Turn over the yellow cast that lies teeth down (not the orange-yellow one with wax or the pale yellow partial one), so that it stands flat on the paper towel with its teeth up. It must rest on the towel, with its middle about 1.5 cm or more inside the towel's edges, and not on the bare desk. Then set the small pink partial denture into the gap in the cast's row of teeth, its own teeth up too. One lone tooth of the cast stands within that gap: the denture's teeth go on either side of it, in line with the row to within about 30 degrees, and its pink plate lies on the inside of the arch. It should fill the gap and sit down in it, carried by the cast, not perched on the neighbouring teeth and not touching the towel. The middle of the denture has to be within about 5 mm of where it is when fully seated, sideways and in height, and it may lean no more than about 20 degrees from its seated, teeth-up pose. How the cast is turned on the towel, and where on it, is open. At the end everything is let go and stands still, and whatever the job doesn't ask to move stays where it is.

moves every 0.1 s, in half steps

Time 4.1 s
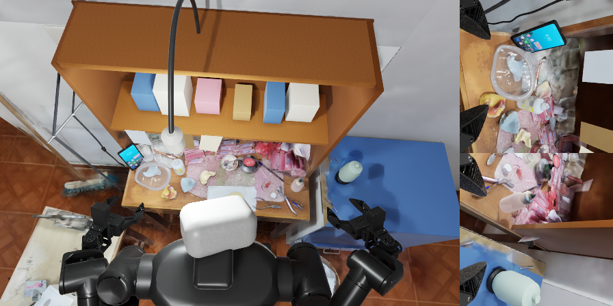C567 R607773324470559575593501537092e571753215 L410773323521558578597499475093e421734193

R474502502500490498500
R450506503500482496500
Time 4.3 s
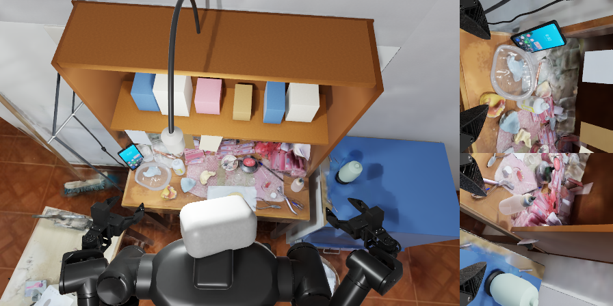C567 R606773325468559575592501539092e571753215 L410773323521558578597499475093e421734193

R412510506498468494500
R386512506495460492500e534466470
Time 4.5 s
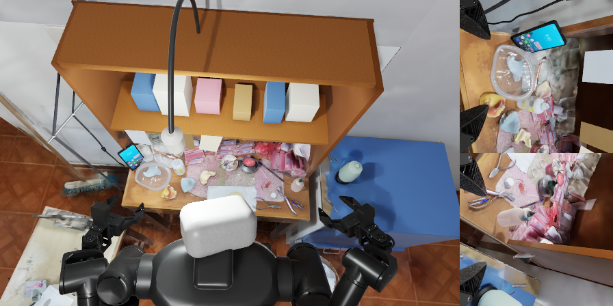C567 R595774326460560570586498551092e573751213 L410773323521558578597499475093e421734193

R374512507495454492500e548460473
R372516501495454492500
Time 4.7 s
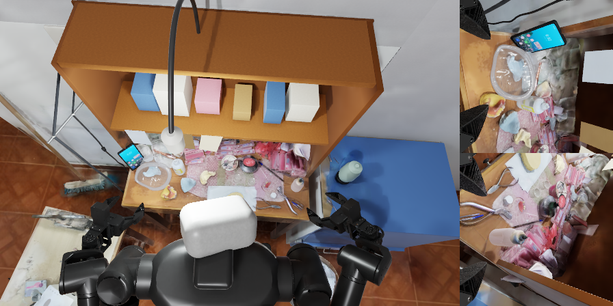C567 R586775326454562564579497561092e577748211 L410773323521558578597499475093e421734193

R372516505497454492500
R372514507497454492500
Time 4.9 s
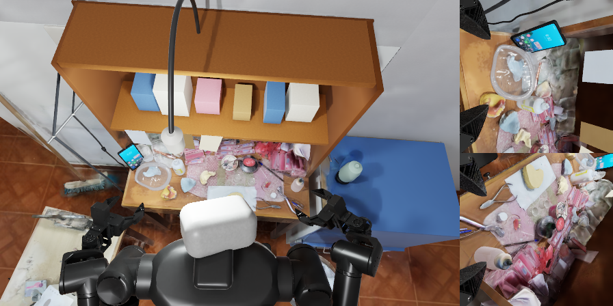C567 R570777327444564553566495575092e582746212 L410773323521558578597499475093e421734193

R374512507497454492500e569486537
R374512507497454492500e572492555
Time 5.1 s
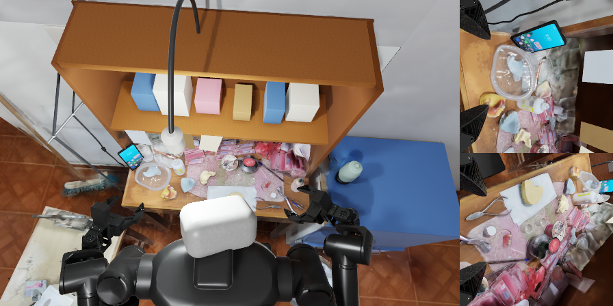C567 R558778328439567543553494585092e589745216 L410773323521558578597499475093e421734193

R372512505497454492500
R372510509497454492500
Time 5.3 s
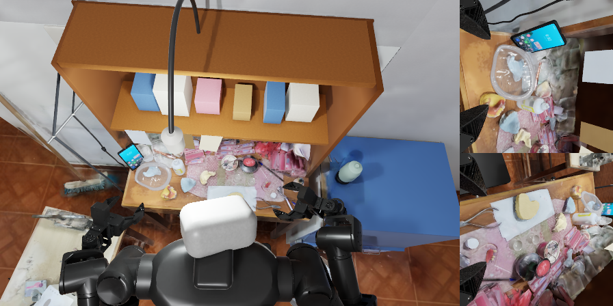C567 R545780328435569532539494592092e596745224 L410773323521558578597499475093e421734193

R374510509497454492500
R378510508499454492500
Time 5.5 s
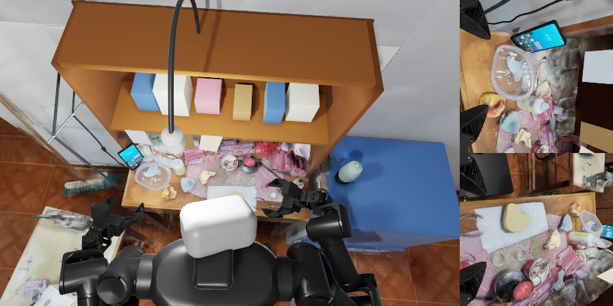C567 R533781329432571520523494597092e601746236 L410773323521558578597499475093e421734193

R392520507500458494500
R404526509500464494500
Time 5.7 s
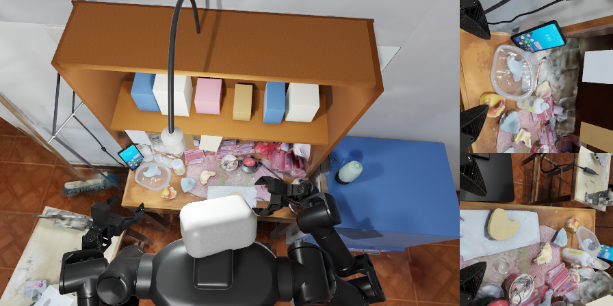C567 R524782329432572513512494599092e603746245 L410773323521558578597499475093e421734193

R430546509500480496500
R448560506500492498500
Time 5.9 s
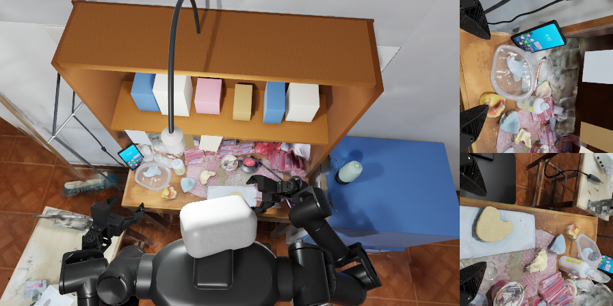C567 R516788330432573507504494600092e602748253 L410773323521558578597499475093e421734193

R470554500
R482536499
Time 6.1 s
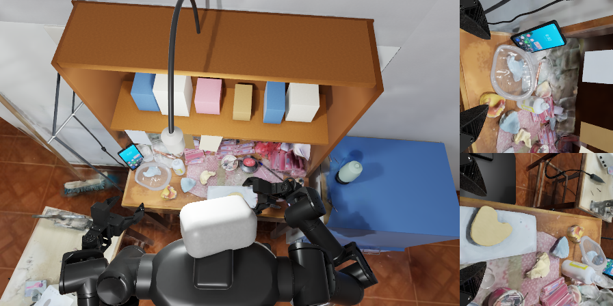C567 R513793330432573506503495600092e600749254 L410773323521558578597499475093e421734193

R494516502
R498506500
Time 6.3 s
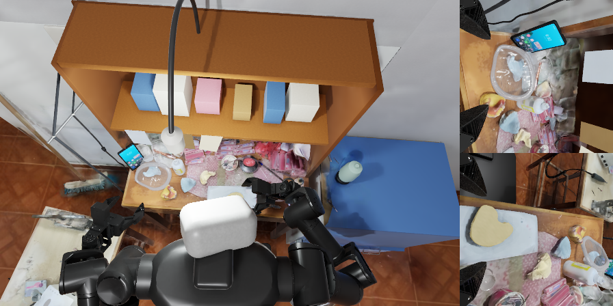C567 R513794330432573506503495600092e600750254 L410773323521558578597499475093e421734193

hold
hold
R498510498500502500500
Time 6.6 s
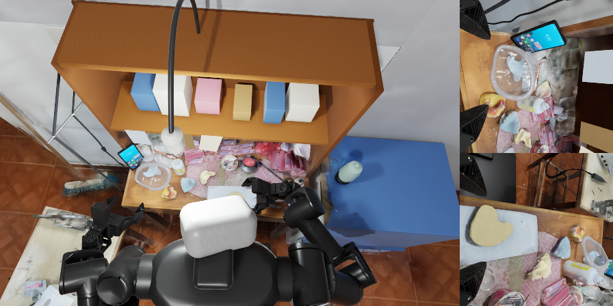C567 R513794330432573506504494600092e600750253 L410773323521558578597499475093e421734193

R494520494500504500500
R489534491
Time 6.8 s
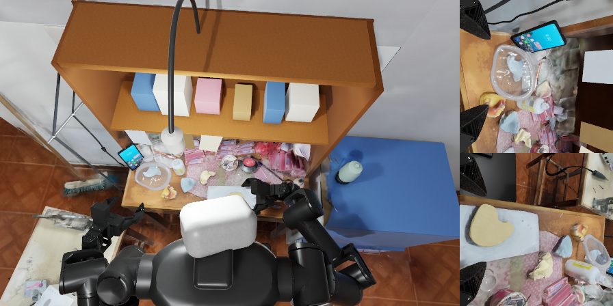C567 R512796330433573508505494600092e599750252 L410773323521558578597499475093e421734193

R485540493
R486544497
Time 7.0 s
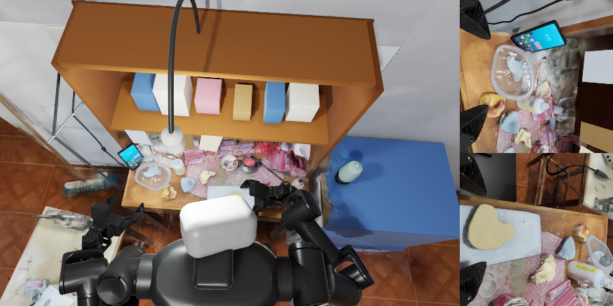C567 R511800330432573508505494600092e598751252 L410773323521558578597499475093e421734193

R486542499
R490532501
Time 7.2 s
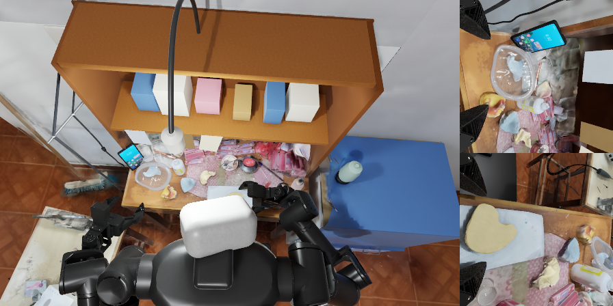C567 R510804329432573507505495600092e597752252 L410773323521558578597499475093e421734193

R492520501
R496508502500500500460
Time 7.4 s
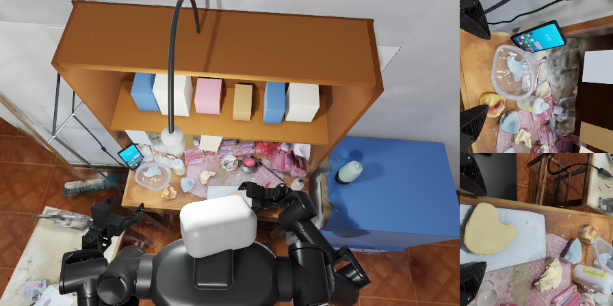C567 R509806329433573507505495600090e597752252 L410773323521558578597499475093e421734193

R498502500500500500460
R500500502502500500464
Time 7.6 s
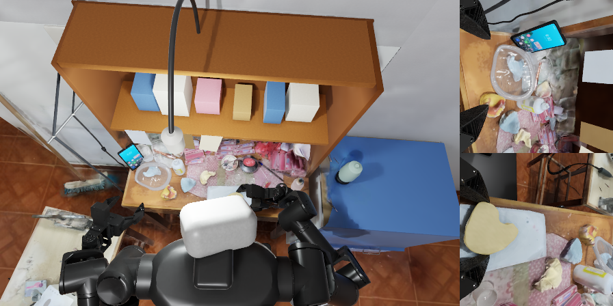C567 R509806330433573507505495600074e596752252 L410773323521558578597499475093e421734193

R500500500500500500478
R500500500500500500478
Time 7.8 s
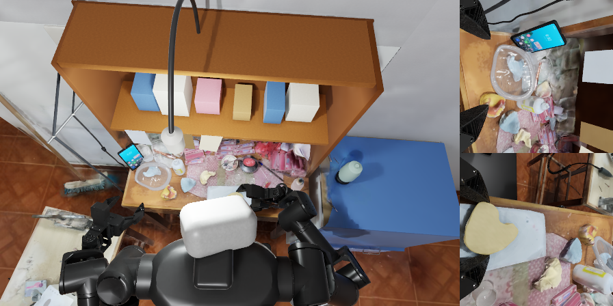C567 R509806330433573507505494600074e596752252 L410773323521558578597499475093e421734193

R500500500500500500478
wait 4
R500482500
R500466500
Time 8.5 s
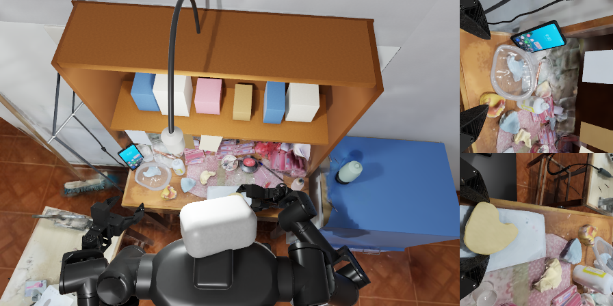C567 R509805329433574507505495600074e597752252 L410773323521558578597499475093e421734193

R492438505500500502490 Le475476492
R488422507 Le467466488
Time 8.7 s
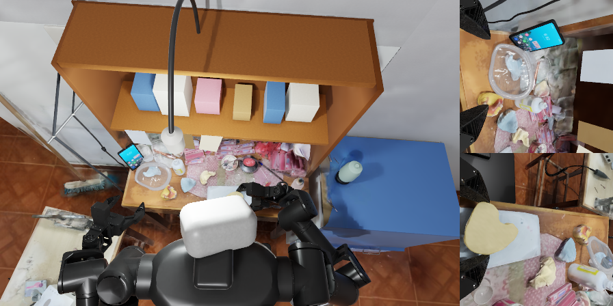C567 R509799329433574506506496600074e596753253 L411772323521558579597498475093e420732192

R485434509487510517490 L496504496
R482456507472518532490 L498502498
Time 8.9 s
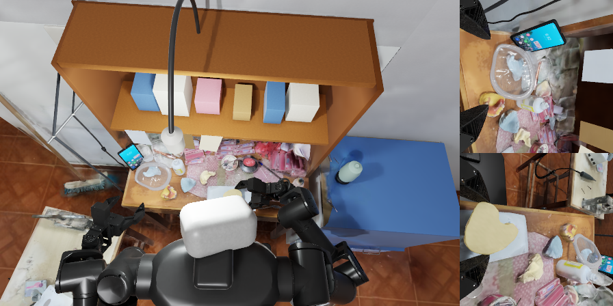C567 R507793329429571505507499600074e596753254 L410773323521558579597499475093e418730192

R489476509464524537490 L514500503502506494500e472472494
R489478509462524535490 L528498506505514488500e460466495
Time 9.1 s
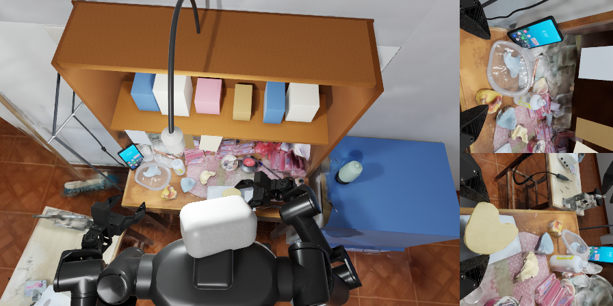C567 R505790330419559502516518597074e590757252 L412772324525556579596496472093e415728191

R485478509462524535490 L544504505507522480500
R483476511464524537490 L563504508508528471500
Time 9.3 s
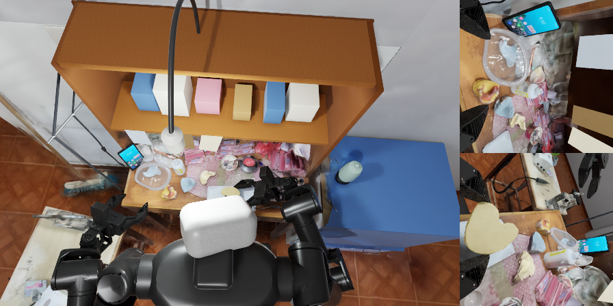C567 R503788331413549502520533592074e584760251 L418772324536551578593489464093e411726192

R483478509462524537490 L569502513510530469500e457504523
R483478509462522537490 L569502515512530469500e454510529
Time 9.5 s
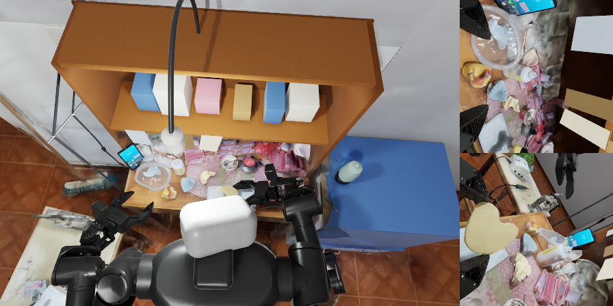C567 R501786331409540503522544587074e580762250 L423771326546545576588483456093e408727194

R481476509462522537490 L569504511510530469500
R483478509462524537490 L569504511510530469500
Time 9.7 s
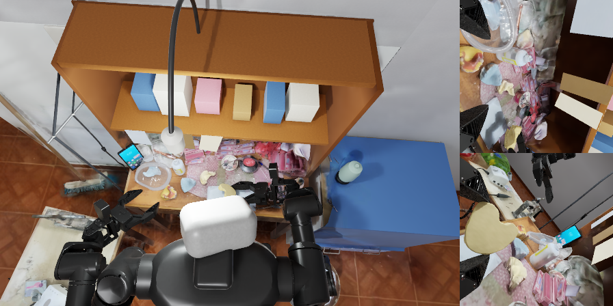C567 R499783332404526506522561576074e572764249 L432771327562534571578474444093e404730198

R483478509462524537490 L569500513512530469500
R483478509462522537490e453508483 L569500515510530469500
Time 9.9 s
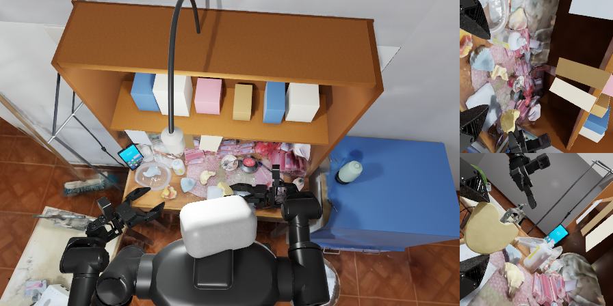C567 R496781333402514512518574565074e566765247 L439771328572524564569469434093e402734203

R483476509464522537490e455506481 L569500515510530469500
R486480507462522535490 L571498515512530469500
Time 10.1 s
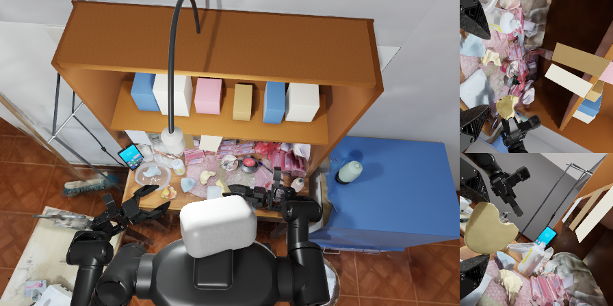C567 R495778334402504518513583554074e561766245 L446771329581514557558465426093e400740209

R482480507462524537490 L571500515512530469500
R483478511462524537490 L571498515512530469500
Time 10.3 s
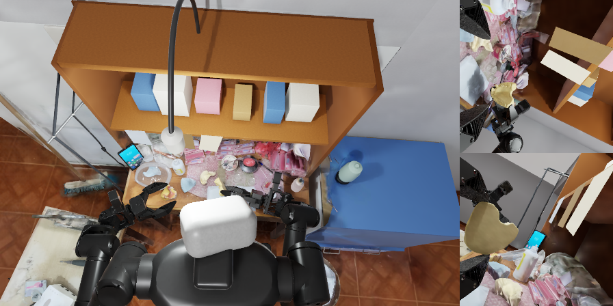C567 R493776334403496524508589545074e556766244 L451770330586505550548463421093e400744214

R486480507462522537490 L567498515510530469500
R488484505462522535490 L565498514510530469500
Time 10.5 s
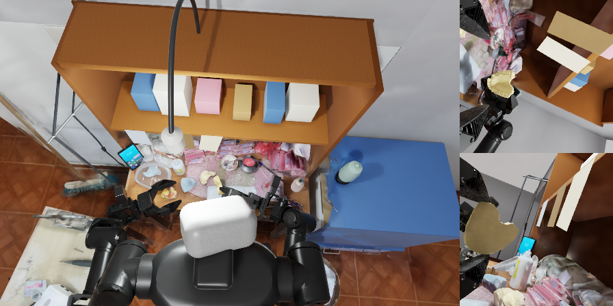C567 R491773336406487533498595532074e555766240 L458770331591493541535462415093e401749222

R486488505460522535490 L563496518508522477500
R482488501460520537490 L567494519507514483500
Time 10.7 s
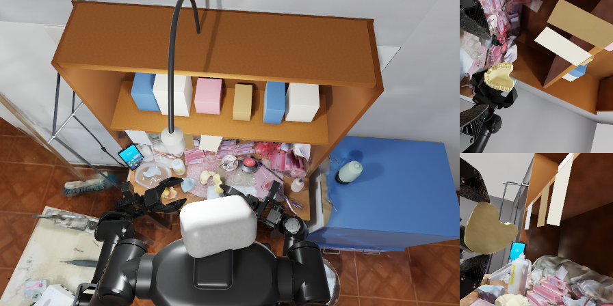C567 R490771337413479545486598517074e555764234 L465770333593483532523462411093e403755230

R480486499460520537490 L563490516503508492500
R476484500460520537490e500478440 L559488516
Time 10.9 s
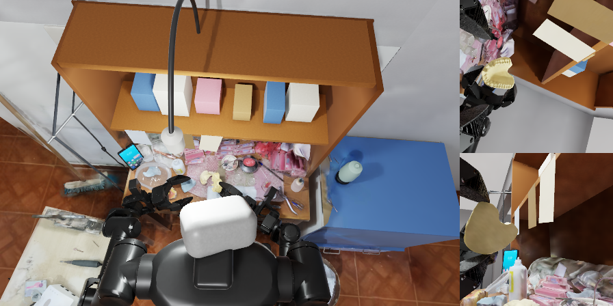C567 R488769339421475555474596505074e554762229 L471769335594481530521462410093e405757233

R476484498462518537490e500478444 L541490511
R473488492464516535490 L530490506
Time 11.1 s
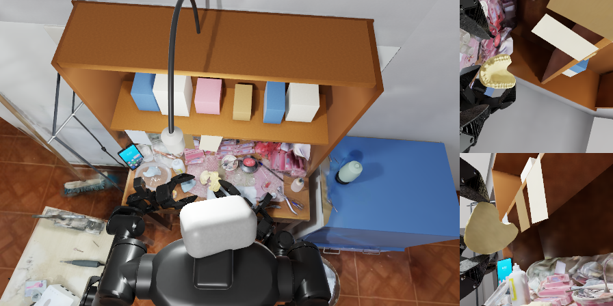C567 R487768339428474564462592495074e554760224 L475768336594481529520462410093e406758234

R480490493476512524490 L514498503
R484488495485508517490e504488476 L506498502
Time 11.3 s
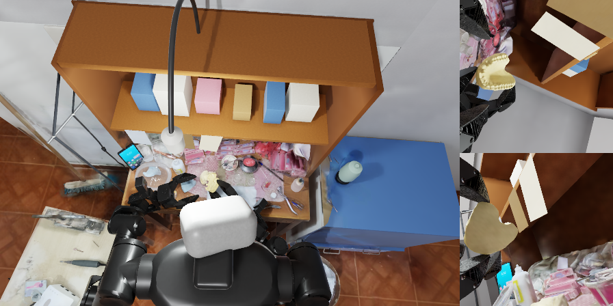C567 R485767339433474569454588490074e552759220 L476768336594481529520462410093e407758234

R494490498493504509490e513494489
R493494492
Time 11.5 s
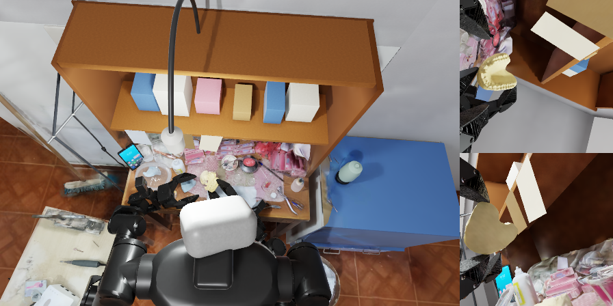C567 R484766339434474571452587488074e553758219 L476768336594481529520462410093e407758234

R498496498
hold
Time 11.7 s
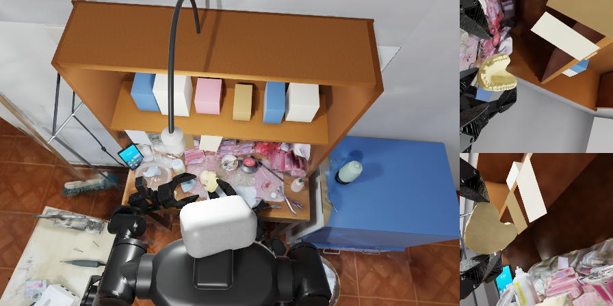C567 R484766338434474571452587488074e553758219 L476768336594481529520462410093e407758234

hold
L512500503
L524498506
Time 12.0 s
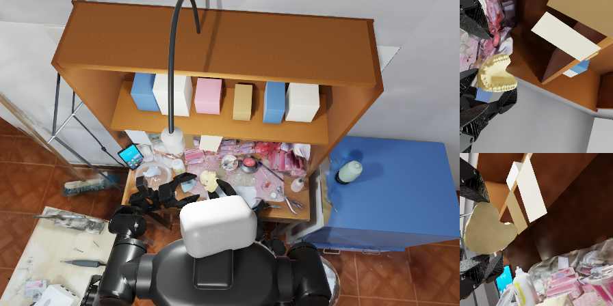C567 R484766338434474571452587488074e553758219 L478768337594481529521462410093e407758234

L539494511
L545490513
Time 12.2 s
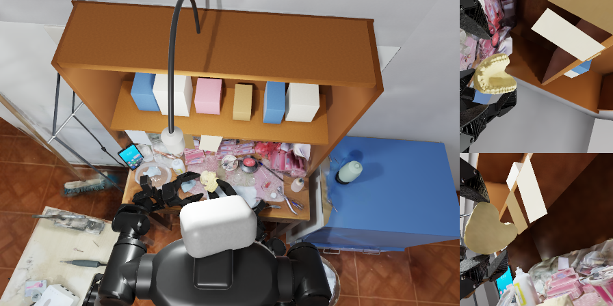C567 R484766338434473571452587488074e553758219 L481767338594481530521462410093e409759235

L545488511
L541488511
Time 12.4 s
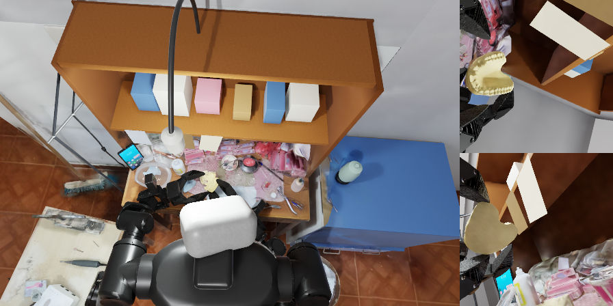C567 R484766338434473571452587488074e553758219 L486767339594481529521462410093e410760237

L529492508
L520492505
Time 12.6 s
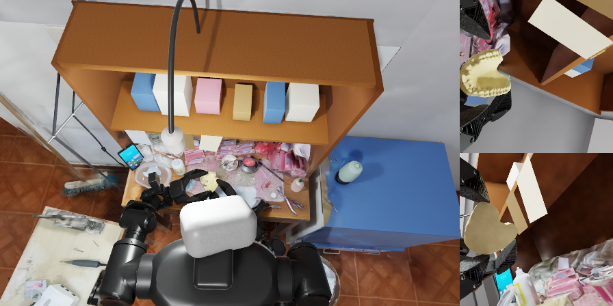C567 R484766338434473571452587488074e553758219 L488766340594481529520462410093e411761238

L510496501500500500460
L504498500500502500460
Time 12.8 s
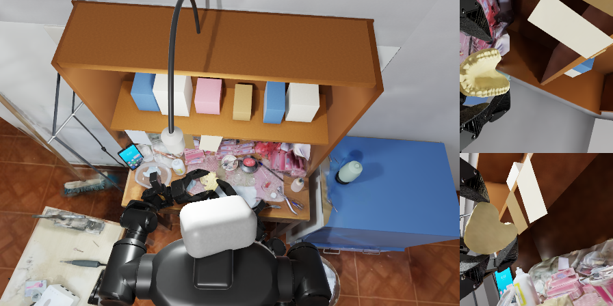C567 R484766338434473571452587488074e553758219 L489765340594481529520462410081e412761238

L500500500500500500463
L500500500500500500478
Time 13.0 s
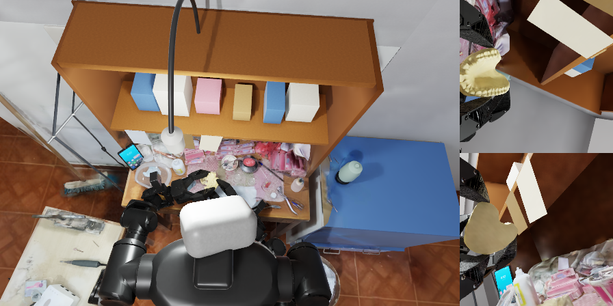C567 R484766339434473571452587488074e553758219 L489765340594481529520462410072e412761238

L500500500500500500479
L498500500500500500479
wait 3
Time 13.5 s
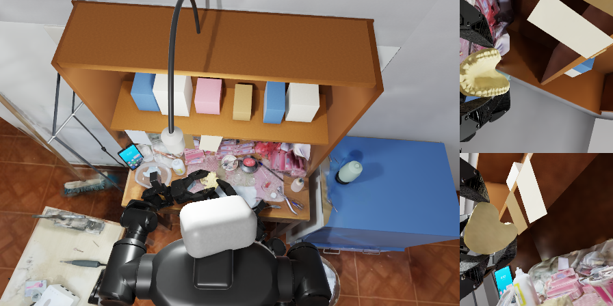C567 R484766339434473571452587488074e554758219 L489765340594481529520462410072e412761238

hold
hold
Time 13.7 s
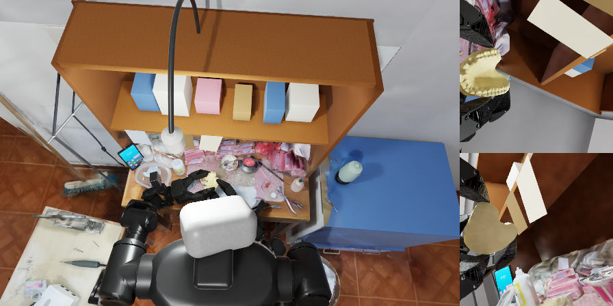C567 R484766339434473571452587488074e554758219 L489765340594481529520462410072e412761238

hold
hold
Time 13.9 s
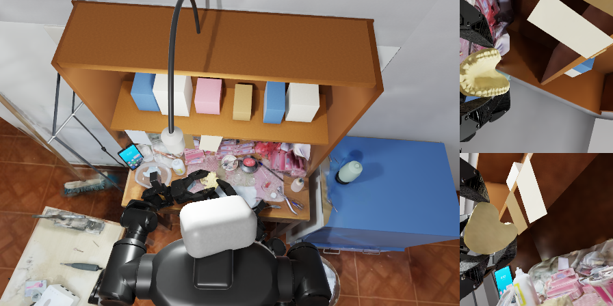C567 R484766339434473571452587488074e554758219 L489765340594481529520462410072e412761238

hold
hold
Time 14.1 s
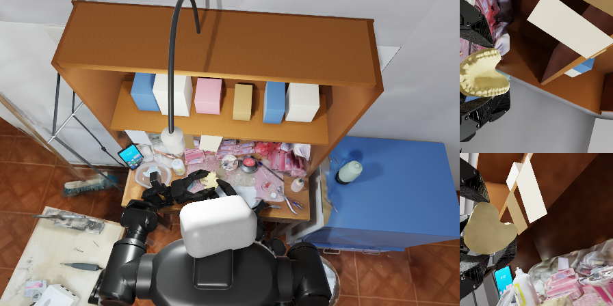C567 R484766339434473571452587488074e554758219 L489765340594481529520462410072e412761238

hold
hold
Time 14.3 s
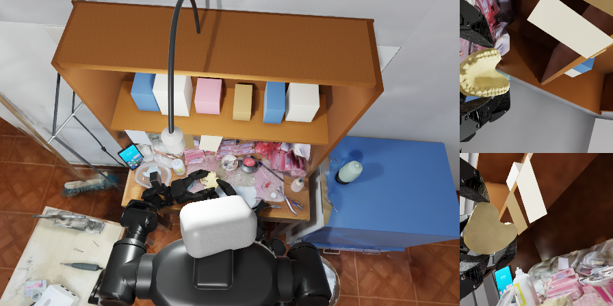C567 R484766339434473571452587488074e554758219 L489765340594481529520462410072e412761238

R500502500500500500520
R500502500500500500520
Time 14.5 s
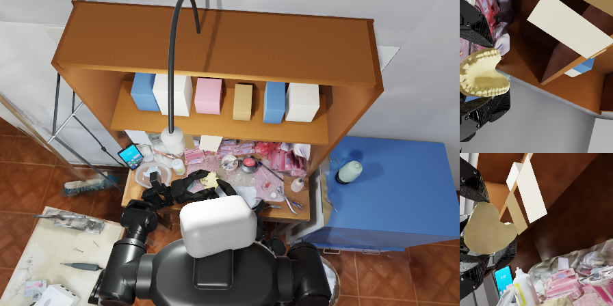C567 R484766339434473571452587488079e554758219 L489765340594481529520462410072e412761238

R500500500500500500517
R500500500500500500509
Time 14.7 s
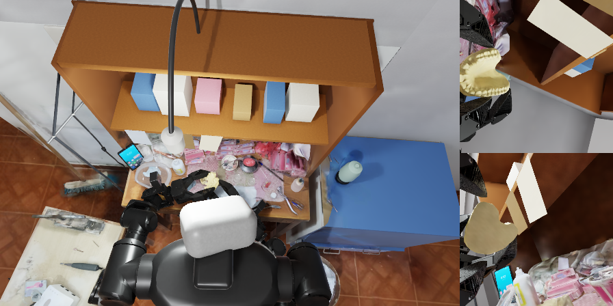C567 R484766339434473571452587488091e554758219 L489765340594481529520462410072e412761238

hold
hold
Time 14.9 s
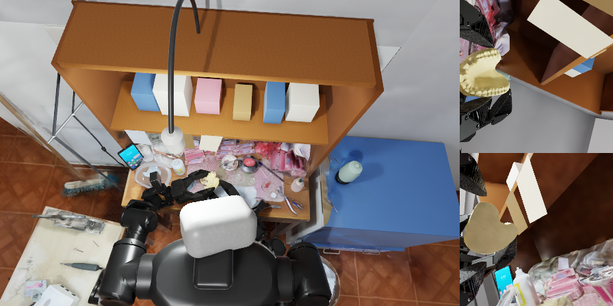C567 R484766339434473571452587488092e554758219 L489765340594481529520462410072e412761238

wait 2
R507504491
R515506483
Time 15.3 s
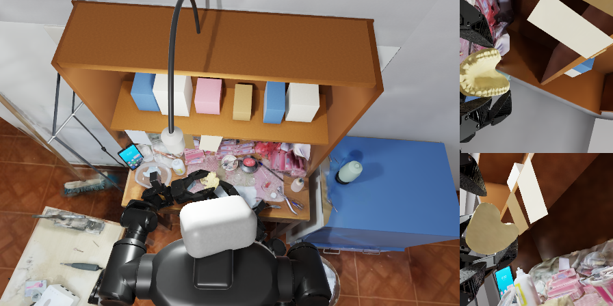C567 R485766337434473570452587488092e555758218 L489765340594481529520462410072e412761238

R541518459e565482478
R562526442e590470470
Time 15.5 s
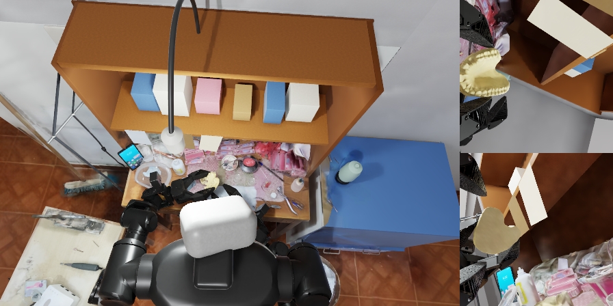C567 R490767333435472571452587489092e561756216 L489765340594481529520462410072e412761238

R563534450493498484460 L510510497501502512490
R558530472488496473460 L520520497504506524490
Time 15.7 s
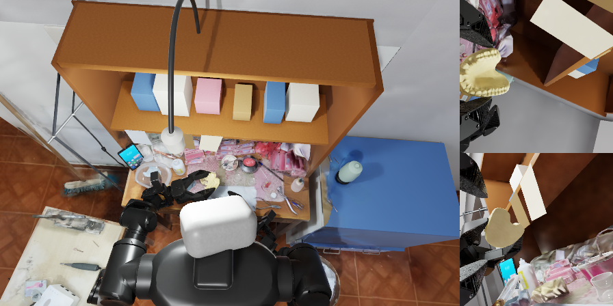C567 R494770329433477570455588486088e567753213 L489767340594484529521462410072e411761238

R562522502485496459460e577460479 L536532494507510540490
R561526516481496449467e577460487 L546540493508512552490
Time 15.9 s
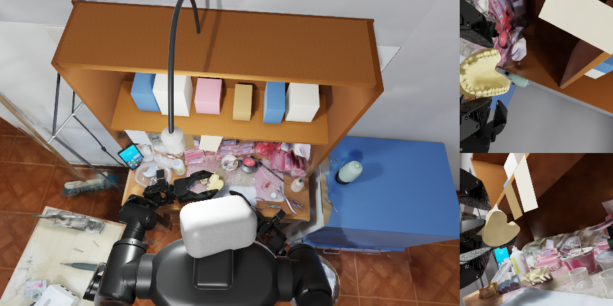C567 R500774329430491570468593480056e574749211 L492771340596496526524467409072e408760240

R556518520480496445482 L549540489510512555490
R558516524482496445490 L549538489510514555490
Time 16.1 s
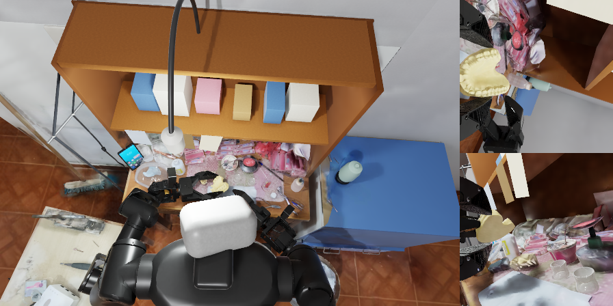C567 R507778331429516568493595470041e581745211 L498778339595521522527476407072e403759246

R560514526482496447500 L551538486510514555490
R560514528482496447500 L551536490510514555490
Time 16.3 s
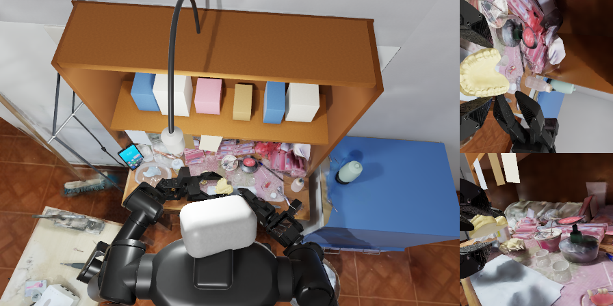C567 R511780333431530566507593464039e585744212 L501781339592535520527481406072e401758251

R556512530482494447500 L551536488510516555490
R556510532482494447500 L549534491510516555490
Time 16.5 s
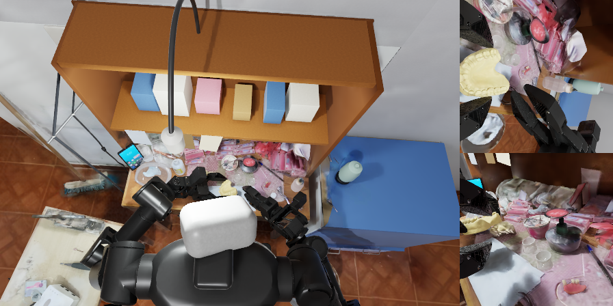C567 R517783335437549561526587457039e589745216 L505787338583553517526489404072e401758262

R556510534482494447500 L545540491509514547490
R554510532482494447500 L545544491509512540490
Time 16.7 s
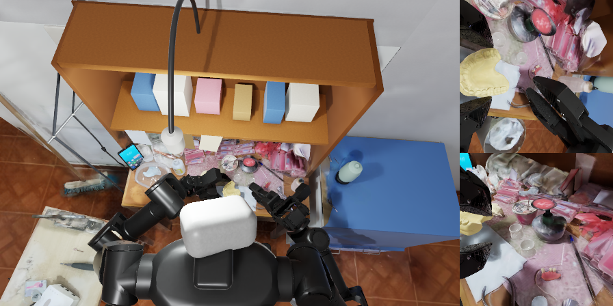C567 R526786338451569554547573450039e594747226 L509792337571569515523498403072e406757275

R550510533484494447500 L531566490505508522490
R550510533484494447500 L522578495502504506490
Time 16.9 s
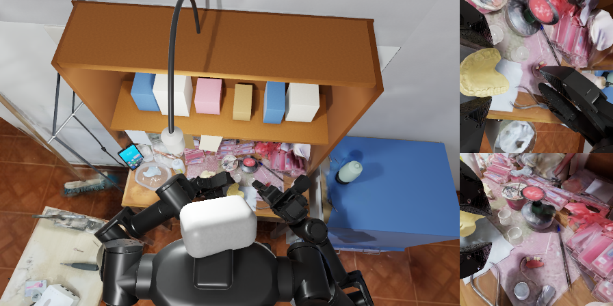C567 R530788339461578549558562447039e597749234 L512796337567572515521501402072e408757279

R548510533482492447500 L502572496
R546514533480494447500 L498548496
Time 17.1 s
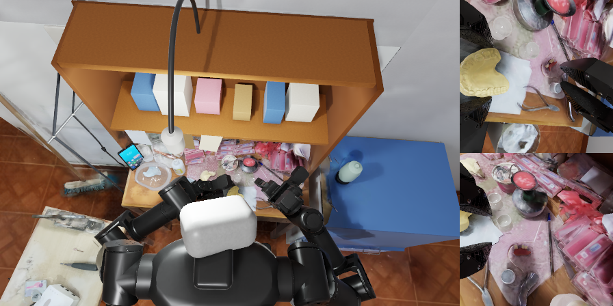C567 R537790342480590540572541444039e599750249 L512805336567573514521500402072e408758276

R540516531483494449500 L500520500500500500521
R534520528485494453500e590388674 L500510500500500500521
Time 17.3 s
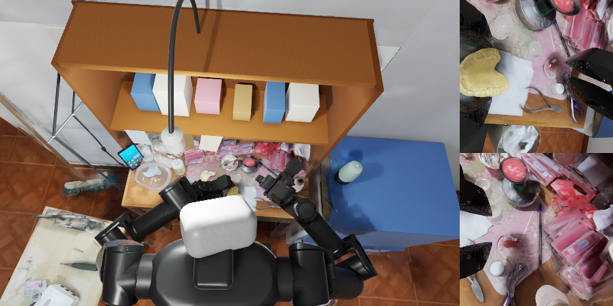C567 R540792345494594534578526443039e603747262 L512806336567573514521500402078e408758276

R535540518492494468500 L500504500502500500518
R531560512497496486500e529454538 L500504500502500500509
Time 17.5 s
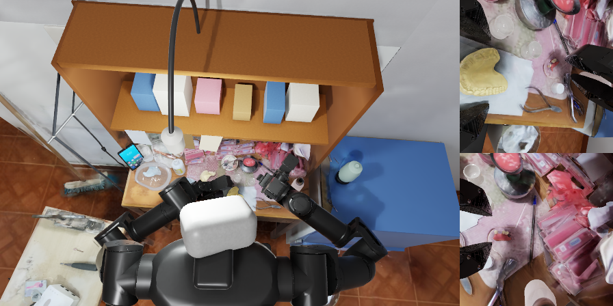C567 R543796347502595532581518444039e608739271 L513807336567573514521500402091e408758275

R516554505e517476513
R510532499
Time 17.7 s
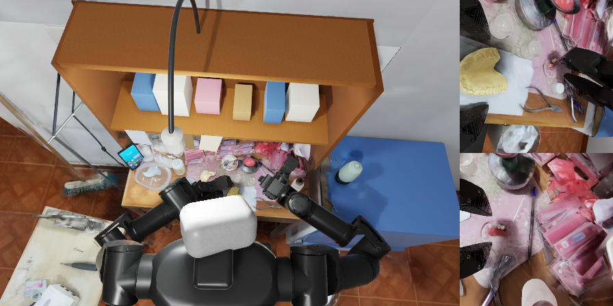C567 R545800347503595532581516444039e610737272 L513807336567573514521500402092e408758275

R500514500 L490474499
R500504502 L480448497
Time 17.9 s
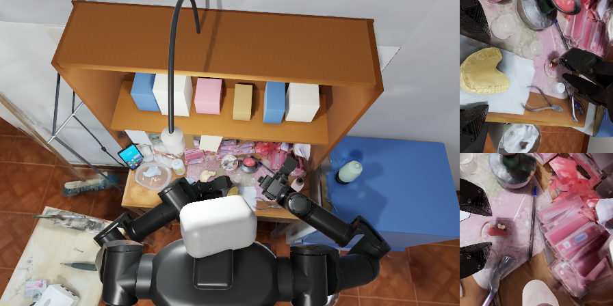C567 R545802347503595532581516444039e610737272 L511804335567573514521500402092e407758276

L474428498
Re507484514 L470424500
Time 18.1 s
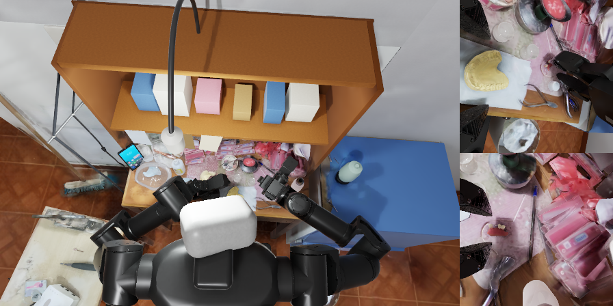C567 R544802347502595532581517444039e610736273 L508798335567573514521500402092e405756276

Re509482515 L450430497502500496500
L429436495504498494500
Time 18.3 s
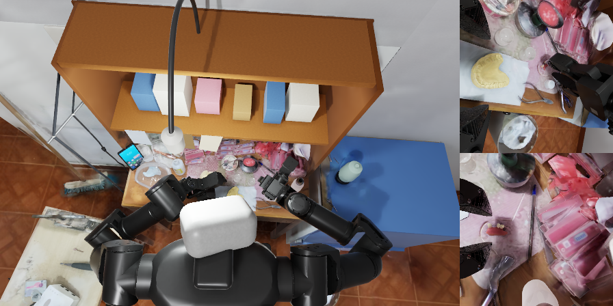C567 R545802347503595532581516444039e611735274 L505792334568572514520500402092e402755276

L397454493505494490500
L381464486505492486500
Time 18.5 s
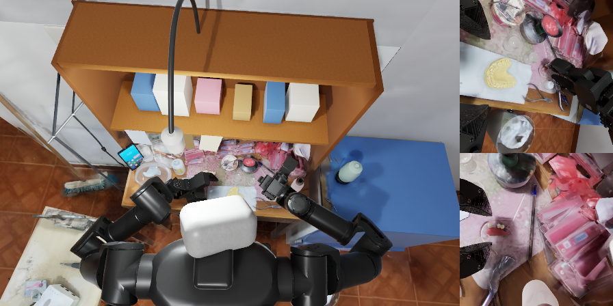C567 R545802347503595532581516444039e611735274 L494786333572568516522500402092e392751266

L365476485503490488500
Re507484514 L365474487503490490500
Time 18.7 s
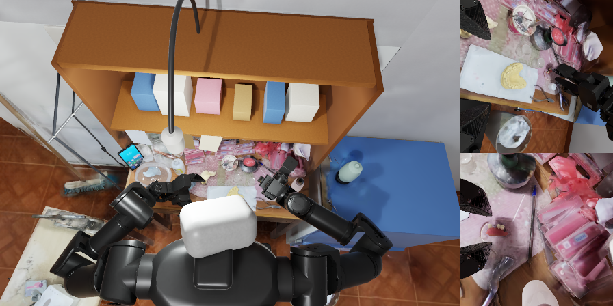C567 R545802347503595532581516444039e611735274 L484783331574565518524500403092e385747256

Re507482516 L367476489503490490500
L371476489503492490500
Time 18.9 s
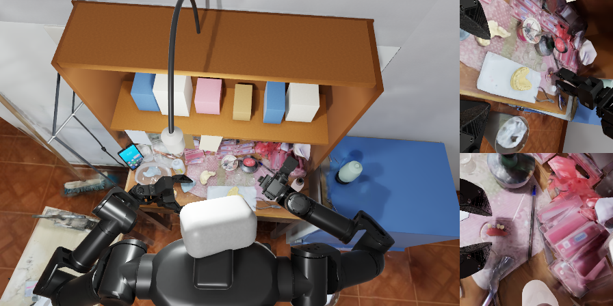C567 R545802347503595532581516444039e612733276 L469779329577560521526501403092e380739242

L401488491502492494500
L432494497502492496500
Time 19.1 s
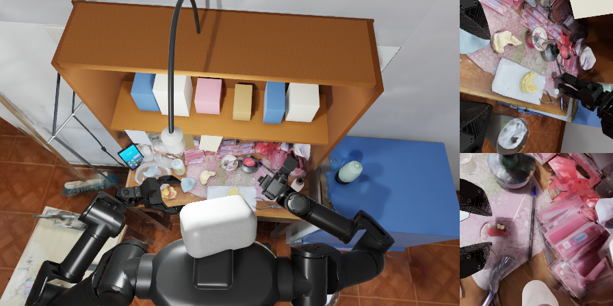C567 R545802347503595532581516444039e612732276 L460778329578558523528501404092e379736234

L472496498
Re503492508 L488500501
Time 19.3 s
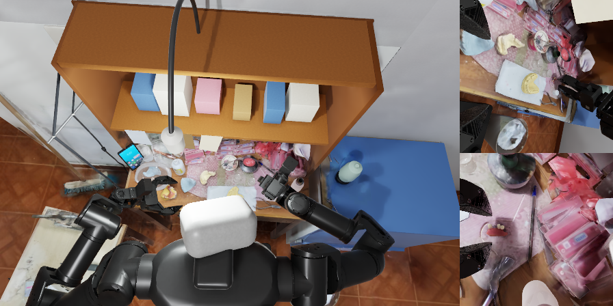C567 R545802347503595532581517444039e612732276 L458778329578558524529501404092e380735232

Re503492508
hold
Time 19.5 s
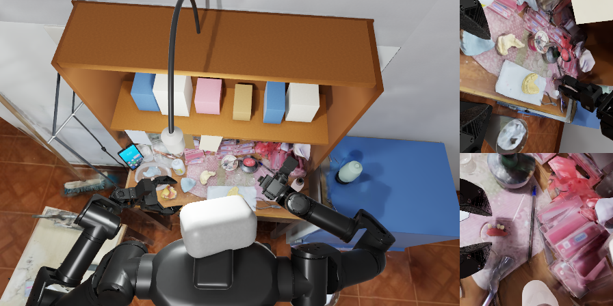C567 R545802347503595532581516444039e612731277 L458778329578558524529501404092e380735232

hold
hold
R500504500500500500492
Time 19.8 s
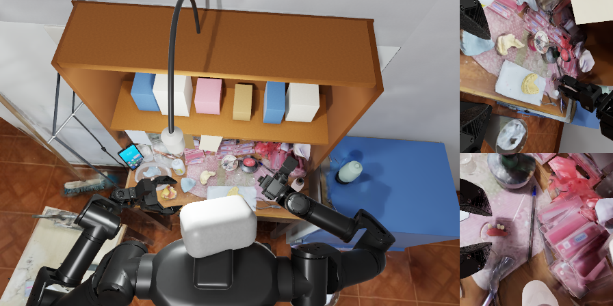C567 R544802347503595532581517444038e612731277 L458778329578557525529501404092e380735232

R498508500500500500492
R498510498500500500494
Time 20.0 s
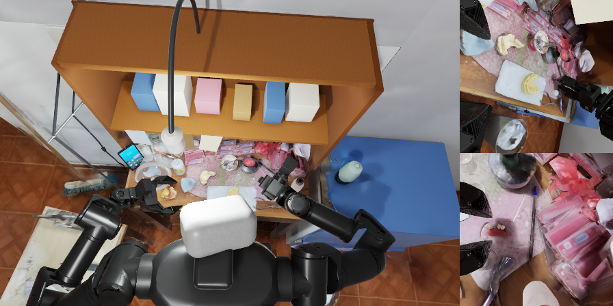C567 R544802347502595532581517444034e612731277 L458778329578557525529501404092e380735232

R500508498
R500510498
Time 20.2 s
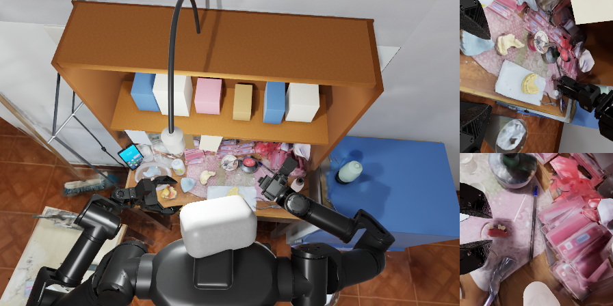C567 R544803347502595532581517444032e612732277 L458778329578557525529501404092e380735232

R500510498e501494510
R498512498e501492512
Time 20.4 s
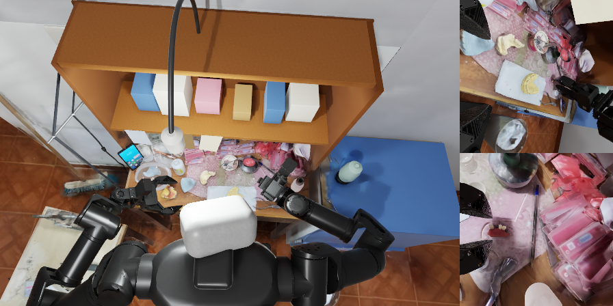C567 R544804347502595532581517444032e612731277 L458778329578557525529501404092e380735232

R500508500
R502508500
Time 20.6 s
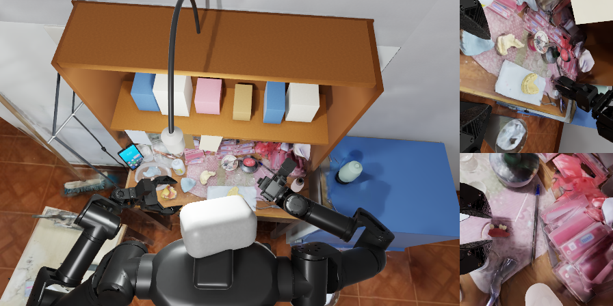C567 R543805347502595532581517444032e612731278 L458778329578557525529501404092e380735232

R502508502
R502510502
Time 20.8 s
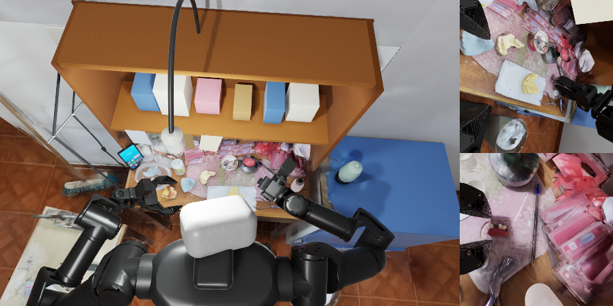C567 R544805347502595532581517444032e612731278 L458778329578557525529501404092e380735232

R502508502
R500508500
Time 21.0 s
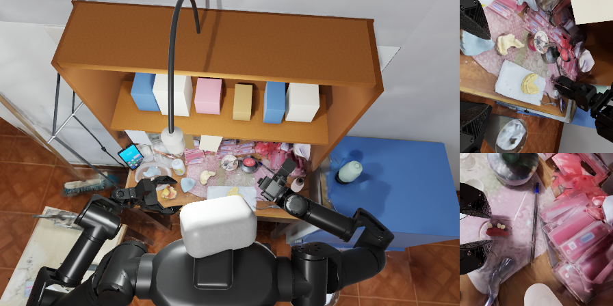C567 R544806347502595532581517444032e612731278 L458778329578557525529501404092e380735232

R500510500e501494510
R500512500e501494510
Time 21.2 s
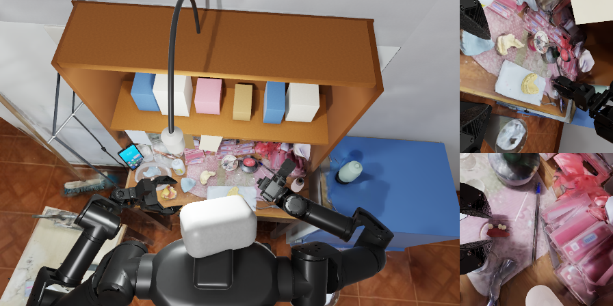C567 R543807347502595532581517444032e612731278 L458778329578557525529501404092e380735232

R504508502
R504506502
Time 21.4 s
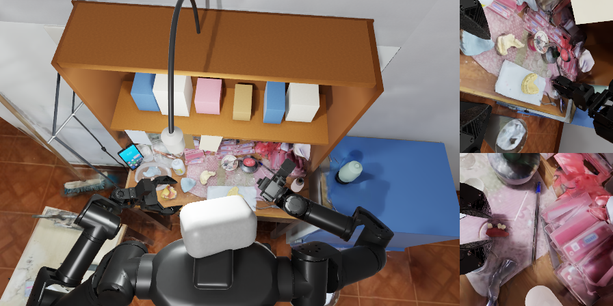C567 R543807347502595532581517444032e612730279 L458778329578557525529501404092e380735232

R502506502
R502508500
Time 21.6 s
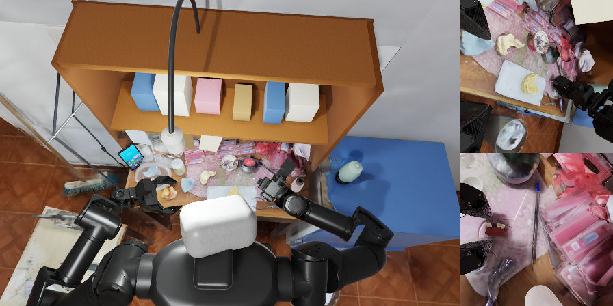C567 R544808347502595532581517444032e612730279 L458778329578557525529501404092e380735232

R502508500
R500506500
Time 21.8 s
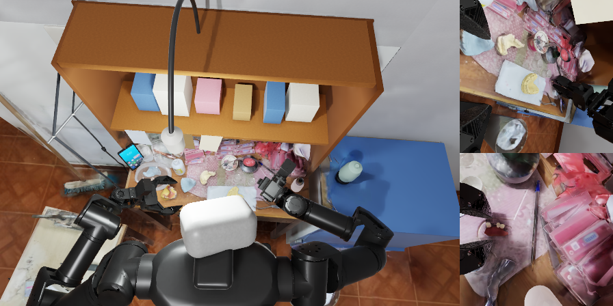C567 R544808347502595532581517444032e612730279 L458778329578557525529501404092e380735232

R502508500
R500500500
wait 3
R500500500500500500494
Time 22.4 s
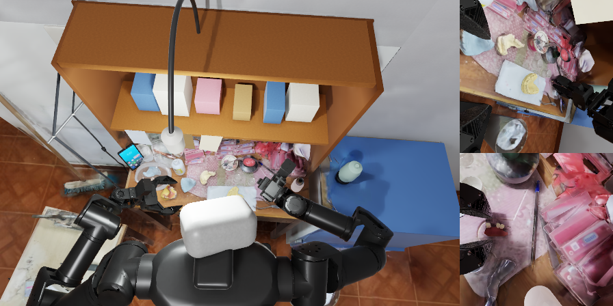C567 R544808347502595532581517444031e612730279 L458778329578557525529501404092e380735232

R500500500500500500494
R500500500500500500488
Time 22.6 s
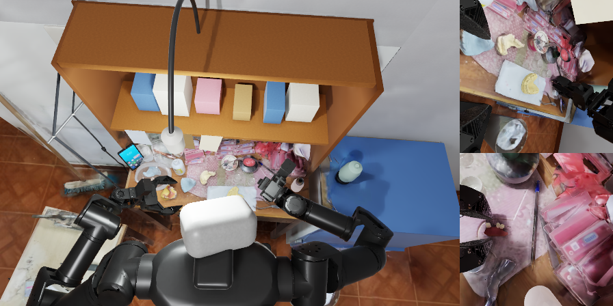C567 R544808347502595532581517444028e612730279 L458778329578557525529501404092e380735232

R500500500500500500488
R500500500500500500488
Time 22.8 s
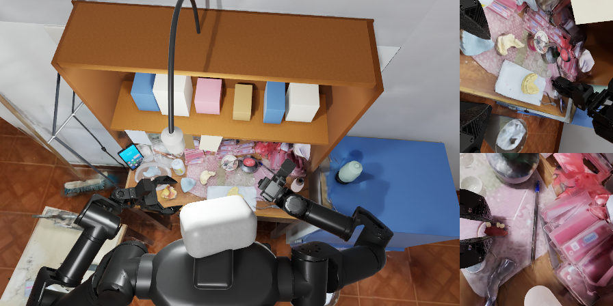C567 R544808347502595532581517444021e612730279 L458778329578557525529501404092e380735232

R500500500500500500489
R500500500500500500489
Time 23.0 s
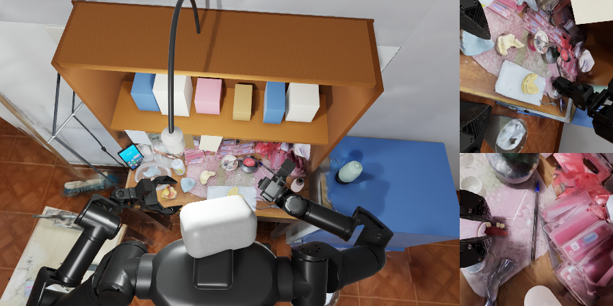C567 R544808347502595532581517444020e612730279 L458778329578557525529501404092e380735232

R500500500500500500494
R500500500500500500494
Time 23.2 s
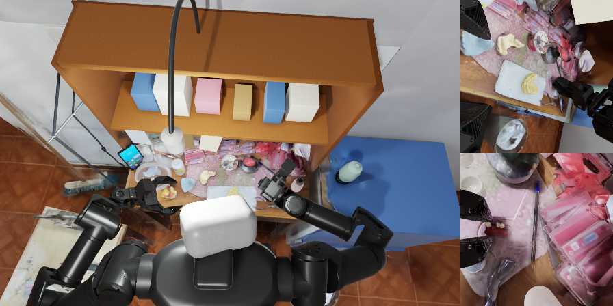C567 R544808347502595532581517444020e612730279 L458778329578557525529501404092e380735232

R500500500500500500494
R500500500500500500504
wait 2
R500482500
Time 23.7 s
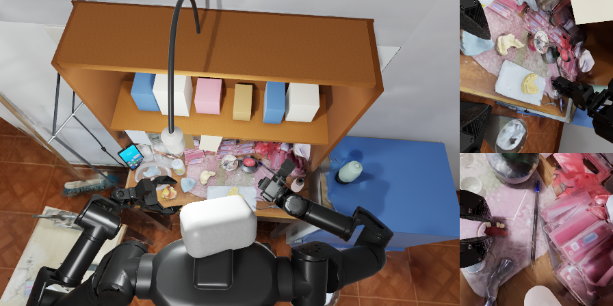C567 R544808347502595532581517444020e612730279 L458778329578557525529501404092e380735232

R500462500
R492436501
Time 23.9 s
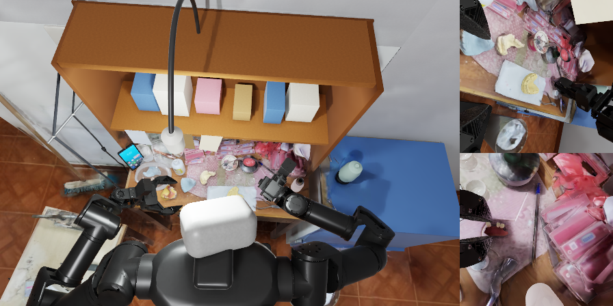C567 R544804346503595531581516444020e613729279 L458778329578557525529501404092e380735232

R486420501
R455432491500494504500
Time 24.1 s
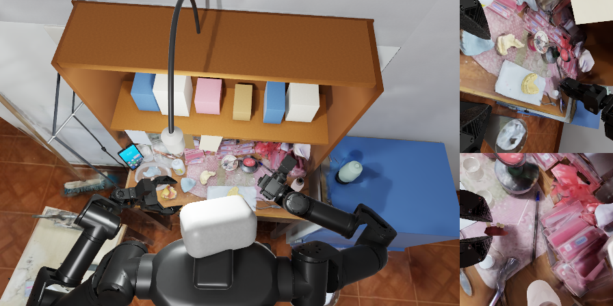C567 R542796346502595531581516444020e613728281 L458778329578557525529501404092e380735232

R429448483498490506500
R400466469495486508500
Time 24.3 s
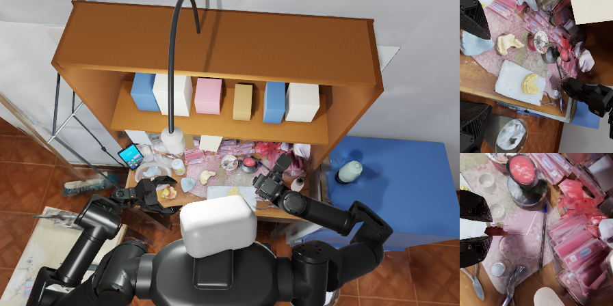C567 R537793344501595530583517446020e611730283 L458778329578557525529501404092e380735232

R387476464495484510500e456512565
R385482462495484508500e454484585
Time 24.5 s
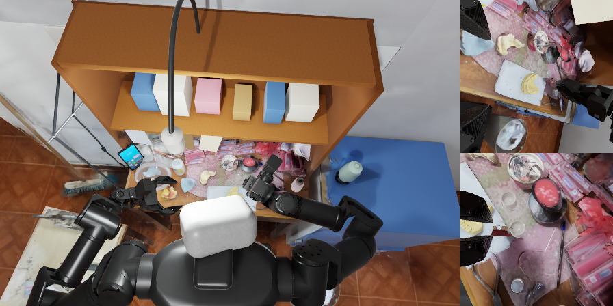C567 R522790340494596527585519450016e605732290 L458778329578557525529501404092e380735232

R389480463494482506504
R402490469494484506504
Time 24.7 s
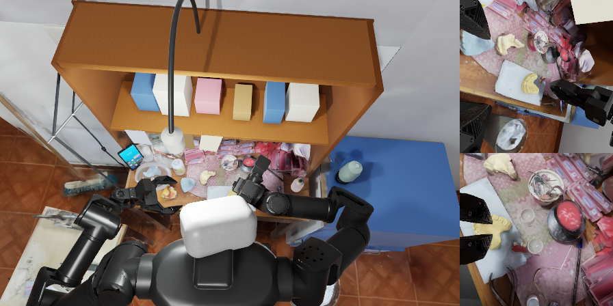C567 R511788336490596524587520455013e600730298 L458778329578557525529501404092e380735232

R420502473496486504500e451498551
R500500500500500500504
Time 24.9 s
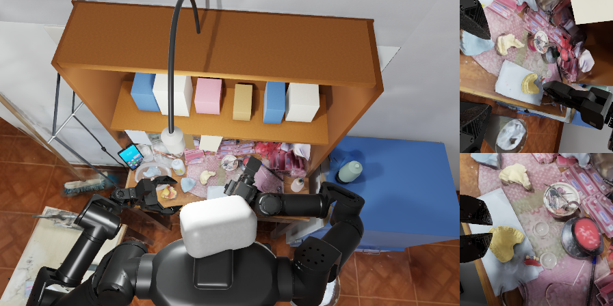C567 R505788334488597523588521458010e596730302 L458778329578557525529501404092e380735232

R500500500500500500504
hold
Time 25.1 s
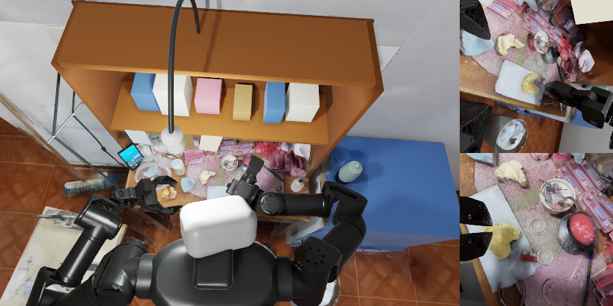C567 R506788334488597523588521457007e597729302 L458778329578557525529501404092e380735232

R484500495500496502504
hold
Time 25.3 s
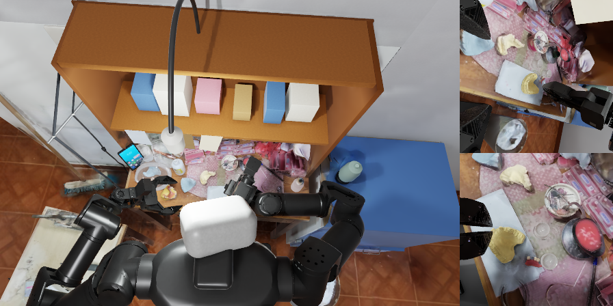C567 R505788334488597523588521457004e596730303 L458778329578557525529501404092e380735232

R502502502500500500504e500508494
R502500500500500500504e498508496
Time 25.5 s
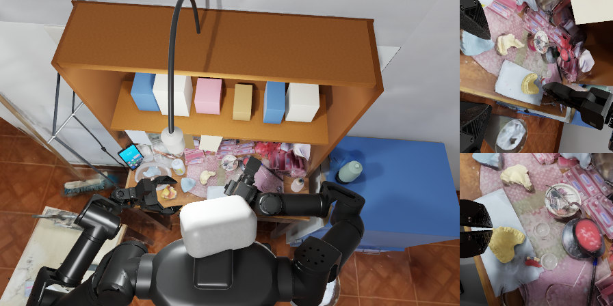C567 R505788333488597522588521458001e596730302 L458778329578557525529501404092e380735232

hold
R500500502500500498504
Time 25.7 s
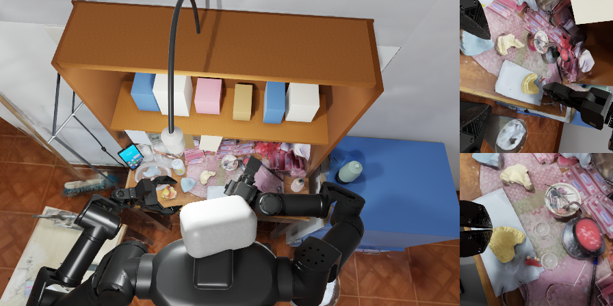C567 R505788333488597522588521458000e596730302 L458778329578557525529501404092e380735232

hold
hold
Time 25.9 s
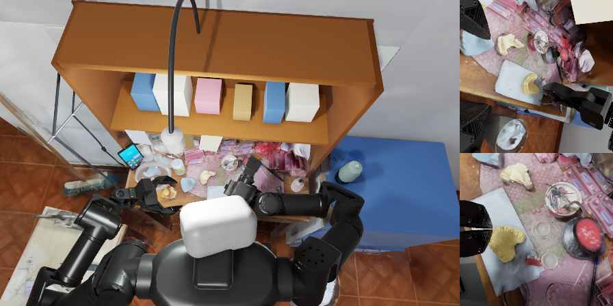C567 R505789333488597522588520457000e596731302 L458778329578557525529501404092e380735232

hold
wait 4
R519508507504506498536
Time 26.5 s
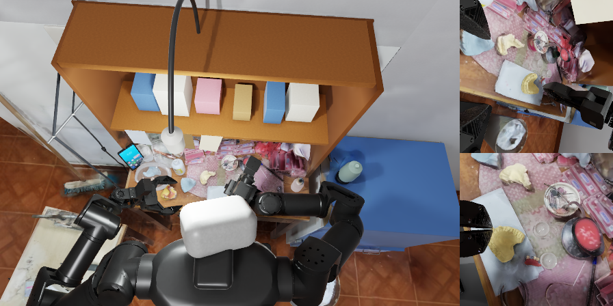C567 R506788334489597523588521457003e596730302 L458778329578557525529501404092e380735232

R537514516506510496536
R565530520507518489529
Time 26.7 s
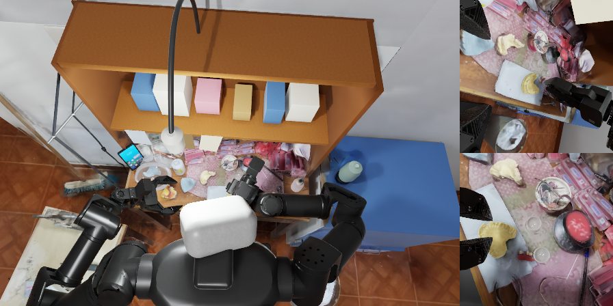C567 R510790337492596527586520454028e598730301 L458778329578557525529501404092e380735232

R582536528509522485512e527480488
R573546519507518487500e523482490
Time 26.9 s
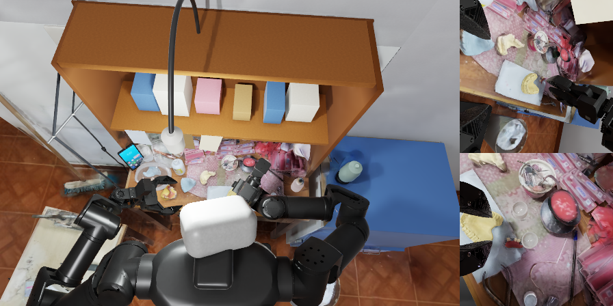C567 R518794339498595530583518448034e600729300 L458778329578557525529501404092e380735232

R556548520507512491500
R528542506502506496500
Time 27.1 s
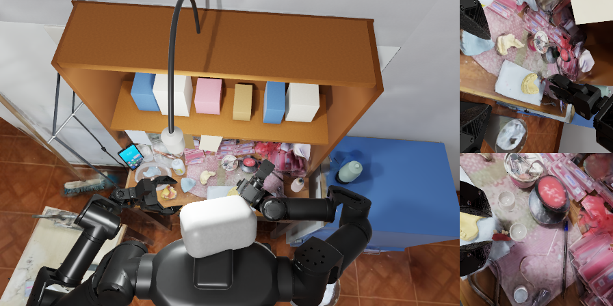C567 R522798341502595532582517445035e602728299 L458778329578557525529501404092e380735232

R512532497
R502518496
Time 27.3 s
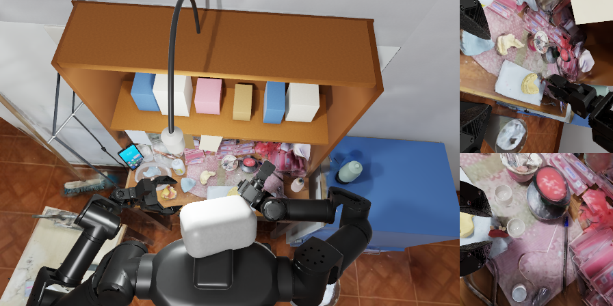C567 R523800341503595532582516445035e602728298 L458778329578557525529501404092e380735232

R502508496e499492508
Re499492508
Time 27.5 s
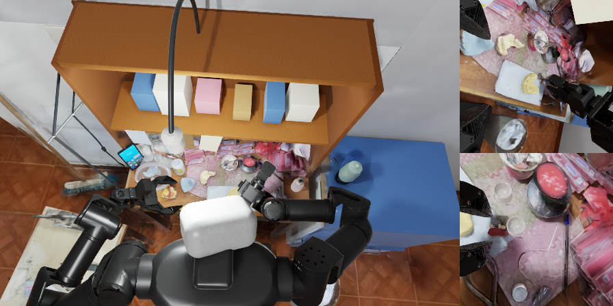C567 R524801341503595532581516444035e602728298 L458778329578557525529501404092e380735232

hold
hold
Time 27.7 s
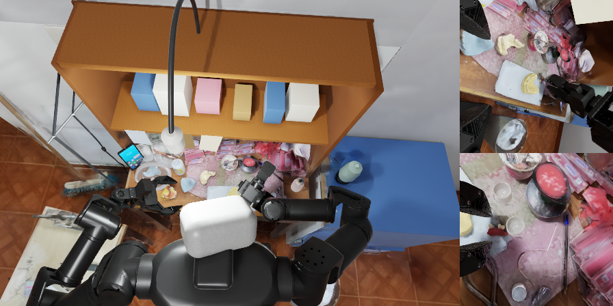C567 R524801341503595532582516444035e602728299 L458778329578557525529501404092e380735232

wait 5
R500504500500500500493
R500508500500500500493
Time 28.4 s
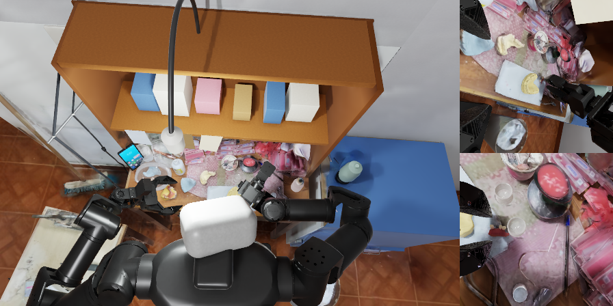C567 R523801341502595532582517445034e602728299 L458778329578557525529501404092e380735232

R500510502500502500495
R500508500e495488514
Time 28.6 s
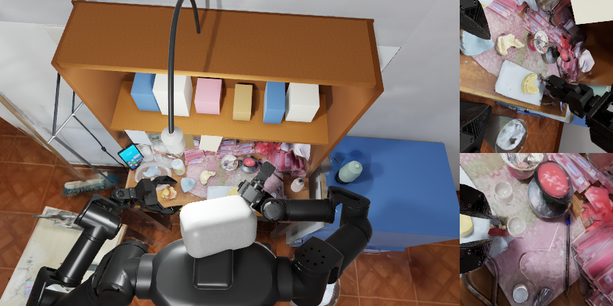C567 R523802341502595532581517444030e601727299 L458778329578557525529501404092e380735232

R500508500e495484518
R502506504
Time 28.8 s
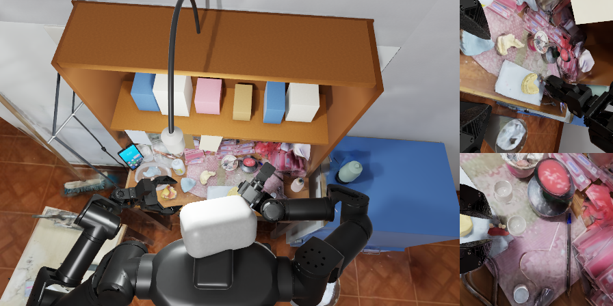C567 R523803341502595532581517444030e601726301 L458778329578557525529501404092e380735232

R500508502
R500506502
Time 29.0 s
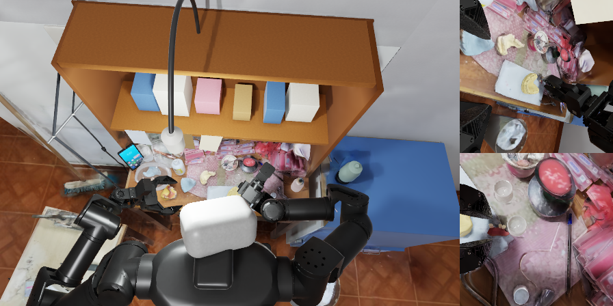C567 R523803341502595532581517444030e601726301 L458778329578557525529501404092e380735232

R500506502
R502508502e493486517
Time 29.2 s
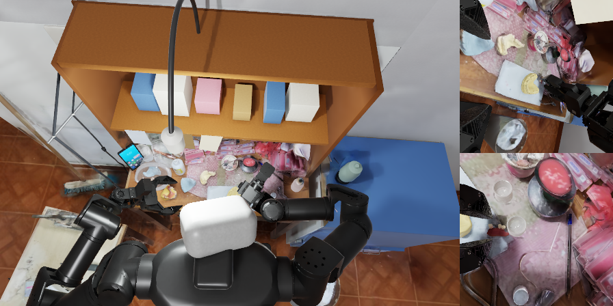C567 R523804341502595532581517444030e601726301 L458778329578557525529501404092e380735232

R502510502e493484519
R502504504
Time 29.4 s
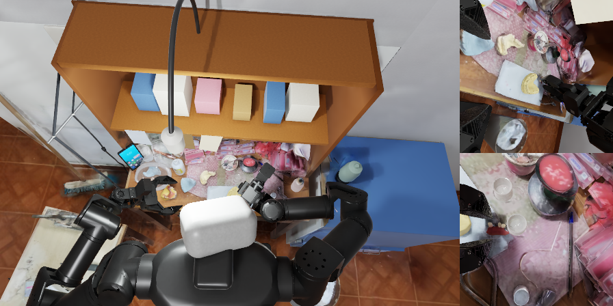C567 R523805341502595532581517444030e601724303 L458778329578557525529501404092e380735232

R500504504
R500508504
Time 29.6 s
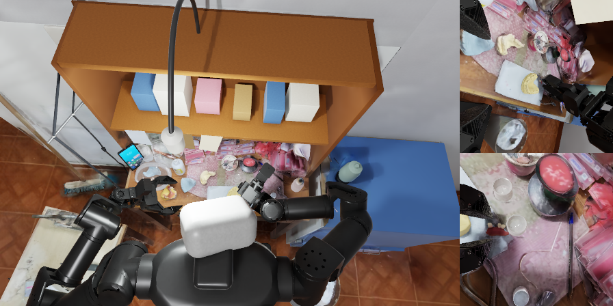C567 R523805341502595532581517444030e600724303 L458778329578557525529501404092e380735232

R500510502e493492513
R500508500e491488517
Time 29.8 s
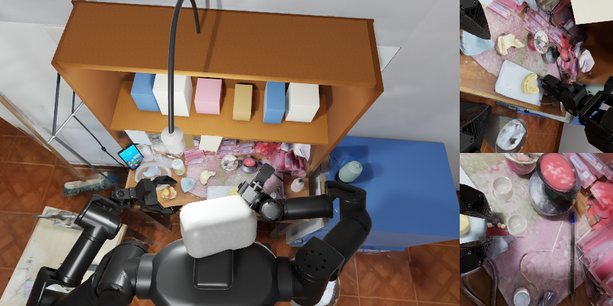C567 R523806341502595532581517444030e600723304 L458778329578557525529501404092e380735232

R502504502
R502504504
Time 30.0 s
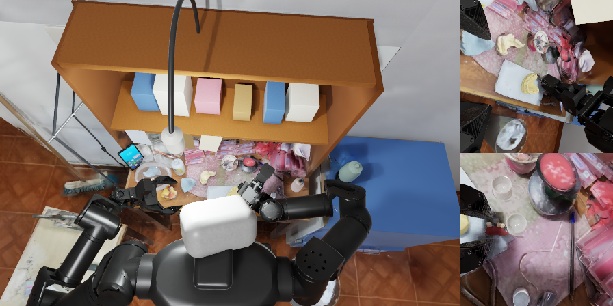C567 R523807341502595532581517444030e599722305 L458778329578557525529501404092e380735232

R500506502
R502506502
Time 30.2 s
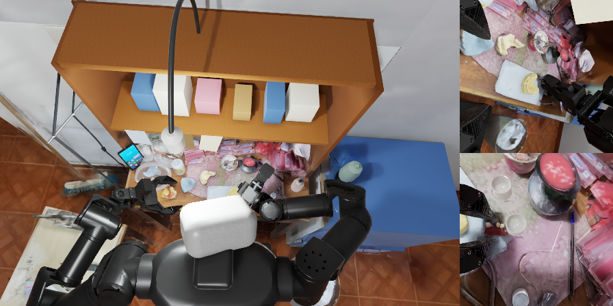C567 R523807342502595532581517444030e599722305 L458778329578557525529501404092e380735232

R500506500e491490515
R502508500e491488517
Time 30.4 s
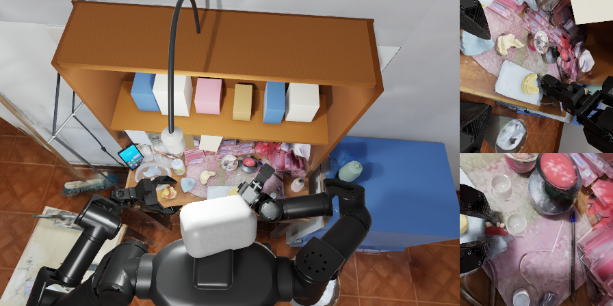C567 R523808342502595532581517444030e599722306 L458778329578557525529501404092e380735232

R502504502
R500500500
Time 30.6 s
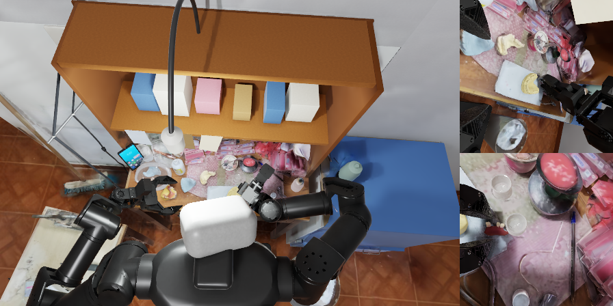C567 R523808342502595532581517444030e599721307 L458778329578557525529501404092e380735232

hold
hold
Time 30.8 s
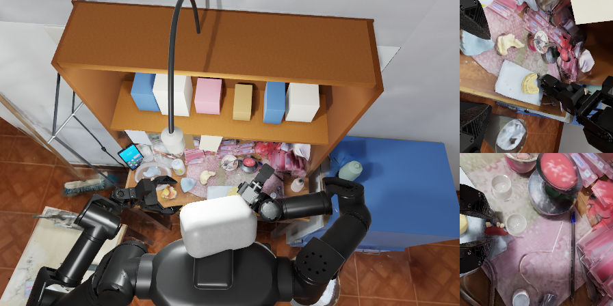C567 R523808342502595532581517444030e598721307 L458778329578557525529501404092e380735232

hold
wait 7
R500500500500500500495
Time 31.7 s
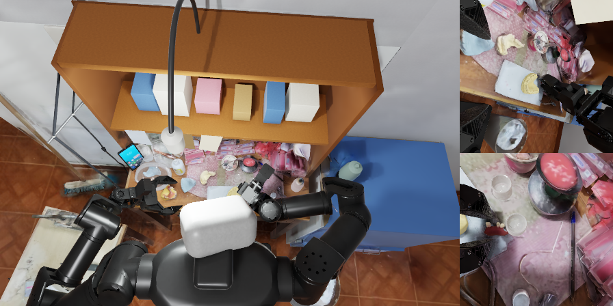C567 R523808342502595532581517444030e598721307 L458778329578557525529501404092e380735232

R500500500500500500495
R500500500500500500492
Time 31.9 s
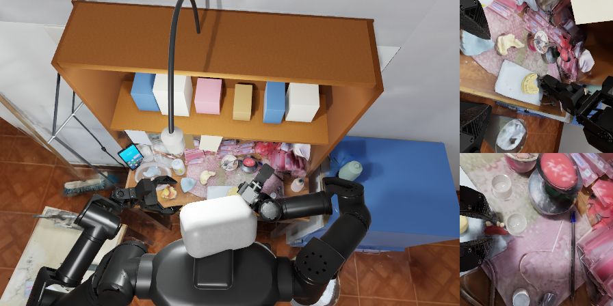C567 R523808342503595532581517444026e598721307 L458778329578557525529501404092e380735232

R500500502500500500492
R500500502500500500492
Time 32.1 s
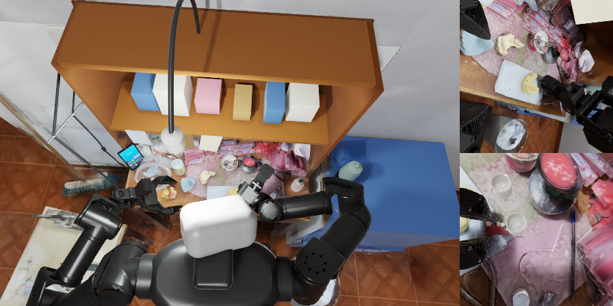C567 R523808342503595532581516444023e598721307 L458778329578557525529501404092e380735232

R500500502500500502492
R498500502500500502492
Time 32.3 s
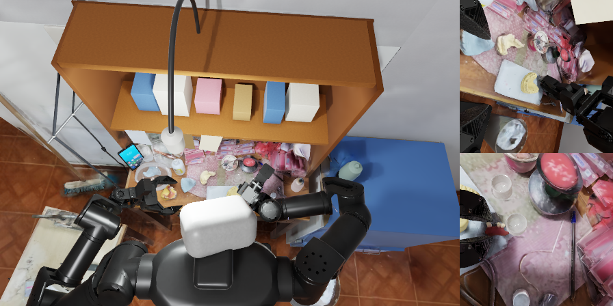C567 R523808342502595532581517444020e598721307 L458778329578557525529501404092e380735232

R500500502500500500492
R500500500500500500495
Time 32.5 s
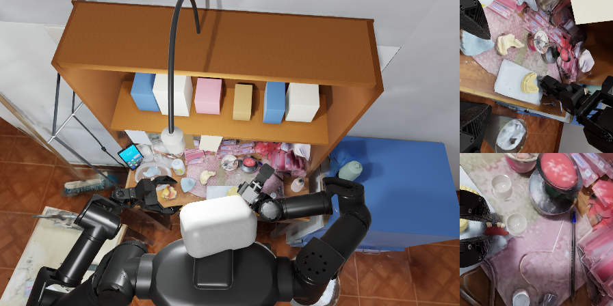C567 R523808342502595532581517444019e599721307 L458778329578557525529501404092e380735232

R500498502500500500495
R500498502500500500506
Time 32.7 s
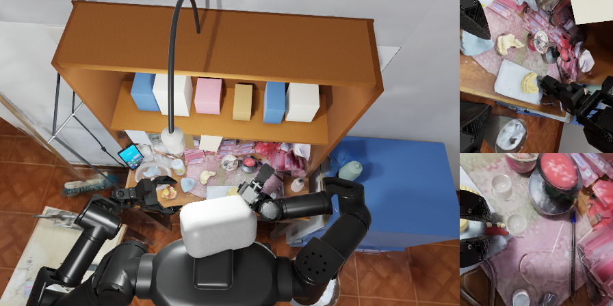C567 R523808342502595532581517444019e599721307 L458778329578557525529501404092e380735232

hold
hold
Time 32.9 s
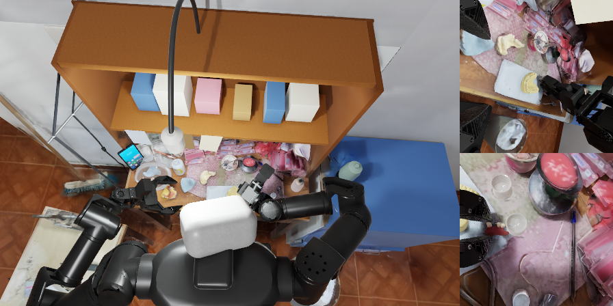C567 R523808342502595532581517444019e599721307 L458778329578557525529501404092e380735232

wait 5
R500498500
R500494498
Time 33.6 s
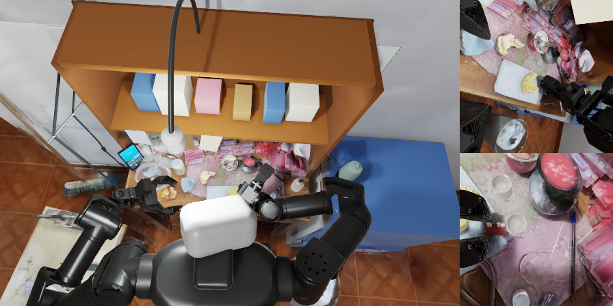C567 R523808342502595532581517444019e599720307 L458778329578557525529501404092e380735232

R498490498
R498488500
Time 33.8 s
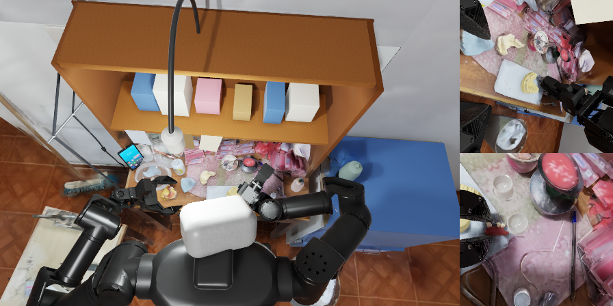C567 R523807341502595531581516444019e599720307 L458778329578557525529501404092e380735232

R498492502
R500496502e499488508
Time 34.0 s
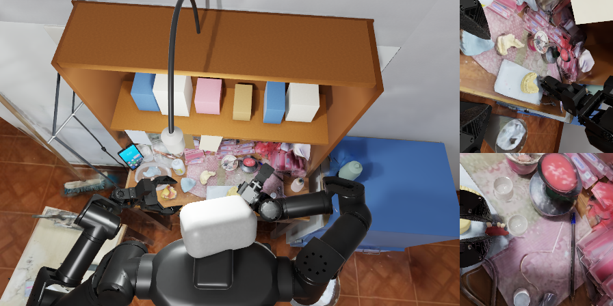C567 R523806341502595531581516444019e599720307 L458778329578557525529501404092e380735232

Re499490508
hold
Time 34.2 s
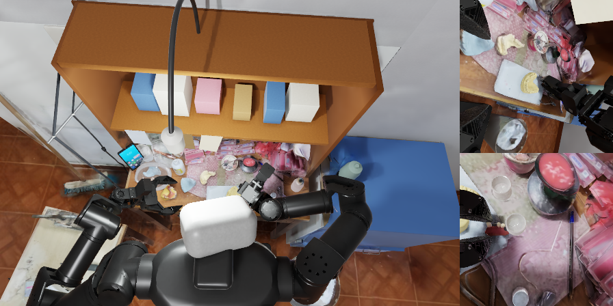C567 R524806342503595531581516444019e598719308 L458778329578557525529501404092e380735232

R496498500
R496498500
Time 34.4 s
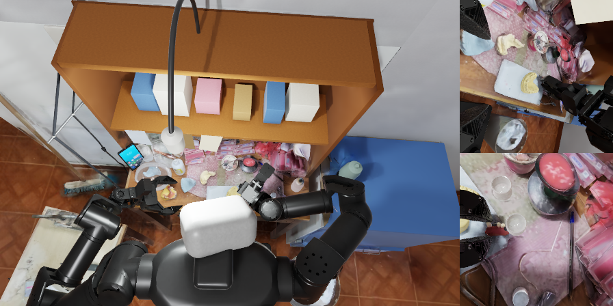C567 R523806342503595531581516444019e598719308 L458778329578557525529501404092e380735232

hold
hold
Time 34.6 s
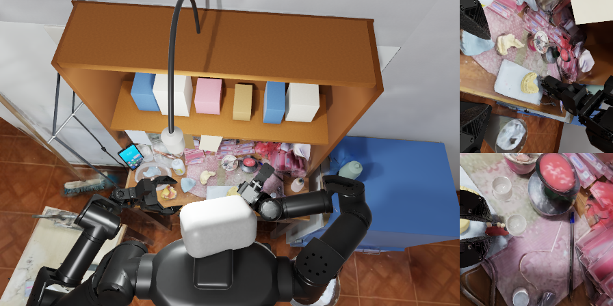C567 R523806342503595531581516444019e598719308 L458778329578557525529501404092e380735232

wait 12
R500486500
R500474500
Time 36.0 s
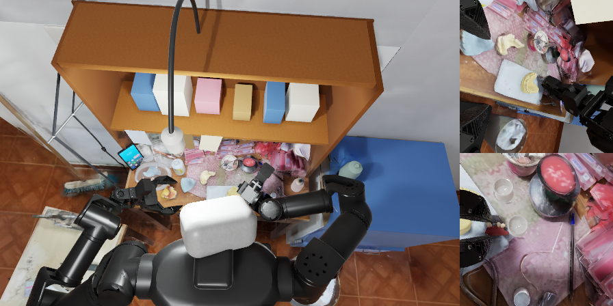C567 R523805341502595532581517444019e598718308 L458778329578557525529501404092e380735232

R496458498
R490448497
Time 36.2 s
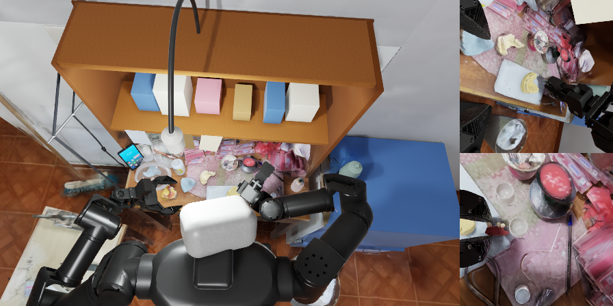C567 R522800341503595531581516444019e598717309 L458778329578557525529501404092e380735232

R467458490498492504500
R449474483495484508500e489476519
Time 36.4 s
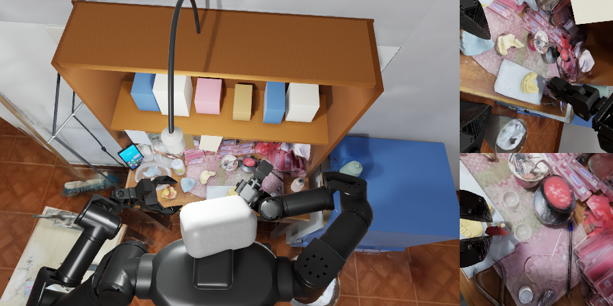C567 R520797340501595531582517445019e598716310 L458778329578557525529501404092e380735232

R436486476491482511500e481482521
R434488476493480511500
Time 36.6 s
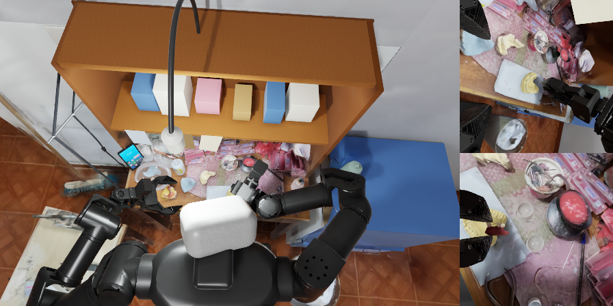C567 R512796337494596527586518452019e596714312 L458778329578557525529501404092e380735232

R436494478493482509500
R443496482493486509500
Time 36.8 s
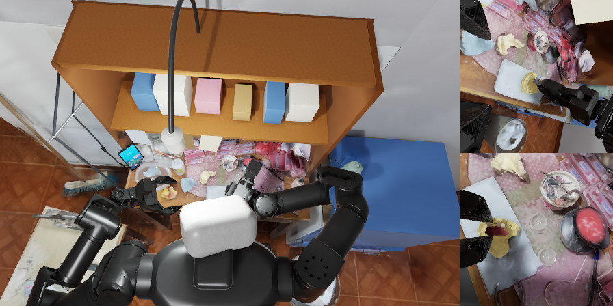C567 R507795335491597524588519456019e594714314 L458778329578557525529501404092e380735232

R465504490496492504500
R490512497
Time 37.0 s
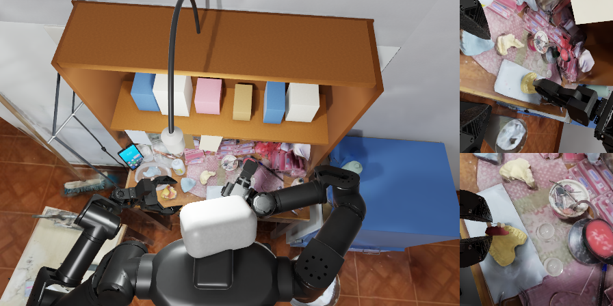C567 R503795333488597522589521459019e592714315 L458778329578557525529501404092e380735232

R500510500
R502506500e498492504
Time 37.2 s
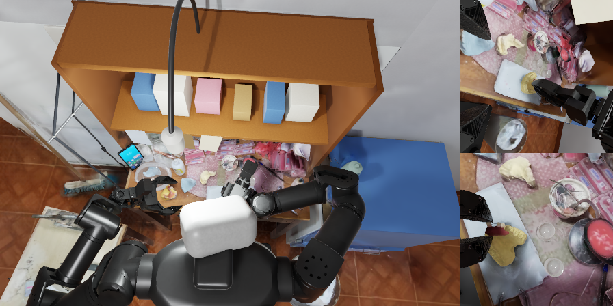C567 R503796333488597522589521459019e592715315 L458778329578557525529501404092e380735232

Re498492504
hold
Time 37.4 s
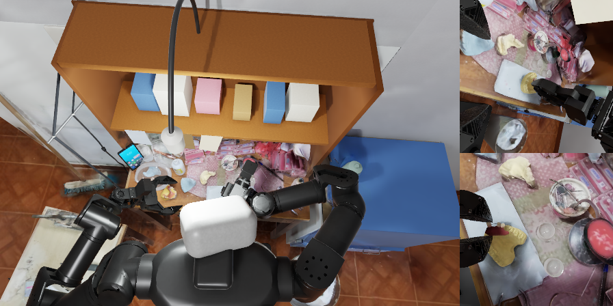C567 R503796333488597522589521459019e592714315 L458778329578557525529501404092e380735232

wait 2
R500504500
R500508500
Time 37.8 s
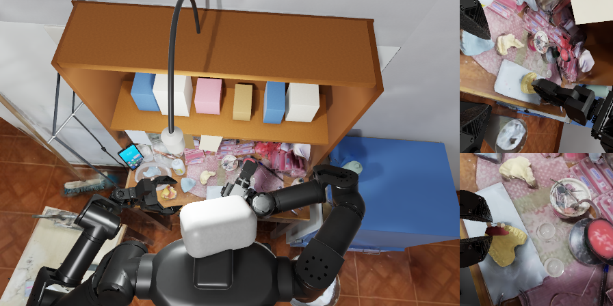C567 R503796333488597522589521459019e592714315 L458778329578557525529501404092e380735232

R500510500
R500508500
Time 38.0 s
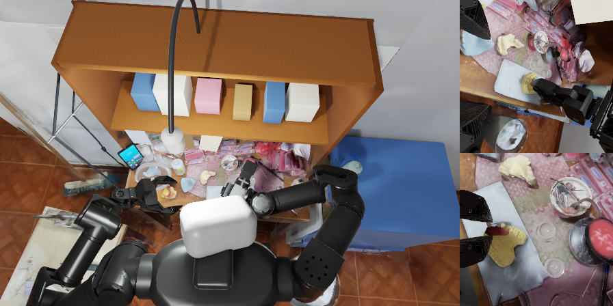C567 R503797333488597522589520459019e591714315 L458778329578557525529501404092e380735232

R498508500
R498510502
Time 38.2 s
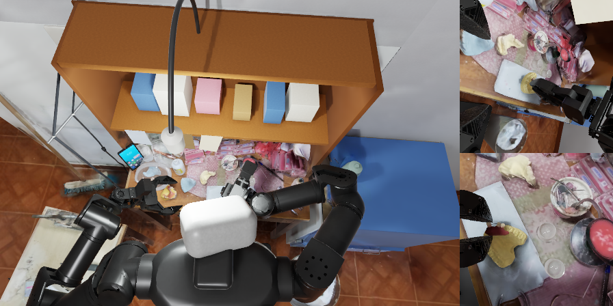C567 R502798333488597522589521459019e591714315 L458778329578557525529501404092e380735232

R498512502500498500500e496492504
R500508500e496490506
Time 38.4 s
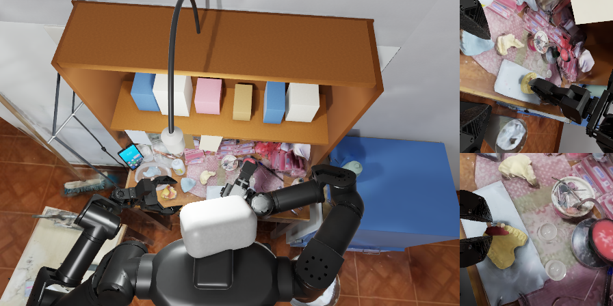C567 R502799333487597522589521459019e591714316 L458778329578557525529501404092e380735232

R502506502
R502508502
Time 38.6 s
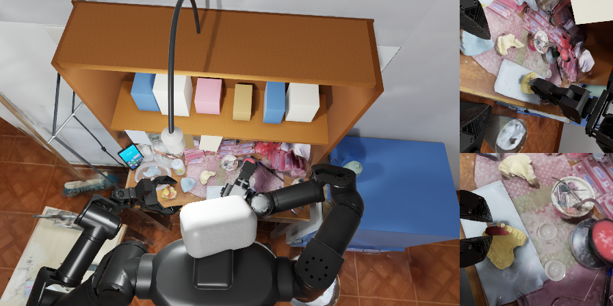C567 R502799334488597522589521460019e590714316 L458778329578557525529501404092e380735232

R502510500
R500508500
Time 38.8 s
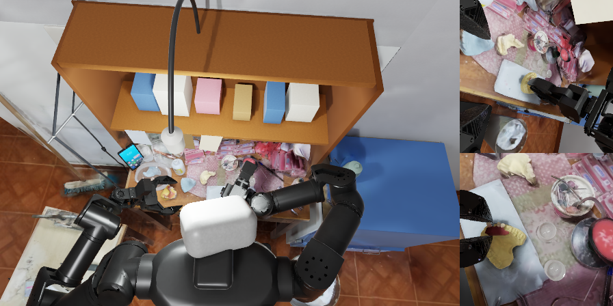C567 R502800334488597522589521460019e590714316 L458778329578557525529501404092e380735232

R500508498
R500508500
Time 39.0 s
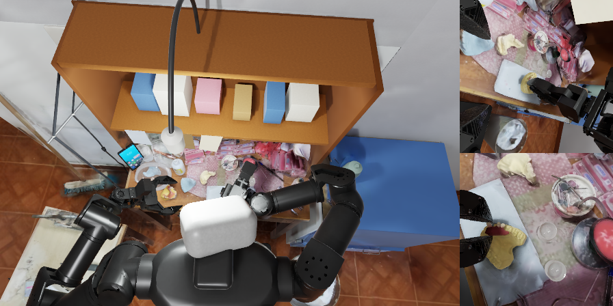C567 R502800334488597522589521460019e590714316 L458778329578557525529501404092e380735232

R500510500
R502510498
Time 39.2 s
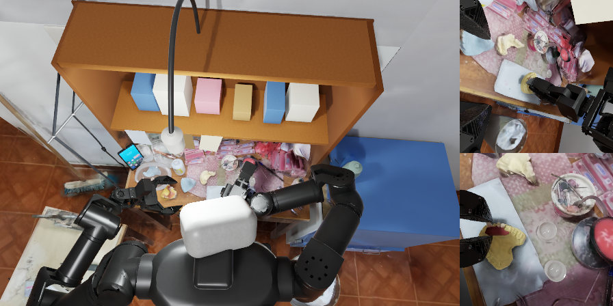C567 R502801334488597522589521459019e590714316 L458778329578557525529501404092e380735232

R500508498
R500508498
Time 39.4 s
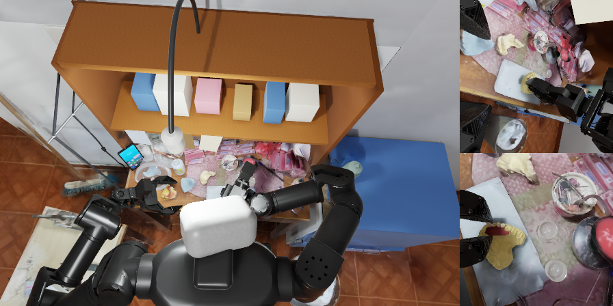C567 R502802334488597522589521460019e590714316 L458778329578557525529501404092e380735232

R500508500
R500510500
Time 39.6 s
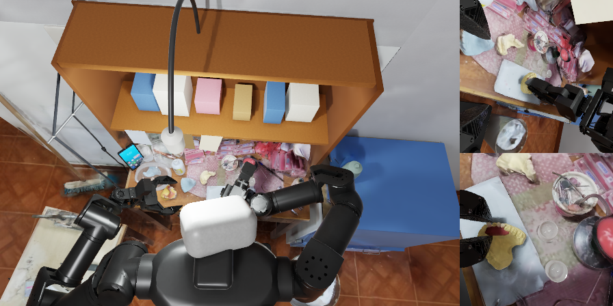C567 R502802334488597522589521460019e590715316 L458778329578557525529501404092e380735232

R500510500
R500500500
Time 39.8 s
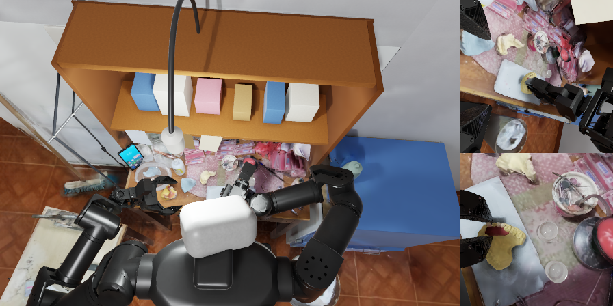C567 R502802334488597522589521460019e590715316 L458778329578557525529501404092e380735232

hold
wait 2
R500500500500500500514
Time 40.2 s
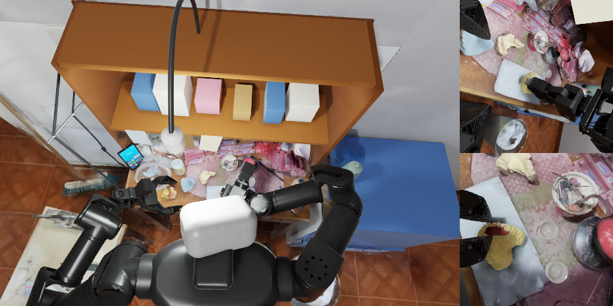C567 R502802334488597522589521460020e590715316 L458778329578557525529501404092e380735232

R500500500500500500508
R500500500500500500506
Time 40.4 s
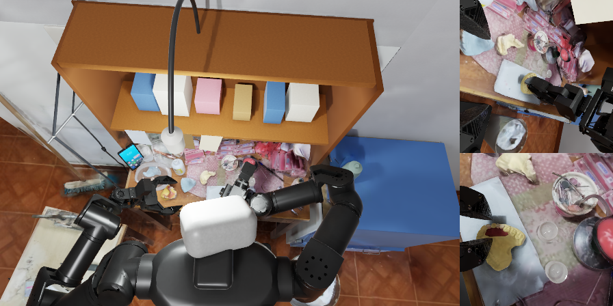C567 R502802334488597522589521460027e590715316 L458778329578557525529501404092e380735232

hold
R500484500
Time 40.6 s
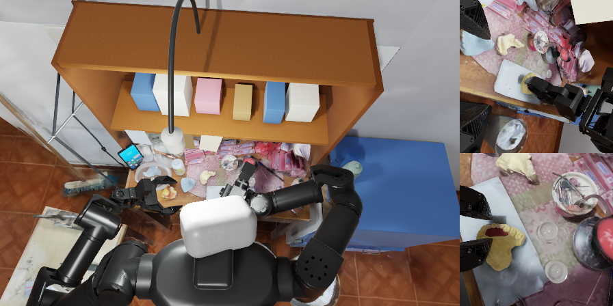C567 R502802334488597522589521460027e590715316 L458778329578557525529501404092e380735232

R500470500
R500446500
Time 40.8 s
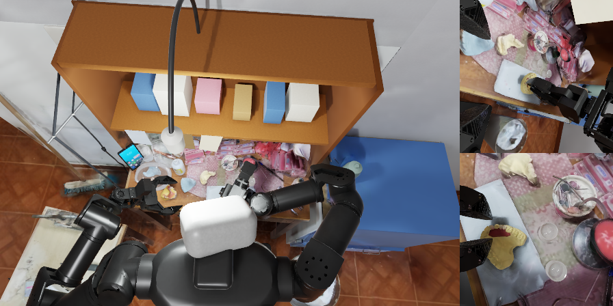C567 R502800333488597522589520460027e590714316 L458778329578557525529501404092e380735232

R502432500
R502420498
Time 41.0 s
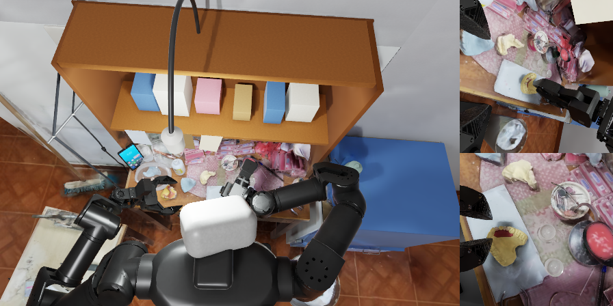C567 R503792333488597522589520460027e591710317 L458778329578557525529501404092e380735232

R502416496
R502436498
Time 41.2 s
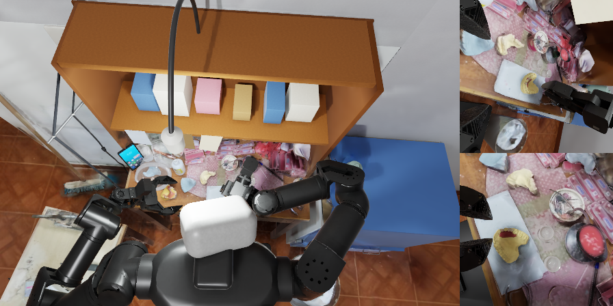C567 R503784332488597522589520460027e593707317 L458778329578557525529501404092e380735232

R500456500
R502480500e498474506
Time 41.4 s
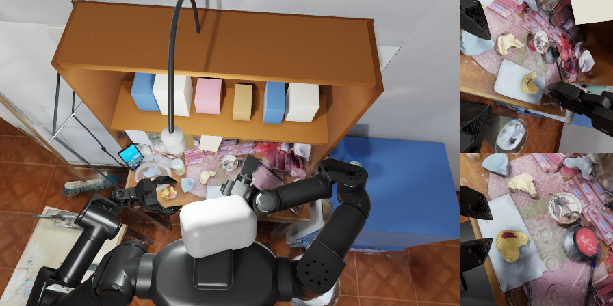C567 R503781332488597522589521460027e593705317 L458778329578557525529501404092e380735232

R498490502e496480506
R500498502
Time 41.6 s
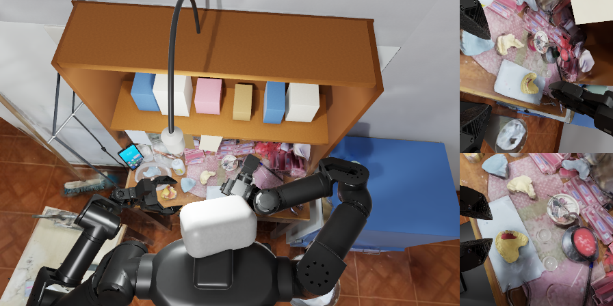C567 R503780332488597522589521459027e593703317 L458778329578557525529501404092e380735232

hold
hold
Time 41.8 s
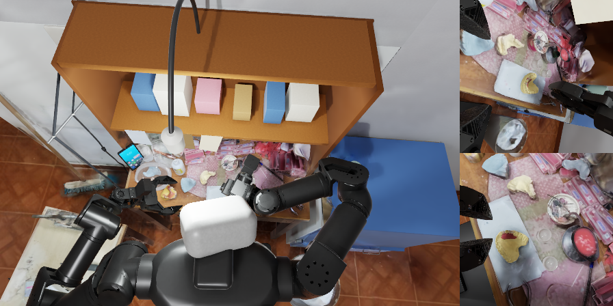C567 R503780332488597522589521459027e593703317 L458778329578557525529501404092e380735232

hold
hold
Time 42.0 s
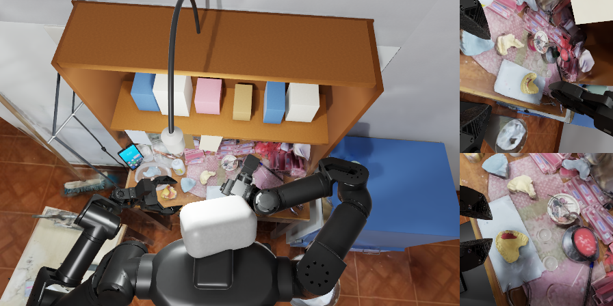C567 R503780332488597522589521459027e593703317 L458778329578557525529501404092e380735232

hold
hold
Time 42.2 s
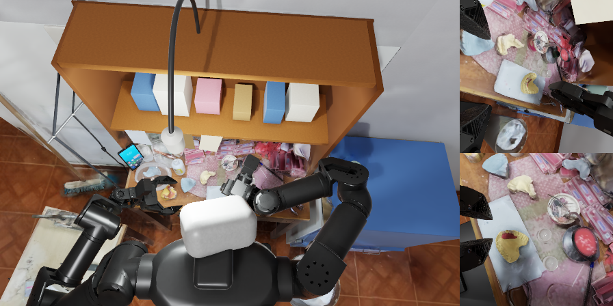C567 R503780332488597522589521459027e593703317 L458778329578557525529501404092e380735232

hold
hold
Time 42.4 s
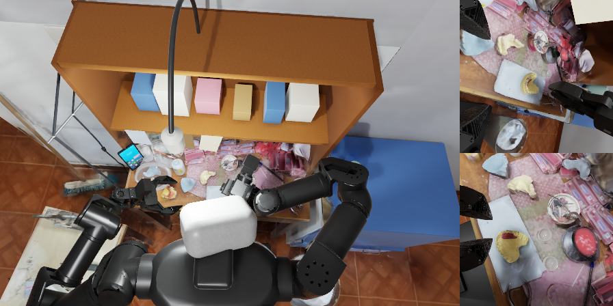C567 R503780332488597522589521459027e593703317 L458778329578557525529501404092e380735232

hold
hold
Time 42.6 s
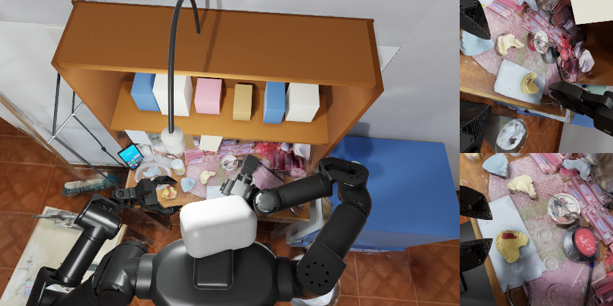C567 R503780332488597522589521459027e593703317 L458778329578557525529501404092e380735232

hold
hold
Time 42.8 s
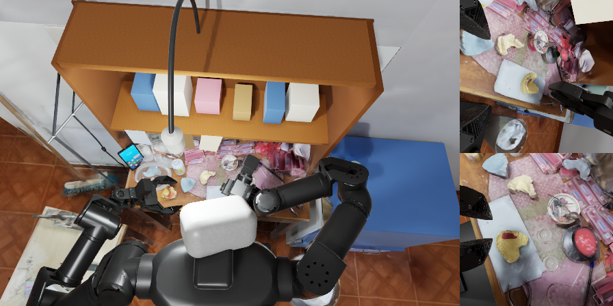C567 R503780332488597522589521459027e593703317 L458778329578557525529501404092e380735232

done
